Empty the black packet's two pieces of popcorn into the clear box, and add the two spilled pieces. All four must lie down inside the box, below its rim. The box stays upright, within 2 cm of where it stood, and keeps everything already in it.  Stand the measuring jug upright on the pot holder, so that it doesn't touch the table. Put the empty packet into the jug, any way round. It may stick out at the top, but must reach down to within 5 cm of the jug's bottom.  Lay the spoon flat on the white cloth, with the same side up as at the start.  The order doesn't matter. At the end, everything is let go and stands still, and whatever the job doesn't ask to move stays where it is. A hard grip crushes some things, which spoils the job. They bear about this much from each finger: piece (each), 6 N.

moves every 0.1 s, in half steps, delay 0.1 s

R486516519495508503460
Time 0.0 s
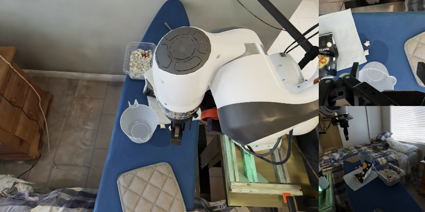C563 R515634307507599512486513402087e626551324

R468534538491516505460
R456548556488524507460
R448558568486528508464
R447560569484530509474
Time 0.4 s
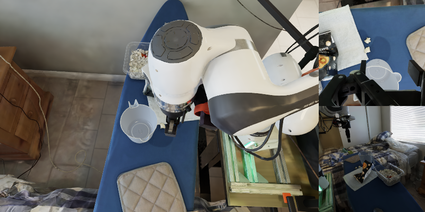C563 R512637312506600508479509403062e625550324

R447558566485528510483
R448558563485528510493
R449556560483528510500
R450554555483528510500
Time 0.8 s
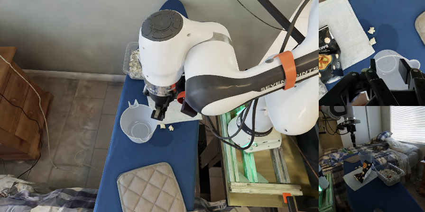C563 R504646323502600502466502406040e619548324

R463540541486522508500
R467534535488518507500
R470528528490514506500
R473526526490514506500
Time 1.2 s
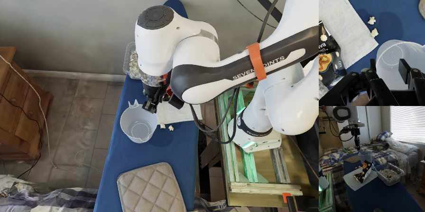C563 R498652329498600496456495410040e612546325

R475524525491512505500
R479520523491510505500
R483516519493508504500
R484512516493506504500
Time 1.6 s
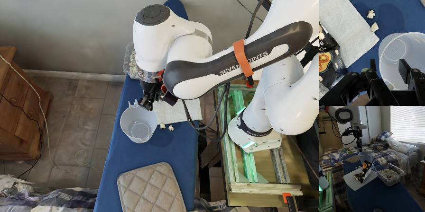C563 R495655333497600493451492413040e608545326

R484510516494506506500
R484510516494506506500
R484510516494506506500
R489508513495504503500
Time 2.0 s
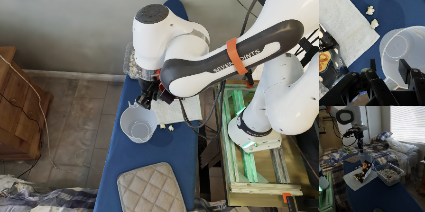C563 R494657335495600492448490415040e606545326

R491504509
R494502506
R493498504
R493498504
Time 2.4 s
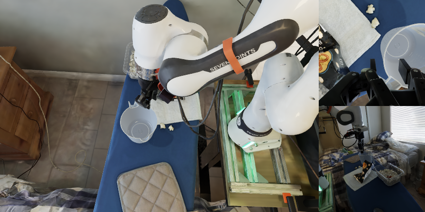C563 R493658335495599491447490416040e605545327

R493498504
R493498504
R496498505
R497500502
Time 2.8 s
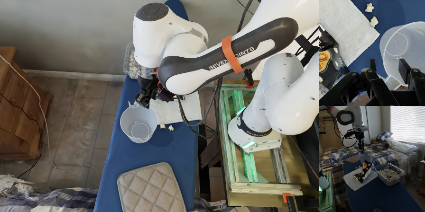C563 R493658336494599490447488416040e605545326

hold
hold
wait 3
R494528497
R490558494
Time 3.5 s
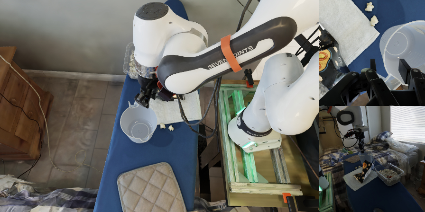C563 R492658336494599490447488416040e604544327

R489576492
R494584490
R500582488
R502562487
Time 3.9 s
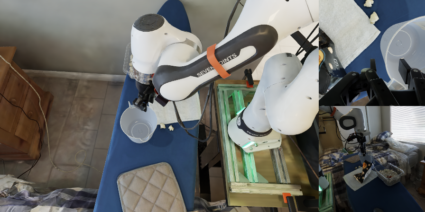C563 R490667336494599490447488416040e597544327

R505546488
R507526487
R507516487
R509508488499498503460
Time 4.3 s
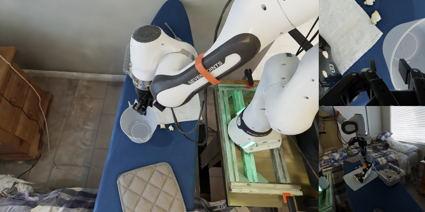C563 R489674336494599490447488416040e590544328

R509504488499498503460
R509504488499498503462
R510502490501498502472
R510502490501498502481
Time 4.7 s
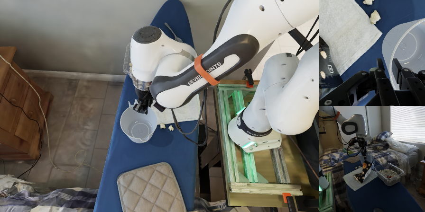C563 R489675336494599489447488416014e590544328

R508500493500500500490
R508498498
R509498500
R507498501
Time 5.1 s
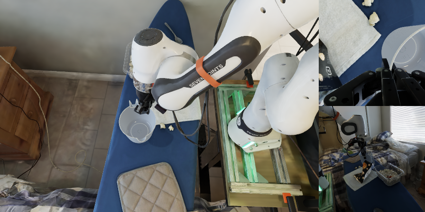C563 R490675335493599490448488415004e590544328

R507498501
R504498500
hold
hold
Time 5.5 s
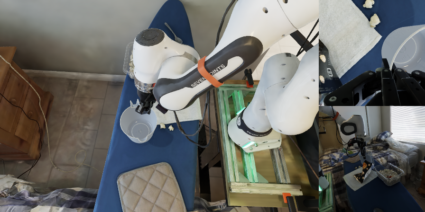C563 R490675335494599489448488415004e591544328

R498482501
R498468501
R498440501
R498418501
R496426500
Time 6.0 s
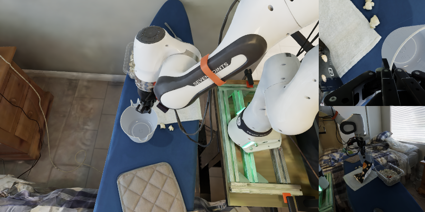C563 R491672334494599489448487416004e594544328

R493446504
R494470506
R495486507
R493492508
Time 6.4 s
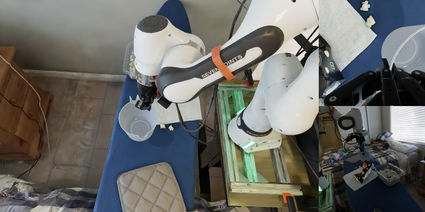C563 R491665334492599488448486416004e600544327

R493494508
R493492508
R491494509
R493498508
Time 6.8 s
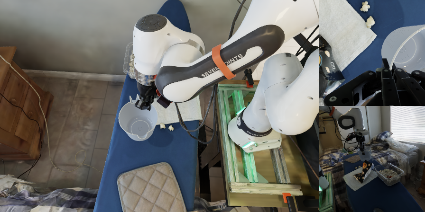C563 R491664334493599488448487416004e600544327

R495502507
R498506505
R499506503
R499504503
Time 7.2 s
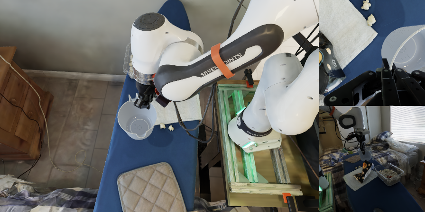C563 R491664334494599489447488416004e599544327

hold
hold
hold
R506498469501496502497
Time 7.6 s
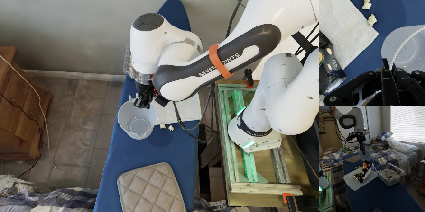C563 R490664335494599489447488416004e599544327

R512498439501494502497
R517498411501492502497
R519498419499494503497
R525498413497494502497
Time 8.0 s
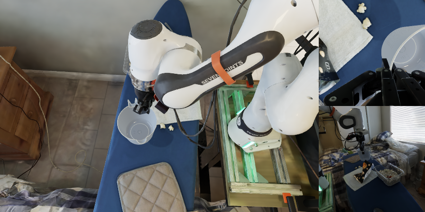C563 R490664328495599491450489414004e599544326

R528496411497494502497
R533494399495494503497
R530494415495496503497
R533494411495496503497
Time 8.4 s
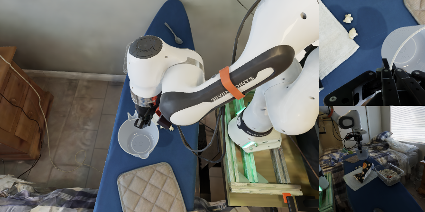C563 R492664317496600491454490412003e599544325

R535494410495496503497
R536494400495494503497
R534494417495496503497
R533494415495496503497
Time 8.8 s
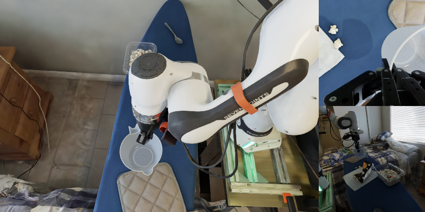C563 R494664305496600491458491410003e601544324

R534494413495496503497
R535494403495494503497
R530494417493496504497
R525498417493496504497
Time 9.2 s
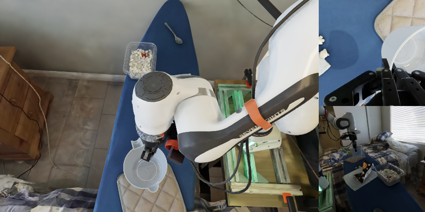C563 R497664293497600492462491408003e601544323

R520502420493498504497
R517504420493498504497
R511506430493498504497
R505518447493500504497
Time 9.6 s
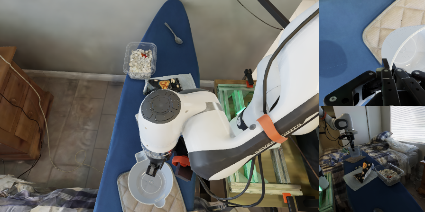C563 R500664285497600492464491407003e602544323

R499528462493502504497
R498536471493502504497
R500534475492502502497
R502530478492502502497
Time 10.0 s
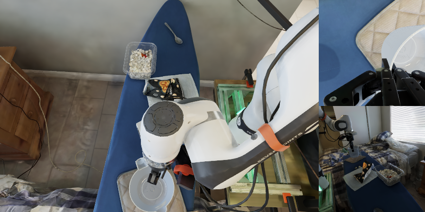C563 R501667279497600491466491406003e599544322

R502528483493504504497
R503524485493504504497
R506526485493504504497
R507526487495504503497
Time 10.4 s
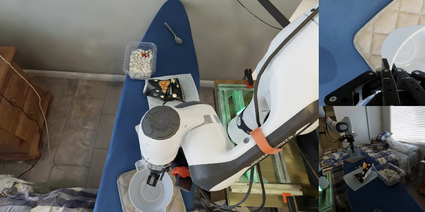C563 R500671279497600491466491407003e596544322

R507522487495504503497
R508516489496502505497
R506510490496502505497
R506506490494502506497
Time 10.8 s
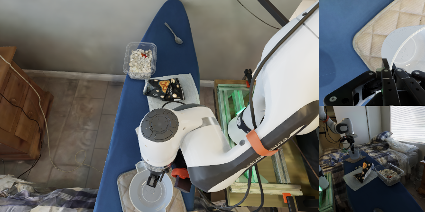C563 R500673278498600491466491407003e594544321

R505506493496504505497
R505506493496504505537
R508506493496502505537
R508504493497502502535
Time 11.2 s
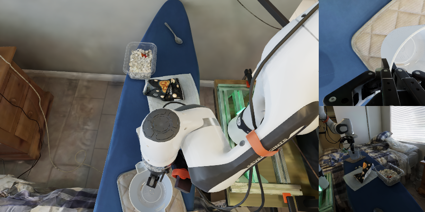C563 R500673278497599490465489407009e594544321

R508500498498500501526
R504498503498500501517
R502496503500500500508
R500496504
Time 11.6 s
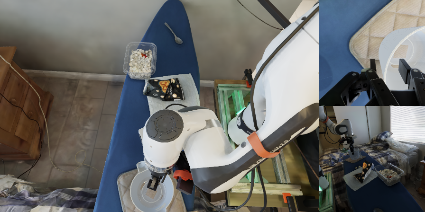C563 R501674277496599488464488407040e594544321

R500496504
R500496504
R502498503
R502498503
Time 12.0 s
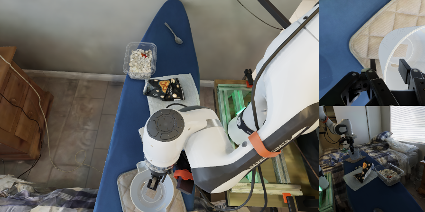C563 R501674277495599488464487407040e594544321

hold
hold
hold
hold
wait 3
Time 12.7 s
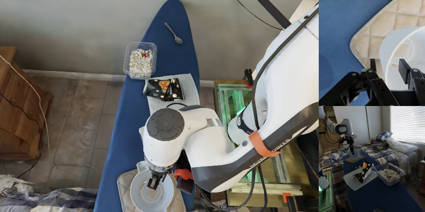C563 R501674277496599488464488408040e595544321

hold
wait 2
R499462503
R502424508
R502398529499494503500
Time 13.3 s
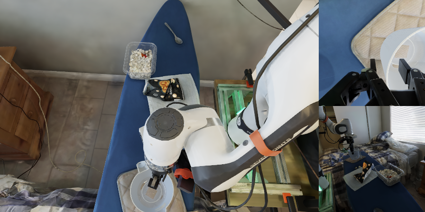C563 R502672278497599489464488407040e597544322

R505386550500488504500
R508420573499480507526
R510458588501474506526
R511492599501472506524
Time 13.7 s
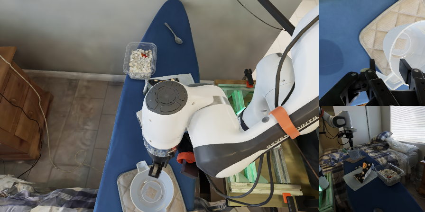C563 R502658284496599487471487405046e608545325

R511510581504478503515
R510518584504478503506
R508516589505474504500
R508516601506472506500
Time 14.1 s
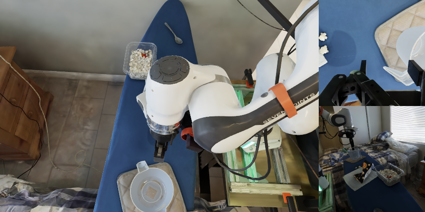C563 R503657296497599486483486402066e613546328

R507512583505478504500
R509512586505478504500
R508512589506476506500
R509512603506472506500
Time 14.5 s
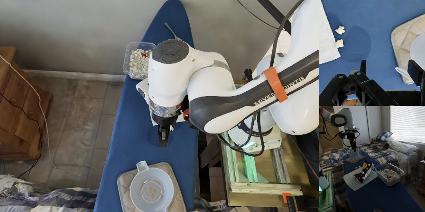C563 R504659307497599485496485401066e615547330

R508510585505478504500
R507510587505478504500
R509512591507476505500
R509514603507472505500
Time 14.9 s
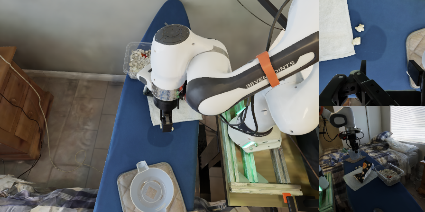C563 R505660319497599485509485401066e617547331

R508512585505478504500
R508512585505478504500
R508510589505476504500
R509512603506472503500
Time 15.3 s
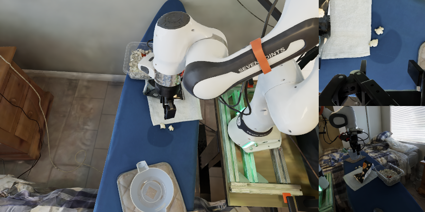C563 R506661331497599485522486403066e618548332

R508510585506478503500
R506512588506478503500
R505512591506476503500
R503514604506472503500
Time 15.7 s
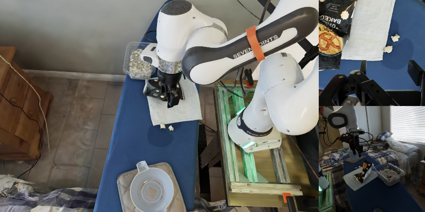C563 R508662342497599485534487407066e618548334

R501512589505480502500
R498512595505478502500
R496512600507476501500
R494514609507474501500
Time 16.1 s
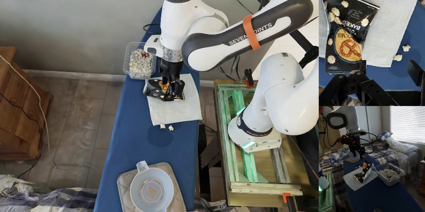C563 R510663353496599484545487412066e618548335

R494512597509478500500
R493512591509480500500
R494512581508482498500
R494512576508484498500
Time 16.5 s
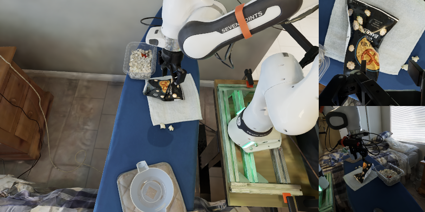C563 R511664363496599483556488418066e615547337

R493510570508488498500
R494510563508490498500
R494508556508492498500
R495508553508492498500
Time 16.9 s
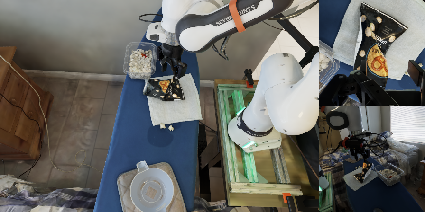C563 R511665369496598483561489422066e612547338

R496508550508494498500
R496508550508494498500
R495508549508494498500
R495506544510496497500
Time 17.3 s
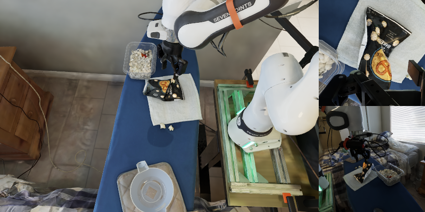C563 R512666372496598483564489424066e611546338

R494506538510498497500
R493506533508498498500
R492504532508500498500
R492504532508500498500
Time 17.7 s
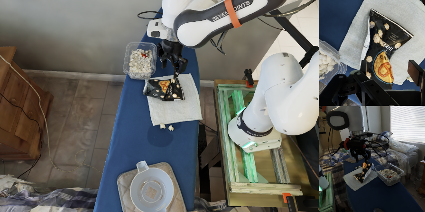C563 R512666374496599483565490425066e610546339

R493504529507500496500
R494506526507500496500
R495506519
R495504512
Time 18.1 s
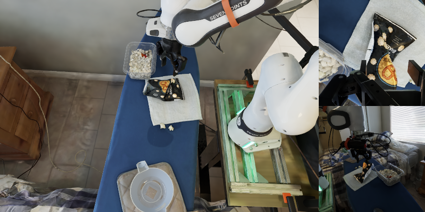C563 R511666377498599485565490425066e608546339

R496502505
hold
R498498497
R498498497
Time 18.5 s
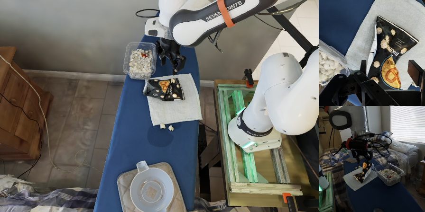C563 R511667378499599487565490425066e606546339

R500498496
R500498496
R502500495
R503500496
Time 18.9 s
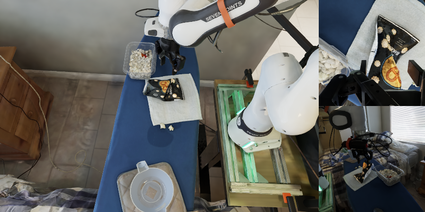C563 R510666378499599487565491425066e606546339

R503500496
R503500496
R502500495
R502500495
R502500495
R503498496
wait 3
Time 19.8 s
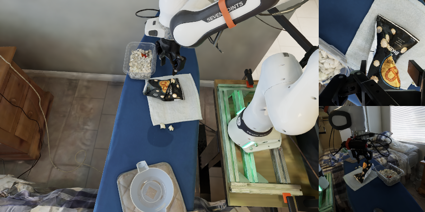C563 R511666378498599487565491425066e607546339

hold
hold
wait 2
R501532497500502500500
R503562494500504500500
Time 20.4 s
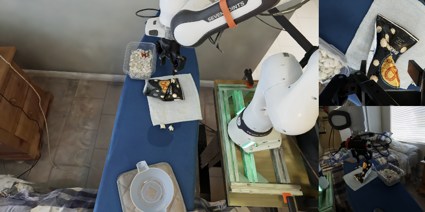C563 R511666378498599487565491425066e607546339

R502574492
R500590491
R495596491
R490586490
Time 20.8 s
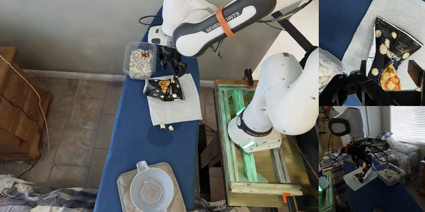C563 R512675376497599488564493424066e603545339

R489576492
R487554498
R487538501
R488522502
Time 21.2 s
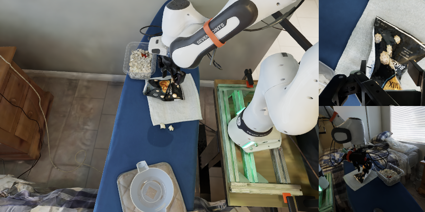C563 R512685375498599488564492423066e595545340

R488514502
R488510502498500501460
R488508502497500502460
R489508501497500502460
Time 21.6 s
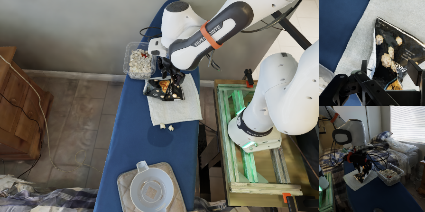C563 R512686375498599488564492423059e593545340

R489508501497500499460
R492508502497500499460
R492506502499500498464
R493506504499500498465
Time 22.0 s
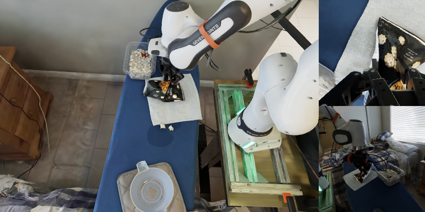C563 R511686375497599486563492423035e592545340

R495504503501500497465
R497504504
R499504503
R499504503
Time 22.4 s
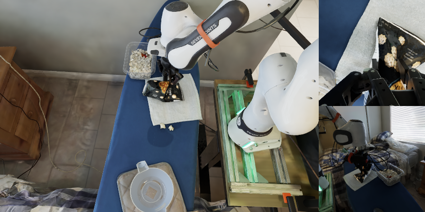C563 R511687375497599486564491423035e591545341

R499502503
R499484503
R499464503
R501432502
R504402500
R509378500
R513364502
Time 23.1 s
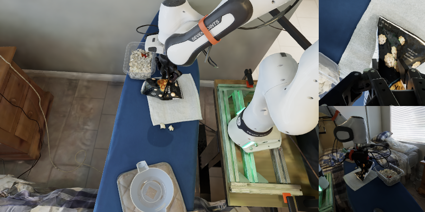C563 R509681375497599486565491425035e595545340

R518394504
R523428504503506498490
R525462504504506495490
R525480504506504494490
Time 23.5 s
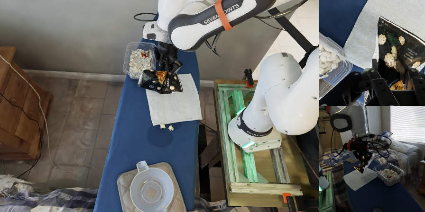C563 R508668374495599484565491425035e605545339

R525486504505504493490
R525488504505504493490
R521488504504506495490
R514488504
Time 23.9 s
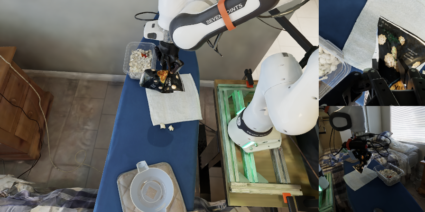C563 R509667375497599486565491424035e607546339

R507492501
R505498497
R503502496
R501504497
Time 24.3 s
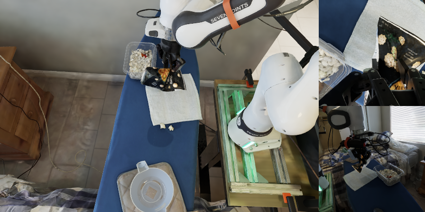C563 R511665375497599487563491423035e609546338

R499504498
R497504499
R497502502
R497502502
R497502502
R497502502
R497502502
R497502502
R497502502
R497502502
R497502502
R497502502
R497502502
hold
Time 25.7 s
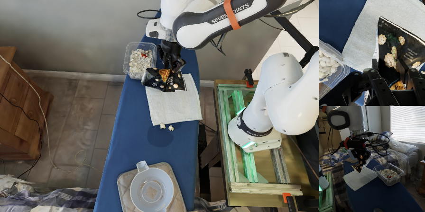C563 R511666375497599487563491423035e610546338

hold
hold
hold
hold
hold
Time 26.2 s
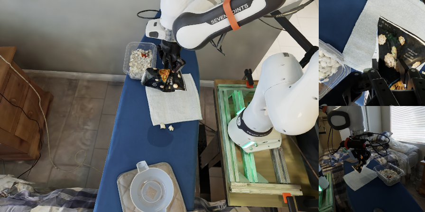C563 R511666375497599487563491423035e609546338

hold
R475466525484504500490
R453434551468512500490
R455432550453516498490
R462442544448516497490
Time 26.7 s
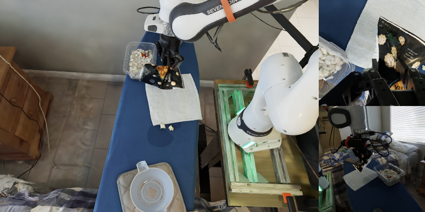C563 R508662378495598480559486421035e607546339

R476466523447516495490
R485482506444514494490
R490488499445514496490
R492490498445514496490
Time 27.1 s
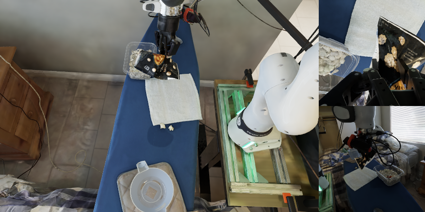C563 R506657382492589456550465421035e596545343

R492490498446516498490
R492488498444516499490
R492488498445516501490
R496490500445514501490
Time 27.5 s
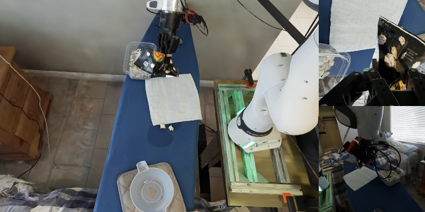C563 R507657380487574434541444428035e582546345

R496490505445514501490
R497490506444514501490
R496488509443514500490
R494488510443512500490
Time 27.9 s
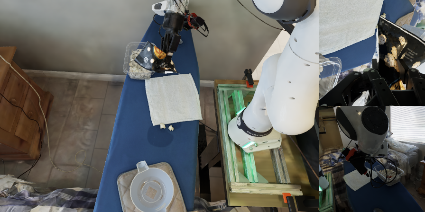C563 R508656379481555419534426442035e567551348

R492486511441510501490
R491484512441508501490
R491480517441506501490
R491478521439504502490
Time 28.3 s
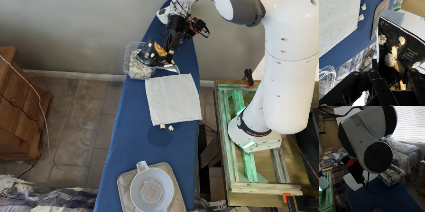C563 R509655379476531408528412462035e554560356

R491472525439498502490
R491466533438494500490
R489462538441486496490
R488458545442482494490
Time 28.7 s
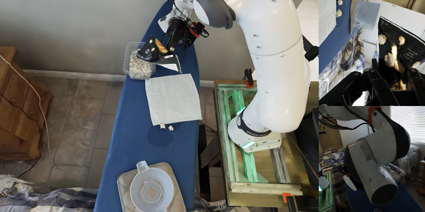C563 R509653381475505403527404488035e546571367

R488454548444478490490
R487452551447476486490
R488448552453476481490
R489446554457474476490
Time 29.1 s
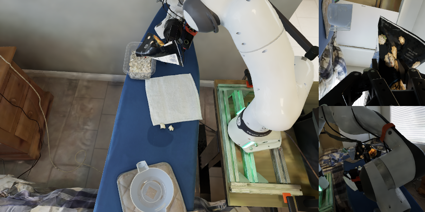C563 R509650385483482403520403515035e542584377

R489446554464474472490
R488446552467474470490
R486450549473476467490
R486454544476476465490
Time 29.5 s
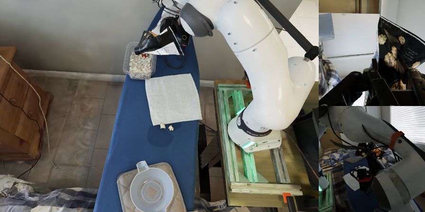C563 R507645390490468406503405531035e541593382

R486462540480476463490
R486468537483478461490
R484472534486478462490
R485476531489480463490
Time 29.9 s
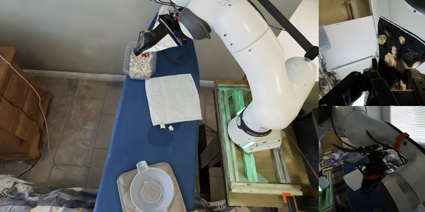C563 R504642394492464407481409537035e541598384

R483476528490480462490
R481476527492480461490
R480476525494478460490
R477478524496478459490
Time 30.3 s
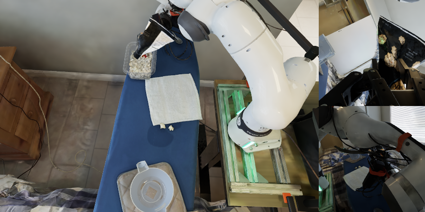C563 R501642396491464407460416536035e540600385

R476478523496478456490e508516514
R472480520498478455490e508514514
R469480517500480454490
R461484517503480452490
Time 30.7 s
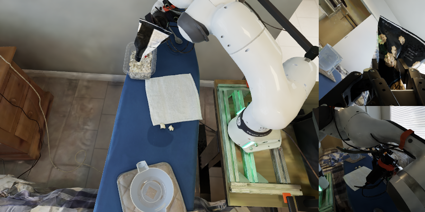C563 R497641397492466406439428531035e540602385

R458478512509484450490
R456472506513484449490
R457456501521490452490
R458440494529492454490
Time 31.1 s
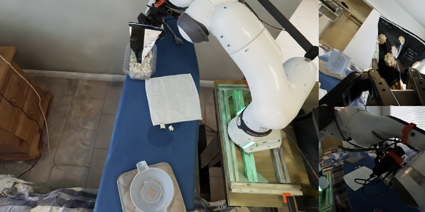C563 R493641398492471405422442524035e540602386

R463418486539496458490
R465404483542500461490
R478420485532502471490
R492442486518502483490
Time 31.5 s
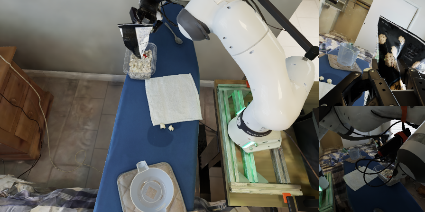C563 R486634398491492401410458511035e539594381

R502466487506502490490
R506486490498504492490
R506492490496504493490
R506490490495502496490
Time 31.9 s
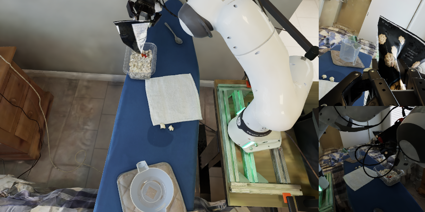C563 R485630397490499400408461509035e540589378

R503486489
R502482492
R502482495
R501488497
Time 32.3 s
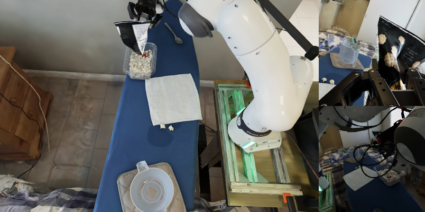C563 R486629396490497401408463511035e540588377

R500494500
hold
R499506503
R499506503
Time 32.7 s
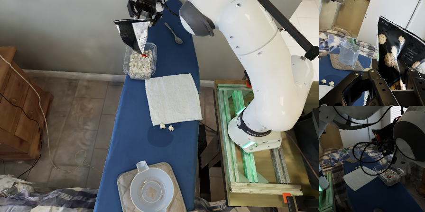C563 R486627396490497401408463511035e540586376

R499506503
R499506503
R499504503
R499504503
R498504501
R498504501
R499504503
R499504503
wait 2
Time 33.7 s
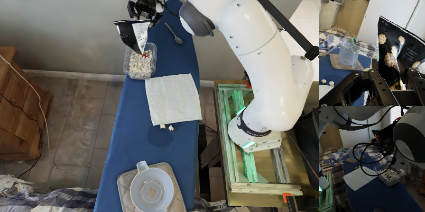C563 R486628396489497401408463511035e540587376

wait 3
R503498473
R509500442503500501490
R514500414
R513496415
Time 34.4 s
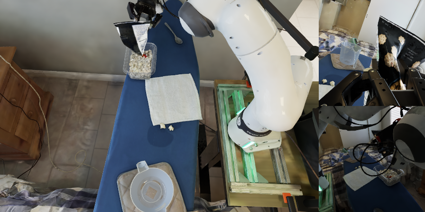C563 R486629394491497400407463509035e540586375

R516488404
R522484399502506503490
R528484390502506503490
R527484408502508503490
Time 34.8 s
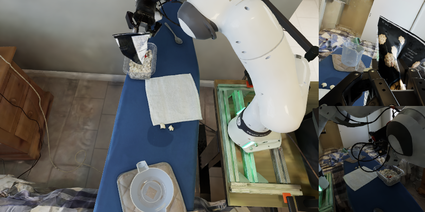C563 R486630383493499400407463507035e538579367

R528484402502508503490e549410432
R530486397502508503490e557410434
R534486388499506503490
R531486403499506503490
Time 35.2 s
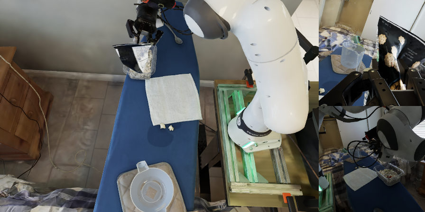C563 R487630371492502400407463507035e541571359

R532486397499504503490
R533488395500504504490
R535488387500504504490
R534488405500504504490
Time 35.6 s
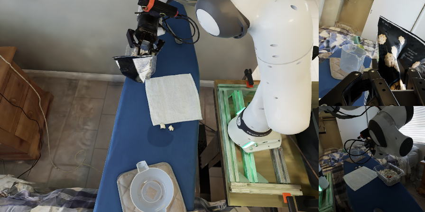C563 R488630359492502400407463507035e546563352

R537488402500506504490
R538488399499506503490
R540490391
R540488407
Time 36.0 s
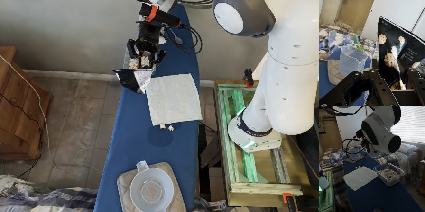C563 R489630349491503400408462507035e552558347

R540488403498504501490
R539488401
R540488391500504500490
R535486407
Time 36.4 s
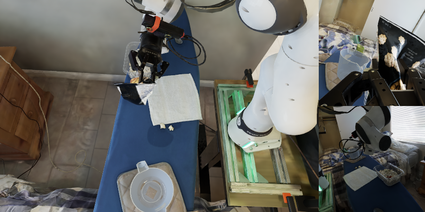C563 R491630336491504401409460507035e561552343

R537484402
R536484400498504497490
R537486390
R533484406
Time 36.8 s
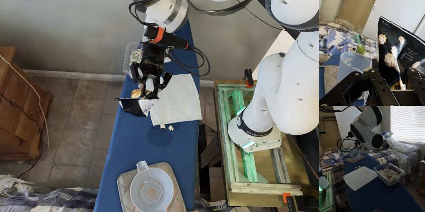C563 R494630324491506401409459505035e571548341

R532482405496504497490
R530482401496506497490
R528484390496506497490
R527484408495506496490
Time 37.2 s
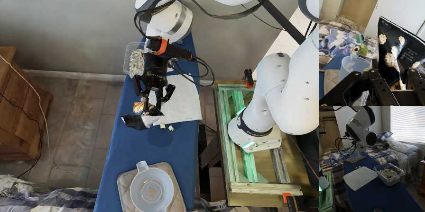C563 R496630312492508401409458504035e580546340

R529484404494506497490
R529486404494506497490
R530488394495506496490
R530490410495506496490
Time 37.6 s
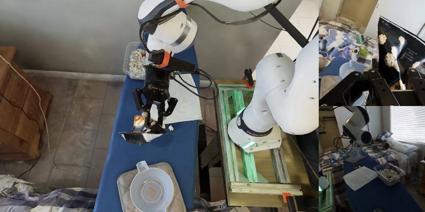C563 R497630300492509401410457504034e587545339

R533490406495506496490e570498493
R533490406495506496490e568500494
R535492398497506495490
R532494421496506493490
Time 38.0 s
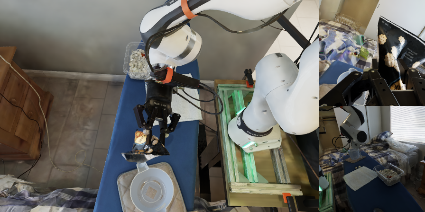C563 R499629287492510401410457503034e593544338

R533492420496506493490
R532492414497506495490
R534494401497506495490
R534496417497504495490
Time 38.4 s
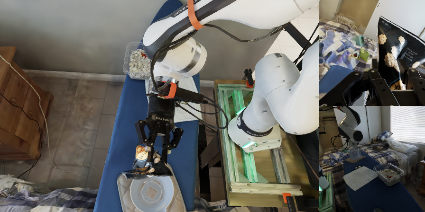C563 R500629275491510401410457504034e597544337

R538510420497504495490
R534520422497504495490
R532526430497504495490
R531548449
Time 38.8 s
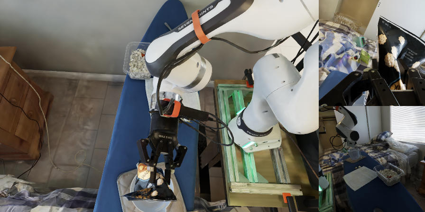C563 R502629265491511401410457504034e598544336

R526568472
R518586488
R513598495
R513598495
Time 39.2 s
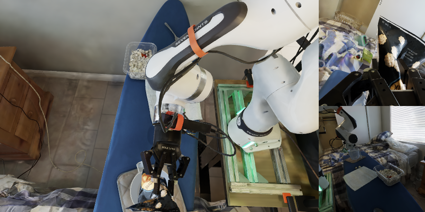C563 R504637259491512401410458504034e593544334

R512588493495502498490
R512572493495502498490
R508546493493502499490
R506534494493502499490
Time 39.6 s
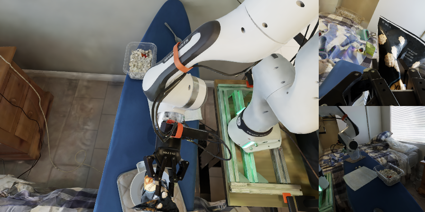C563 R505650259490513401409458504034e582545331

R506526494493502499490
R506524494493502499490
R508524493493502499490
R508522493493500499490
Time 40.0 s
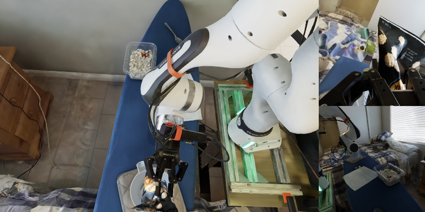C563 R504654259490513401409458504034e577545329

R509522495493500499490
R507520496493502499490
R507520496493502499490
R507514496494502501490
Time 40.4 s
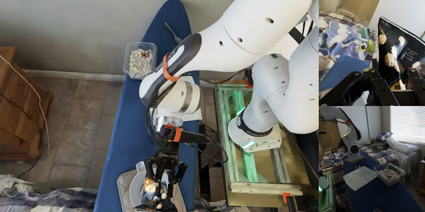C563 R504657259490512401409459504034e573546328

R507508496494502501490
R507504496496502500514
R507502496495502498513
R509500495495502498513
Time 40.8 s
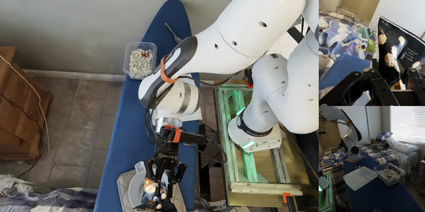C563 R504658259491512401409458503037e571547327

R510500497495502498508
R510500497
R510502497
R509500500
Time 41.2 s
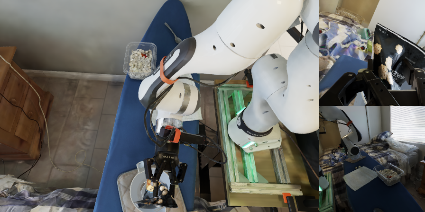C563 R504658258490511401409459504047e570547327

R507500501
R505498502
R503498501
hold
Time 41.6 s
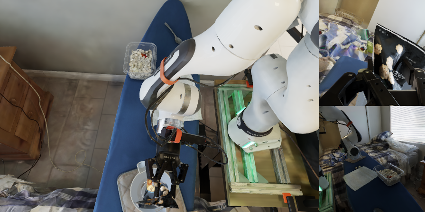C563 R505659258490510401409459505047e570547327

hold
hold
hold
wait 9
R505488522
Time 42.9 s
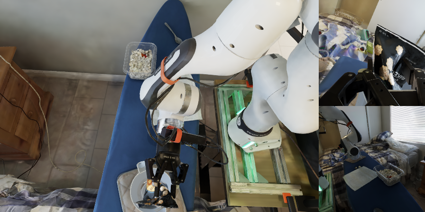C563 R505658258490510401409459505047e570547327

R505478543
R509456575
R513440602502500499500
R516444615514500497500
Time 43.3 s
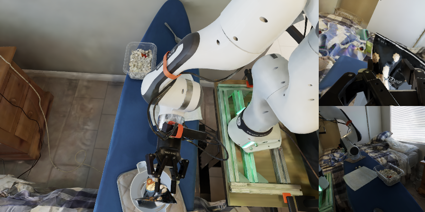C563 R505656263489510401410457505047e574546329

R518456616526498497500
R517472589528498496500
R515498576537498496485
R514520570545496495485
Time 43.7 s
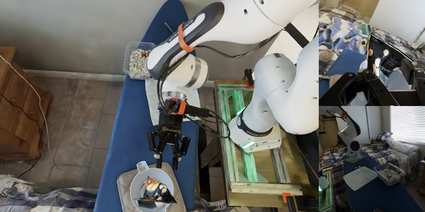C563 R507650278490518402410456501047e588544335

R512538571553496496486
R510544572557496496500
R507546571557496496500
R507548571558496498500
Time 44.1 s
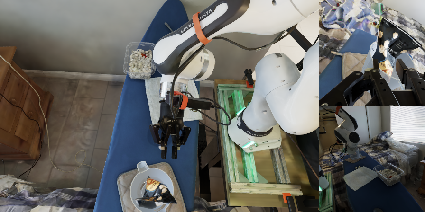C563 R509654286493540409410457489032e599544337

R506548572558498498500
R505548575558498498500
R505548575558498498500
R503546576559498499500
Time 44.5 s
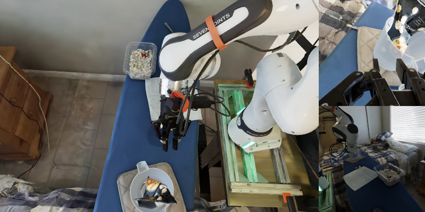C563 R510661295495562422411462475032e605545335

R503546576559498499500
R503546576559500499500
R503544576559500499500
R501544577559500499500
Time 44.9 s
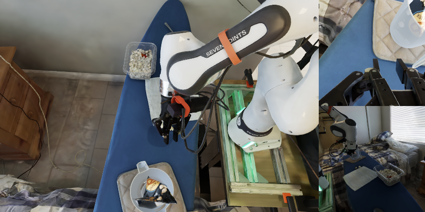C563 R511668304497581441412470463032e609545332

R501544577560498501500
R501542577558498502500
R500540573556498501500
R500534566549498502500e493500454
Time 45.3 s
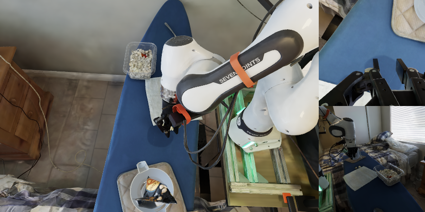C563 R512675313498594465413481455032e610546328

R498528558542498502500e490500457
R495518544530500501500
R492514539526500502500
R492510534523500501500
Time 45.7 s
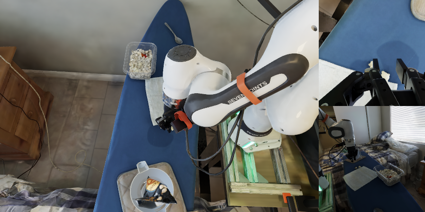C563 R514679319498598482414489451032e610546323

R491510533523500501500
R490512531523500501500
R489512529522498502500
R490514528522498502500
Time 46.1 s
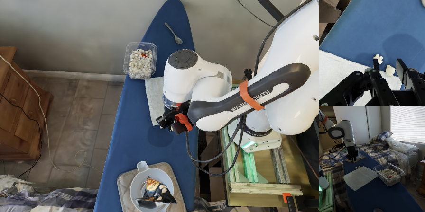C563 R514681323498600491414493450032e610546321

R489512525519498501500
R487510518514500501500
R487506514509500500500
R485504510507500501500
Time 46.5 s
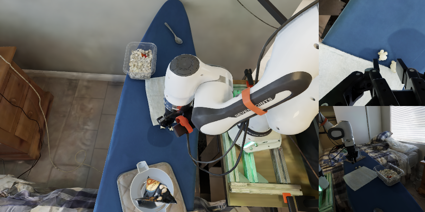C563 R514682325497600497414496449032e610546319

R485504510506500499500
R486504508506500499500
R486504508
R486502503
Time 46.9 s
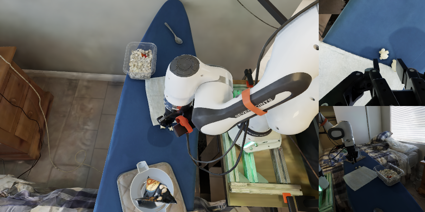C563 R514682326497600499414497449032e609546319

R487500501
R488498500
R490498499
R496498500
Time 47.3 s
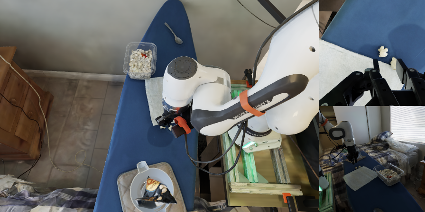C563 R513683326497600500414498449032e607545319

hold
hold
hold
hold
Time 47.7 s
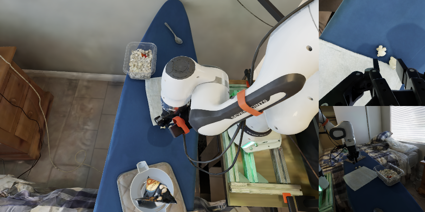C563 R512683326498600500414498449032e606545319

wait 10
R505522497500494500500
R507540496500490500500
R506554494501486502500
R502562492499484503500
R500560488498484501500
R499552489498486501500
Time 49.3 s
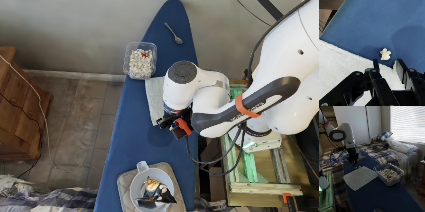C563 R514688327497600501416498446032e602545320

R496544489498488501500
R494538490498488501500
R495530491498490501500
R493530492499492503500
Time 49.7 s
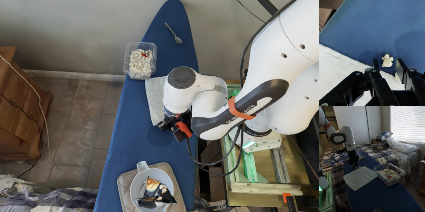C563 R514692326498600501418499443032e596544321

R494530494499494503500
R494530494499494503500
R495526496
R496522497
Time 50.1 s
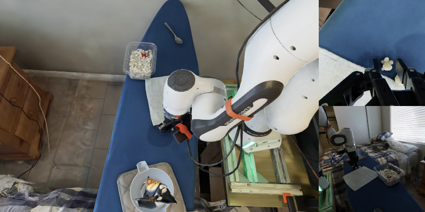C563 R514694325498600501418499442032e593544322

R495516498
R495514498
R495512498
R495512498
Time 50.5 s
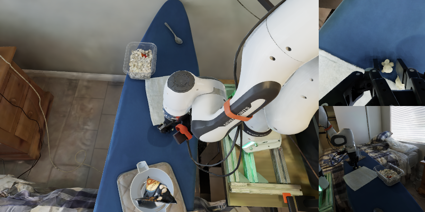C563 R514696325498600500419498442032e591544322

R496512500
R498510501
R499506503
hold
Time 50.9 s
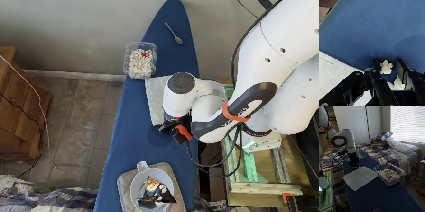C563 R514697325497600500419498441032e589544323

R500500500
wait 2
R500498500
R500496500
R503494501
R503492501
R503492501
R503492501
R503492501
R503492501
R503492501
R503492501
R503490501
R505490502
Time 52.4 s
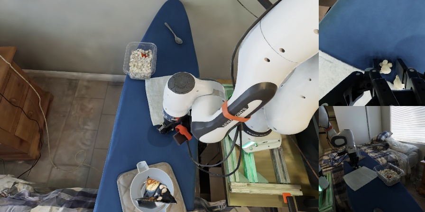C563 R513697325497600500420497440032e589544323

R504492500500502500486
R503496498500502500486
R503498498500502500488
R505500497
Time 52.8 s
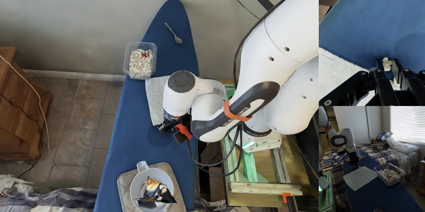C563 R513696325497600501420498441019e591544322

R505502497
R503500496
hold
hold
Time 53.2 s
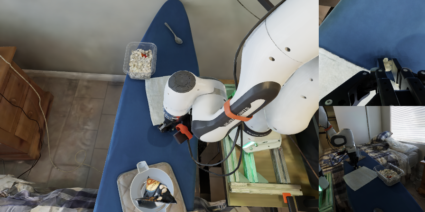C563 R514696325497600501420498441017e591544322

hold
hold
hold
R501488497
R500474500
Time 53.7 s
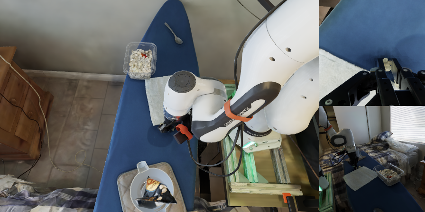C563 R514696325497600500419498441017e592544322

R500436500
R497402502
R494412501
R490436503
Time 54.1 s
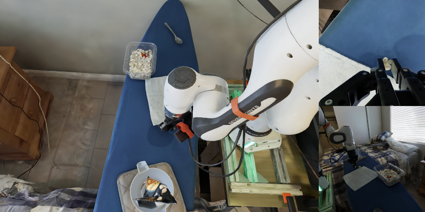C563 R515689325499600500419499442017e600544321

R495466503
R497490504
R497500504
R497504504
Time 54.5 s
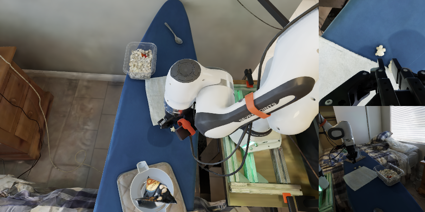C563 R514682325496600501419498442017e610546319

R497504504
R498504501
R498504501
R498504501
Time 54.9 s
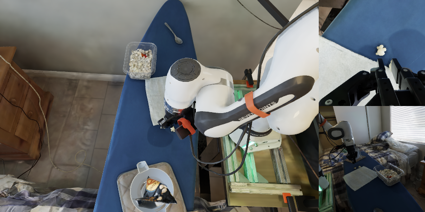C563 R514682325496600501419498442017e610546319

R497504499
R496502500
R496500500
R494498501
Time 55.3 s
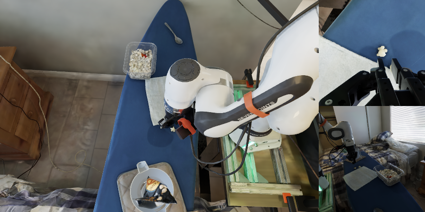C563 R515683325497600501419498441017e609546319

R494498501
R494498501
R495500498498516501515
R495502498497530499515
R497506499498544497512
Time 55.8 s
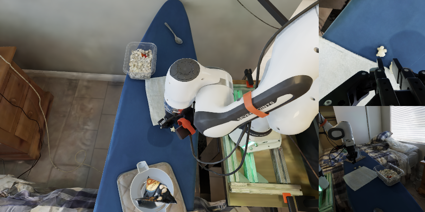C563 R514683325497600500418498443024e609546319

R500508500500552496500
R500526500500542496500
R499542498503528496500
R499548498503516498500
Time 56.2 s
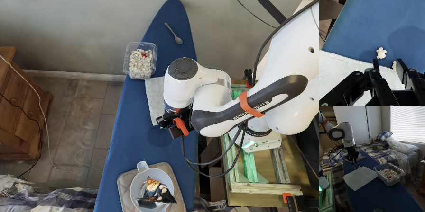C563 R514684325498600499409498459032e606545319

R497550499502510499500
R500546500502508499500
R501540502502508499500
R501532502503508501500
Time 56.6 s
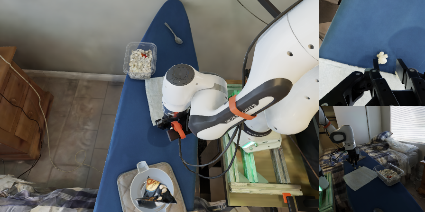C563 R514690324499600498408498462032e598544320

R500526500503506501500
R500524500503506501500
R500520500504506500500
R500518500505506502500
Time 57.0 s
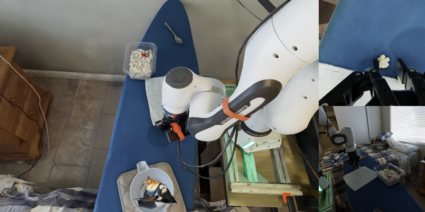C563 R514694324499600498407499463032e593544321

R498516501505504502500
R499512503504504503500
R500510504
R500508504504504500500
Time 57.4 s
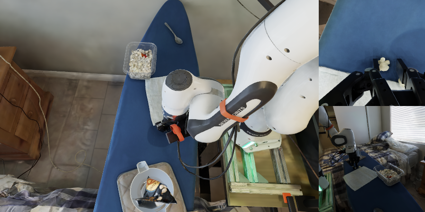C563 R514696324499600498407498463032e590544322

R500504504
R500504504
hold
hold
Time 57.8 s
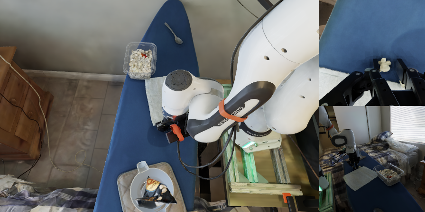C563 R514696324500600498407499463032e589544322

hold
hold
hold
hold
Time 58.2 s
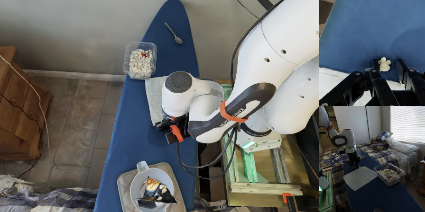C563 R514697325499600500407499464032e589544322

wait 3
R503502501
R505502502
R505504502
R505504502500500500486
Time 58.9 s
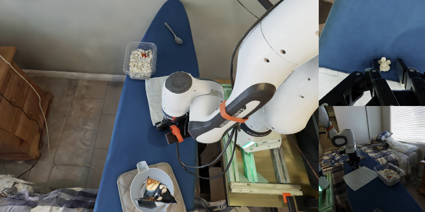C563 R514697325499600500406499465032e589544322

R505502502501500502486
R507504501500500500488
R510504501
R510504501
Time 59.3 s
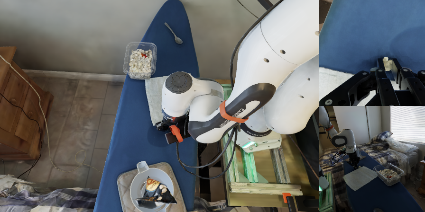C563 R514697325499600500406499465017e589544321

R510504501
R510504501
R510504501
R510504501
R510504501
R510504501
R510490501
R510476501
R510438501
R510400501
R506404499
R501420493
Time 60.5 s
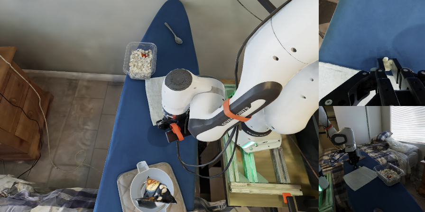C563 R515692326501600501406501466018e594544320

R502448487
R506470485494498501500
R508482486493498499500
R510486485493498499500
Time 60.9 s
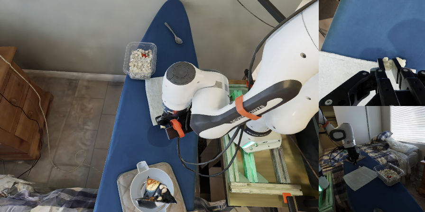C563 R514686326499600502406500466018e604545318

R507486487496498500500
R504488491
R503492496
hold
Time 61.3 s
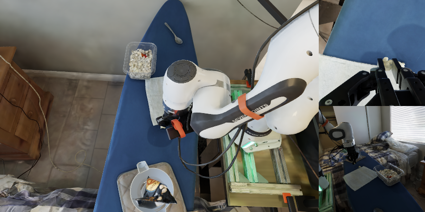C563 R515684325499600500406499465018e606545318

hold
hold
hold
hold
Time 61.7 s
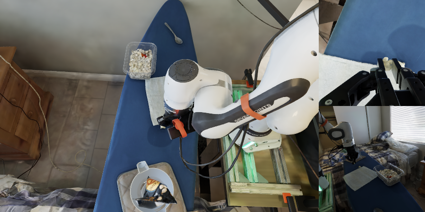C563 R515684325499600500406499465018e608546318

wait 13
R497500502
R484488525500502500500
R471474550500506500500
R463464573500508500500
R471468564
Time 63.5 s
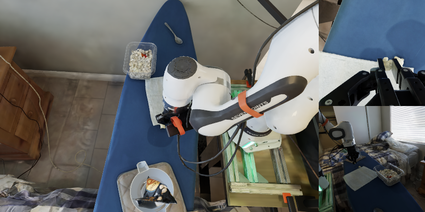C563 R513682328498600500406498467018e607546318

R473468567500504496500
R474466569502502495500
R470460578502504495500
R479468564502502495500
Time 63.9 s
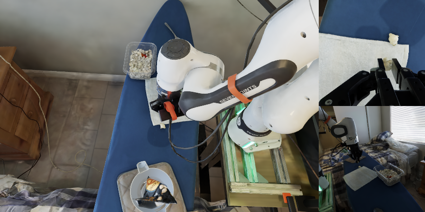C563 R508678337496600499404496471018e605545318

R476468568502502495500
R475470571503502494500
R469466581502504492500
R477472565501504493500
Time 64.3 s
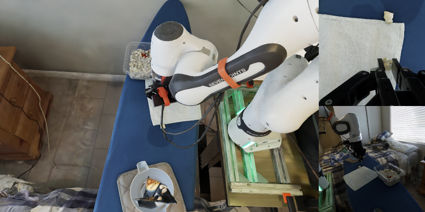C563 R503673347496600500403496475018e602545319

R474476569501504493500
R472482573501504493500
R467482585502504492500
R476486568501502493500
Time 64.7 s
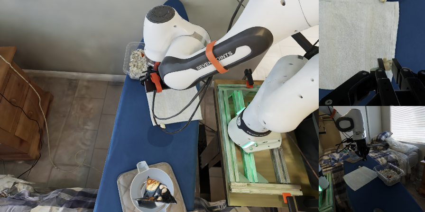C563 R499669357496600499402496479018e597544322

R474492572501502493500
R471498576501504493500
R465498586503504494500
R473500570502502492500
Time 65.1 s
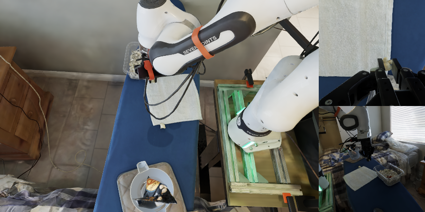C563 R494668367496600500402496483018e591544326

R471502571501502493500
R468502575501502493500
R463500587501504493500
R473500570501502493500
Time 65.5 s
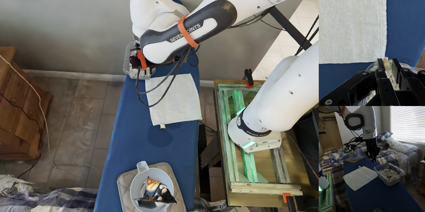C563 R489668378496600500401496486018e583544332

R471506571501502493500
R471512571502502492500
R469514572503502494500
R475514562503502494500
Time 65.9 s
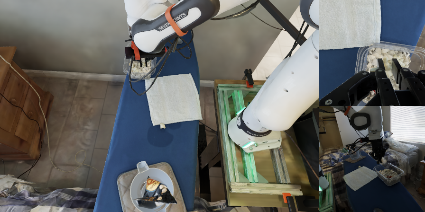C563 R484670388497600500401497489018e577546337

R483524544502502495500
R489530526502500495500
R495532516502498495500
R495528512503496496500
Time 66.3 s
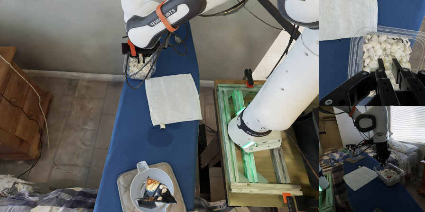C563 R482674394498600499400498492018e571548342

R495524512505496497500
R496520514506496499500
R496516514506498499500
R495516512
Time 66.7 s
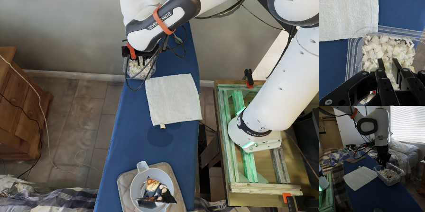C563 R481678394499600498400499492018e568549344

R495516512
R497512511
R496506509504498500514
R496500509504498500514
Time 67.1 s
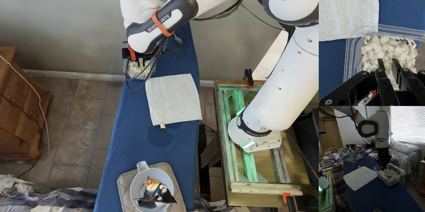C563 R481680395499600498400499492018e567550345

R496496509504498500512
R498496508
R498496508
R498498505
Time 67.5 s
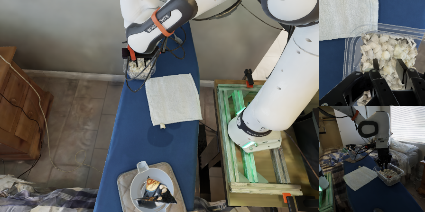C563 R481681395499600499400499491032e567550346

R499498503
hold
hold
hold
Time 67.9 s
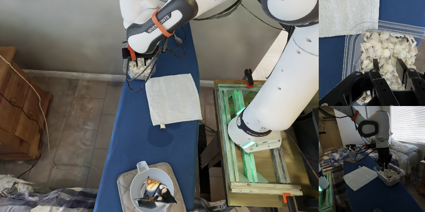C563 R481680396499600500401499490032e567550346

hold
hold
hold
hold
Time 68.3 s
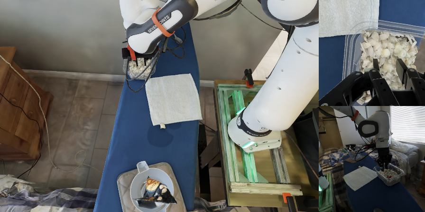C563 R481680396499600500400499490032e567550346

hold
R499462498
R499424498
R510402472
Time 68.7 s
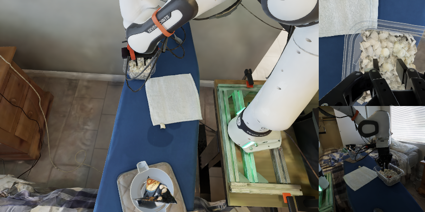C563 R480679397499600501400499491032e567550345

R525390443
R540418411
R547450391
R558482381
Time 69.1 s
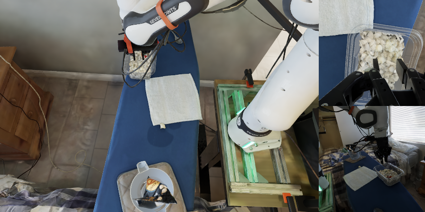C563 R480667392498600502400498491032e573547340

R553498406
R553504409
R551506410497502502500
R551510398
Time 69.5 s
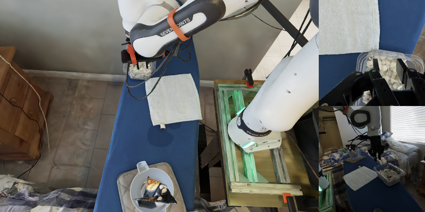C563 R485666380500600502401500490032e580545334

R540506416496502505500
R541510413497502506500
R541514413497502506500
R544522402496502505500
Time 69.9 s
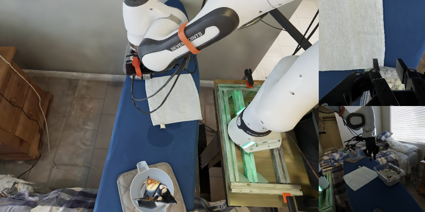C563 R489668369500600502401500490032e585544329

R539516421496502505500
R540518419496502505500
R540520419497502506500
R543526408497502506500
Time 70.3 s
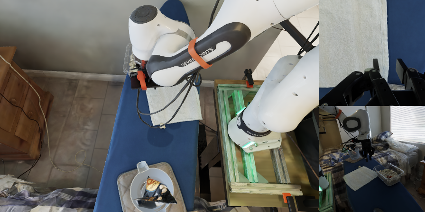C563 R493672358500600502401500490032e589544326

R536520425
R540520423
R540522423
R541524418
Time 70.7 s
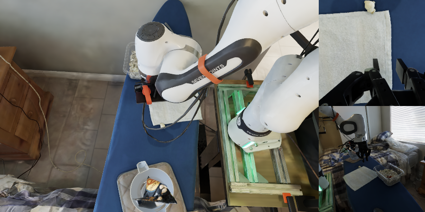C563 R496676348499600502401499489032e591544324

R536520430
R534516438
R532512446
R528510452
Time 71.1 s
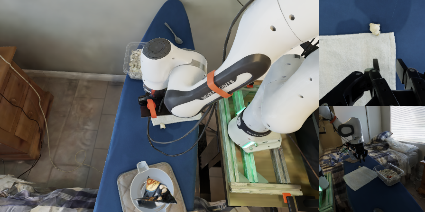C563 R500680338499600501401499489032e593544322

R526510456
R525508463
R524506469
R521504472
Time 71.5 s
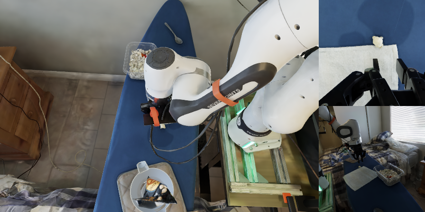C563 R502682333499600501401499489032e594544321

R519504473
R519504473
R519504473
R518502479
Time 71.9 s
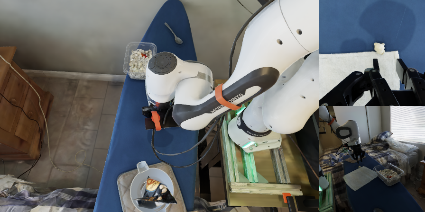C563 R503683330498600501401499489032e595544320

R515500485
R515498490
R514496492
R514496492
R514496492
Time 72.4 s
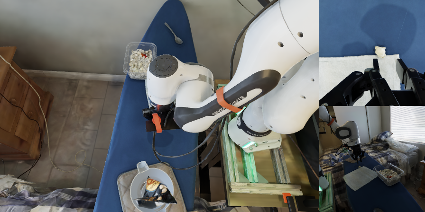C563 R503683329498600501401498490032e595544320

R512496493
R509496495
R504498500
hold
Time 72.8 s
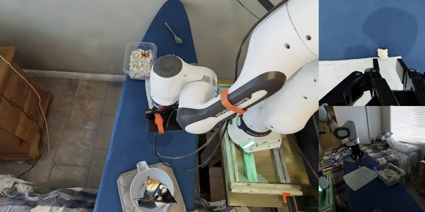C563 R505683328497600501400497492032e598544319

hold
hold
hold
hold
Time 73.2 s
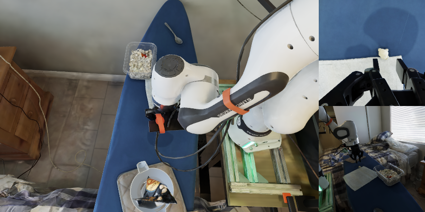C563 R505683328497600501400497491032e598544319

R496530500
R495558498499504498500
R497574499
R499582498
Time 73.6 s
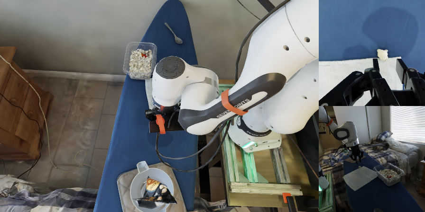C563 R505685328495600501401495490032e596544320

R497568502500504496500
R495552503
R495536503
R494524501
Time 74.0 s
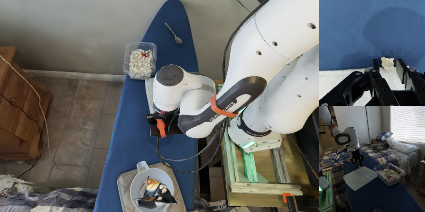C563 R505694327496600499401496490032e586544323

R492516502
R492512502
R492508502
R492508502
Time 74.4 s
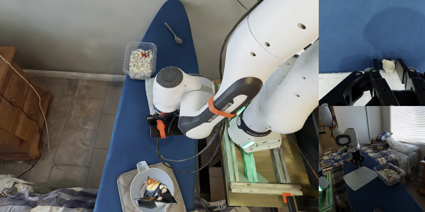C563 R505695327496600499401496490032e584544323

R492508502501504497487
R492508502501504497487
R492506502501504497489
R491504500
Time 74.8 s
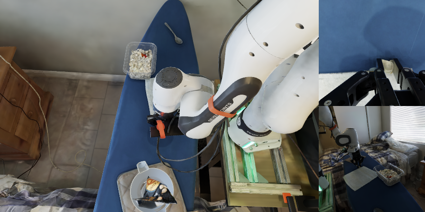C563 R505696328497600500400497491020e583544324

R494504501
R497502499
hold
hold
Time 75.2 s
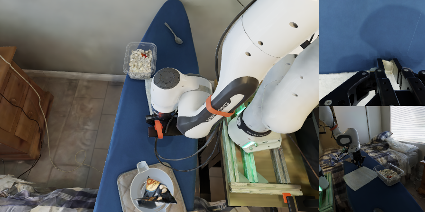C563 R504696328497600500400497492019e582545324

hold
R504500500
R504500500
R504488500
R504474500
R504436500
R504398500
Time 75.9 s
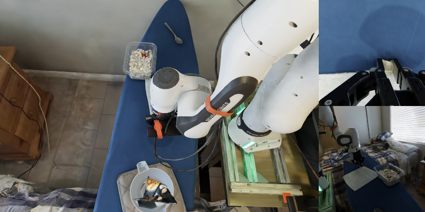C563 R504696328498600500400498492019e582545324

R502402499
R503422496500498504500
R510450492498496505500
R514474492497496504500
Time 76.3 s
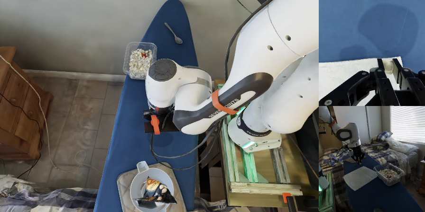C563 R503686329499600502400499494019e591544321

R514484492495496503500
R516488491497496502500
R513488495
R510490497
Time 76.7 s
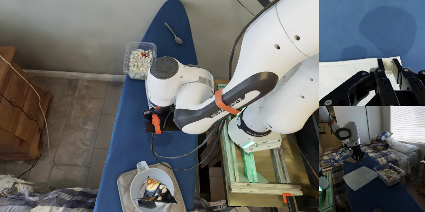C563 R503685328498600501400498493019e594544320

R506492499
R503496501
hold
hold
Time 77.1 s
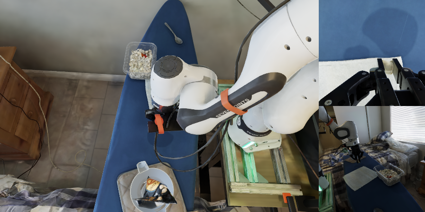C563 R505683328497600501400497492019e597544319

hold
hold
hold
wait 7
R496500500
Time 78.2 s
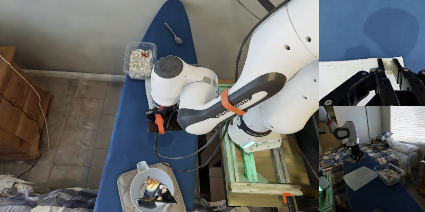C563 R505683328497600501400497492019e597544319

R496498500
R494498501
R496498500
hold
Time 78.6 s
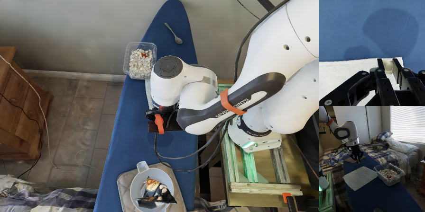C563 R505683327497600501400497492019e597544319

hold
R492490527500498500500
R484478554500494500500
R477468579499490498500
R482472571501490497500
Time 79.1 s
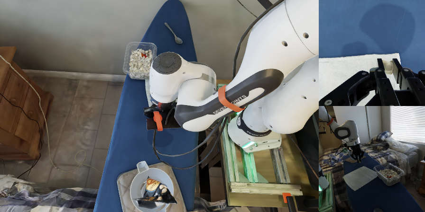C563 R503682331496600500400496491019e597544320

R484470575503488496500
R484468575503486496500
R482466583503484496500
R485472568503486496500
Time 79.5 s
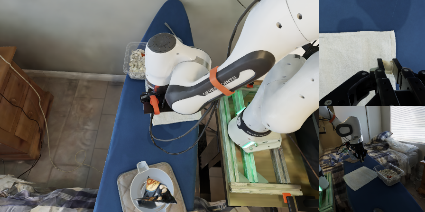C563 R500677342496600499401496487019e596544321

R484474570503486496500
R483474573503484494500
R480470584503484494500
R483476569502486495500
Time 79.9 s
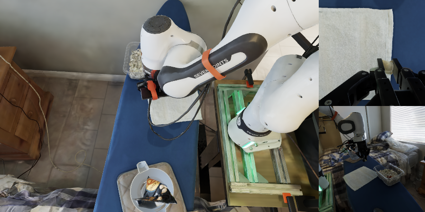C563 R497673352496600499402496482019e594544323

R482480574502486495500
R481484577502486495500
R478484588504484495500
R482488571504486495500
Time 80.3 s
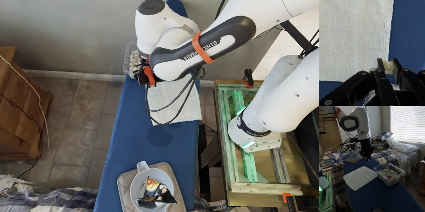C563 R493669363496600499403496477019e591544326

R482494574503486494500
R481500577502486495500
R476502589502484495500
R481502572502486495500
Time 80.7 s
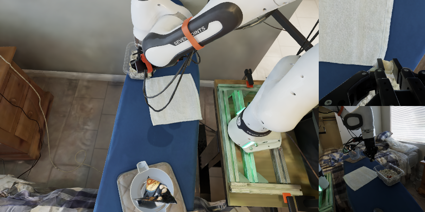C563 R490668374497600499404496472019e586544330

R480504575503486494500
R476504577503484494500
R473504588503484494500
R480502571502486495500
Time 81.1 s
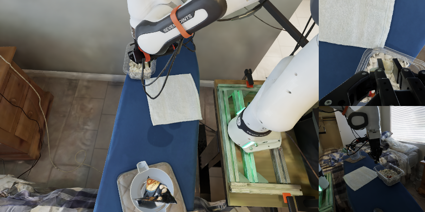C563 R487668386497600499406497467019e580545336

R477508574502486495500
R477514574502486495500
R475516575502486495500
R480516563502488495500
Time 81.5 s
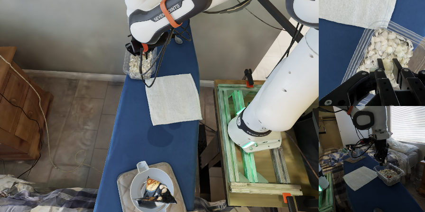C563 R484670397497600499408497462019e574547341

R486526544502490495500
R491532525502492495500
R493534513503492496500
R495530507503494498500
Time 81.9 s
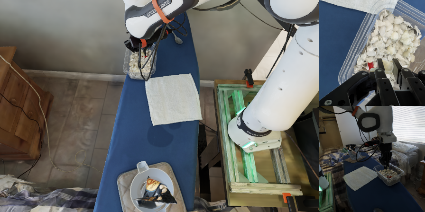C563 R482674403499600498409498460019e568550346

R493524508504494500500
R494520510504494500500
R492518511504494500500
R492518511505496502500
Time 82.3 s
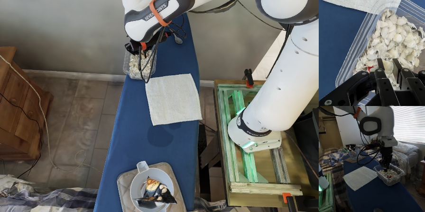C563 R482678404500600497409499459019e566551347

R492518511505496502500
R493514508505496502500
R495508507505496502513
R495504507505494502513
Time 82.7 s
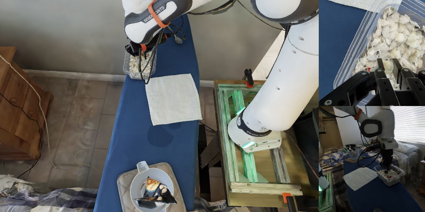C563 R482681404500600497409499459020e564552348

R494500506505494502512
R494498506505496502500
R494498506505496502500
R496498505505496502500
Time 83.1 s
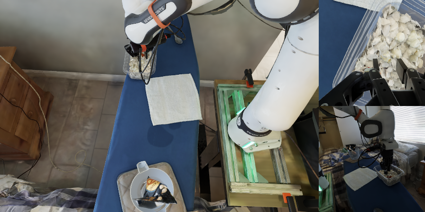C563 R482681405500600498409499458032e564552349

hold
hold
R500502496
R502502495
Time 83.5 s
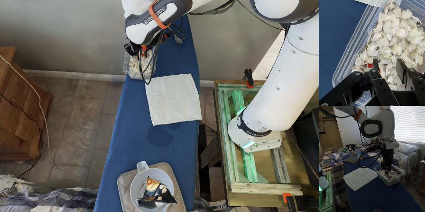C563 R481680406499600500410499457032e564552349

R502502495
R502502495
R503502496
R503500496
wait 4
R502458499
R502420499
R521398521
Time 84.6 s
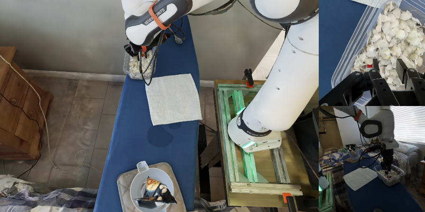C563 R481680406499600500410499456032e565552348

R542388543
R559416566
R571450579
R572480584495498496500
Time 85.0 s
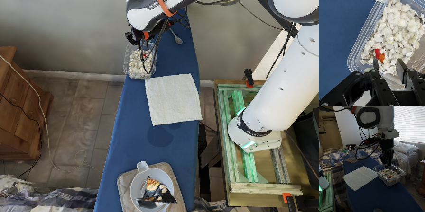C563 R483668410498600502409499458032e570549345

R555496561494498494500
R549502560494496494500
R546508562495496496500
R550514573495496496500
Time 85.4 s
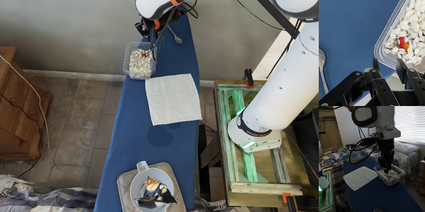C563 R494666421498600502409499458032e573549347

R540512565495496496500
R541518569495496498500
R538524573
R542528580
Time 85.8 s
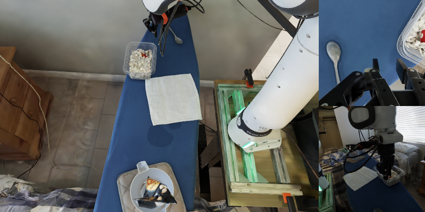C563 R502668430500600502409501458032e573549349

R531526568
R528528571
R527530574
R530532579
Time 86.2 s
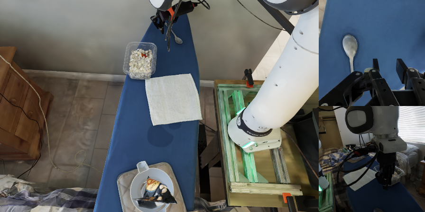C563 R509672439501600501410502457032e572551354

R525528571
R522526565
R516522558
R510520551
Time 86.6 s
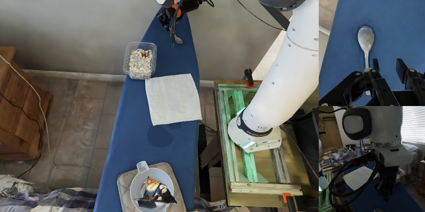C563 R515676447501600501410502457032e570553358

R507518546
R505514543
R504512537
R502510533
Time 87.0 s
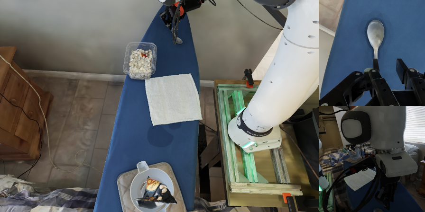C563 R518678452502600501410502457032e569555361

R501510531
R501510531
R501510531
R498508529
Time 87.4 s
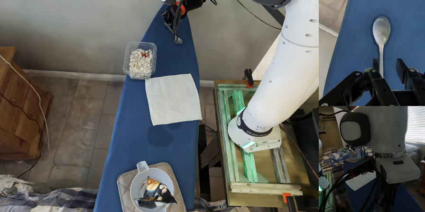C563 R520680454502600501410502457032e569556363

R495506523
R492504518
R491502517
R491502517
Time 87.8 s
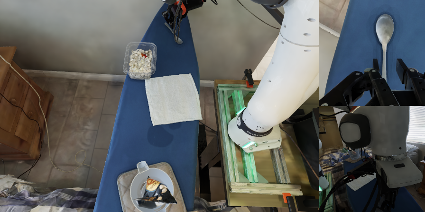C563 R521680456502600501410502457032e568556364

R491502517
R494502515
R496502509
hold
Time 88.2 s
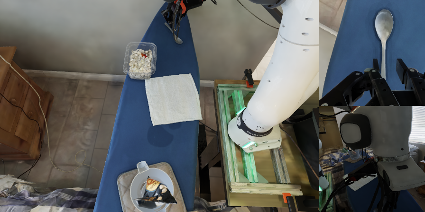C563 R520680458499600500410500457032e568557365

hold
R502498495
R503496494
R503496494
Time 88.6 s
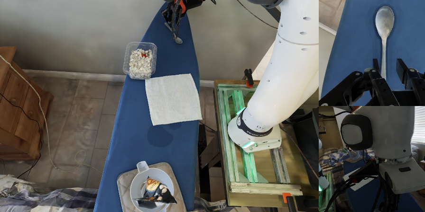C563 R519681458499600500410499456032e567558365

R502496495
R502496495
R502496495
R501498497
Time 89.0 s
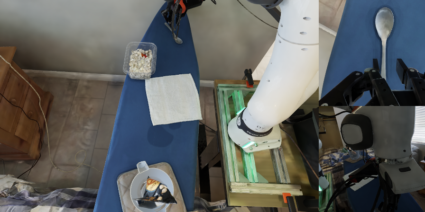C563 R520681458499600500410499456032e567558365

R501496497
R501496497
R501496497
R501496497
R501498497
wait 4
R503504489
R505508484502496499500
R505532484
R504556486
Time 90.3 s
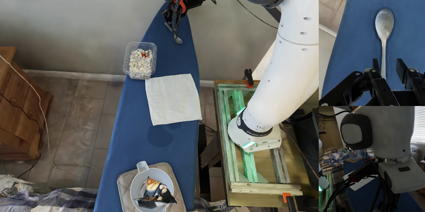C563 R520681457500600499410499456032e567558365

R501568493
R496574500
R492566507
R491554509
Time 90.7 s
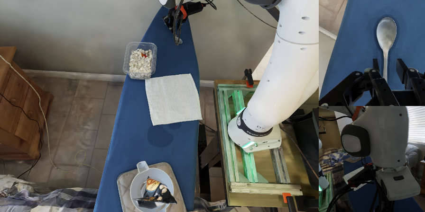C563 R521688455501600498410500456032e566558366

R490538510
R490526510
R490520510
R490518510
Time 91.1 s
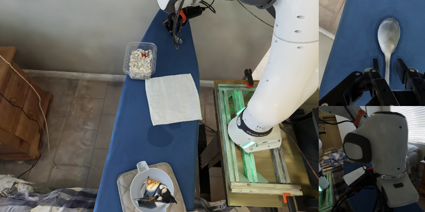C563 R521691455501600499411500455032e565560368

R492516507501498502468
R496512505501498502468
R497508504500500500470
R497502504500500500479
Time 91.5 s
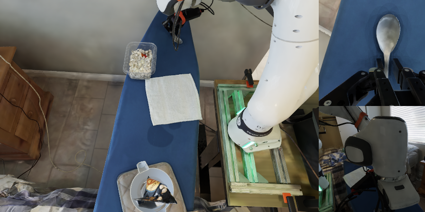C563 R520693455500600500411500455021e564561369

R499498503500500500489
R499498503500500500493
R499498503500500500493
R499498503500500500493
R499498503
R499498503
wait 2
R501486502
R500474500
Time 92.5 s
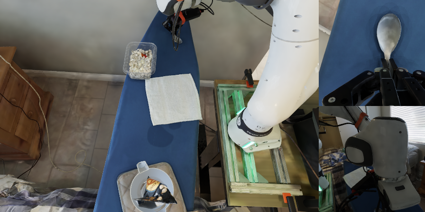C563 R520694456500600500411500455007e564561369

R502450499
R504428495
R508434489
R511448487
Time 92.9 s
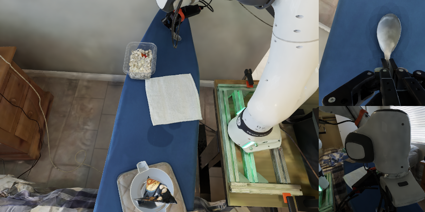C563 R519689458498600501411499455007e565560368

R516470484
R516484484
R518492483497500495493
R516492484497500495493
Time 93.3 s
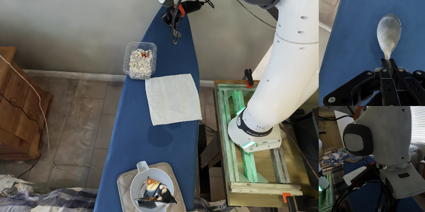C563 R518685458498600501411498455007e566559366

R516490487
R513490490
R510492492
R505496493
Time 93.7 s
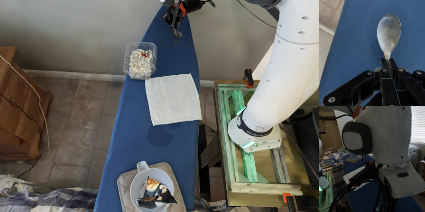C563 R520684457499600500411499454007e567558366

R502500495
R500502496
R497504499
R496502500
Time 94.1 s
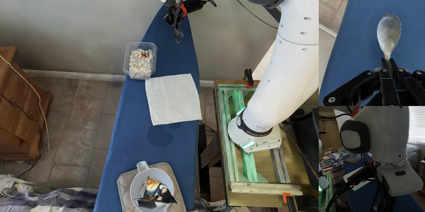C563 R521684456500600500411500454007e567557365

R497502502
R497502504
R498502505
R500502504
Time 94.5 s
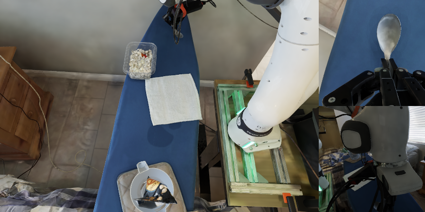C563 R520684455500600500411500455007e567557365

R498502505
R497502504
R497502504
R497502504
R497502504
R497502504
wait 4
R500502470
R504502441
R504502413
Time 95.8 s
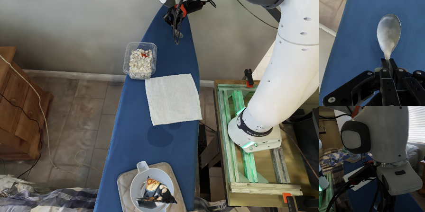C563 R520684455500600500411500455007e567557364

R507494418
R509486408
R508482404
R510482394
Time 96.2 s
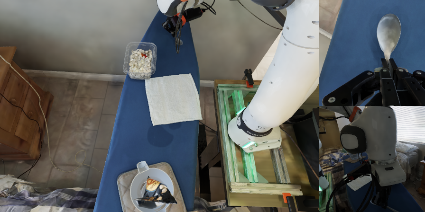C563 R520686445501600500411501454007e569554360

R508484411
R506484408
R505484406
R505486397
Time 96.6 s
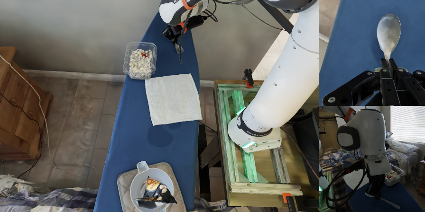C563 R520686432501600500411501454007e572551354

R503486414
R503486411
R502486409
R502486401
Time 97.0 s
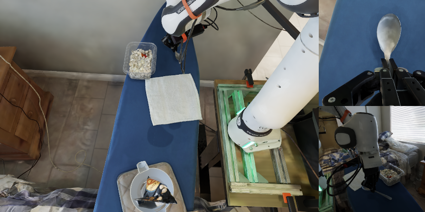C563 R519686420501600500411501454007e576548348

R502486417
R501484415
R502484412
R501486403
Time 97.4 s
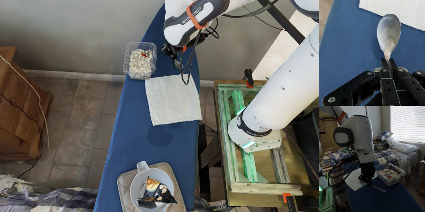C563 R518686409501600499411501454007e580546343

R504486420
R502486417
R503486414
R502486405
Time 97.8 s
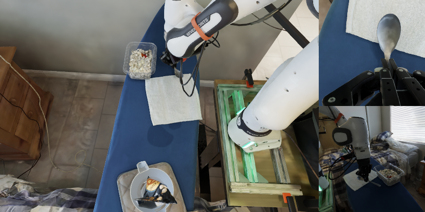C563 R517686396501600499411500454007e584545337

R503486423
R502486421
R502486417
R500488406
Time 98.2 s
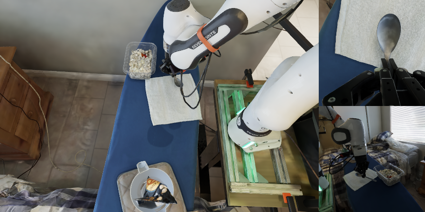C563 R517686384501600500411501454007e588544332

R499488420
R498490419
R497490417
R497492412497504504493
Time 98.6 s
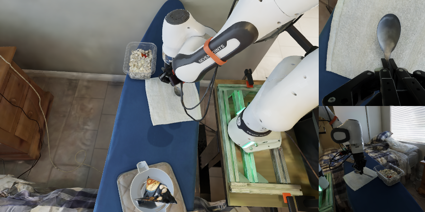C563 R516686372502600501412502453007e592544328

R497492424497504504493
R499506441497504504493
R501516461497504504493
R501524470497504504493
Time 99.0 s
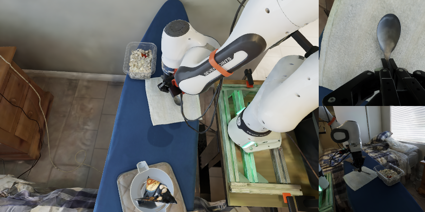C563 R515686363502600501412502453007e595544325

R500526475497504504493
R497526481497504502493
R497526486497504502493
R494524490496504500493
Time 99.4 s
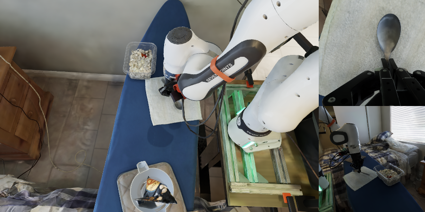C563 R516689360500600502412501453007e593544326

R495524491496504500493
R495524491
R493522492
R494516494
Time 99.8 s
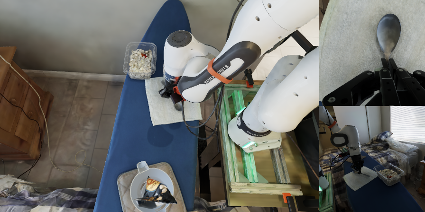C563 R516692360500600501412501453007e590544327

R494510494
R495506496
R495502496
R495502496498504501521
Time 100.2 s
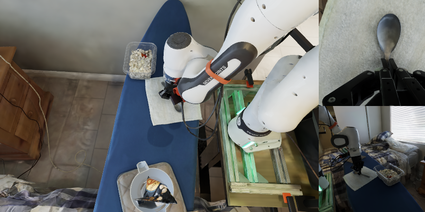C563 R516694359500600501412501453007e588544328

R495502496498504501521
R496502497498504501521
R498500501500502500512
hold
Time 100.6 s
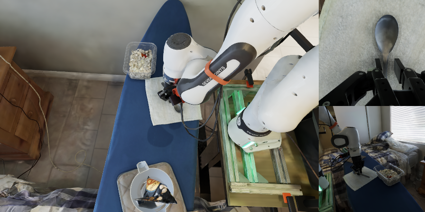C563 R516694358500600500411500455027e588544328

R500500504
R500500504
hold
hold
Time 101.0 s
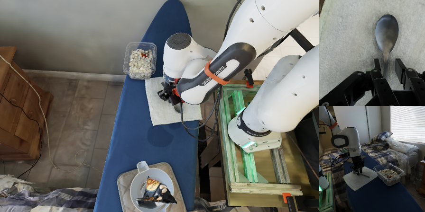C563 R516694359500600500411500455028e588544328

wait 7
R501468502
R501434502
R503404501
R508380498
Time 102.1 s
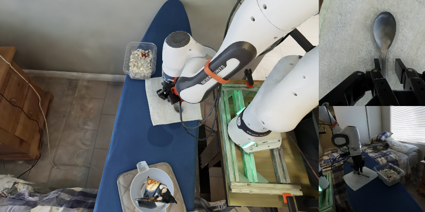C563 R514692359500600500411500455028e590544327

R511368496
R516366491
R517402489
R517438486
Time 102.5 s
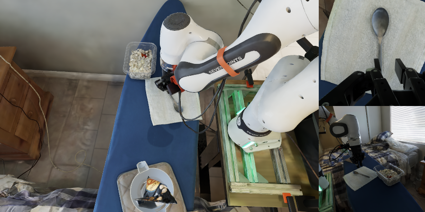C563 R513675361500600502410501455028e603545320

R516470484
R516488484493498499500
R515494482493498499500
R514494483493498499500
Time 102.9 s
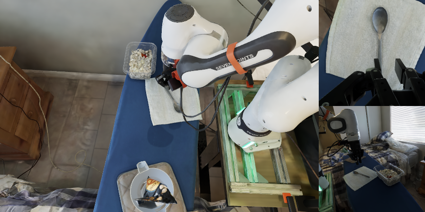C563 R514670361500600503410501456028e608546317

R511494483493498499500
R506494485496496500500
R504494491
R503498496
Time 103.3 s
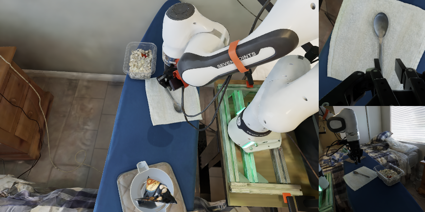C563 R515670359501600500411501455028e610546317

hold
hold
hold
hold
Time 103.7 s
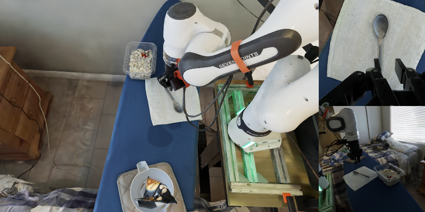C563 R516669359500600500411500454028e611547316

hold
hold
hold
hold
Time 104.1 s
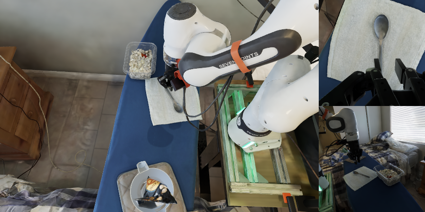C563 R516670359500600500411500454028e611547316

hold
hold
hold
hold
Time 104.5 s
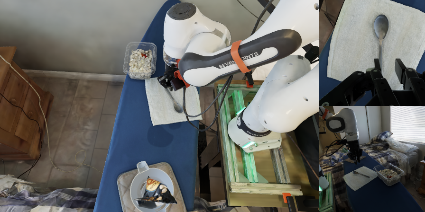C563 R516670359500600500411500454028e611547316

hold
hold
hold
hold
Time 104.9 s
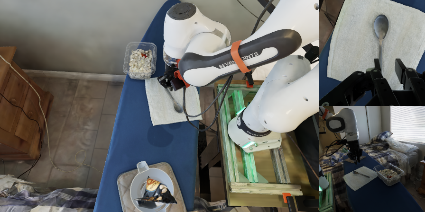C563 R516670359500600500411500454028e611547316

done
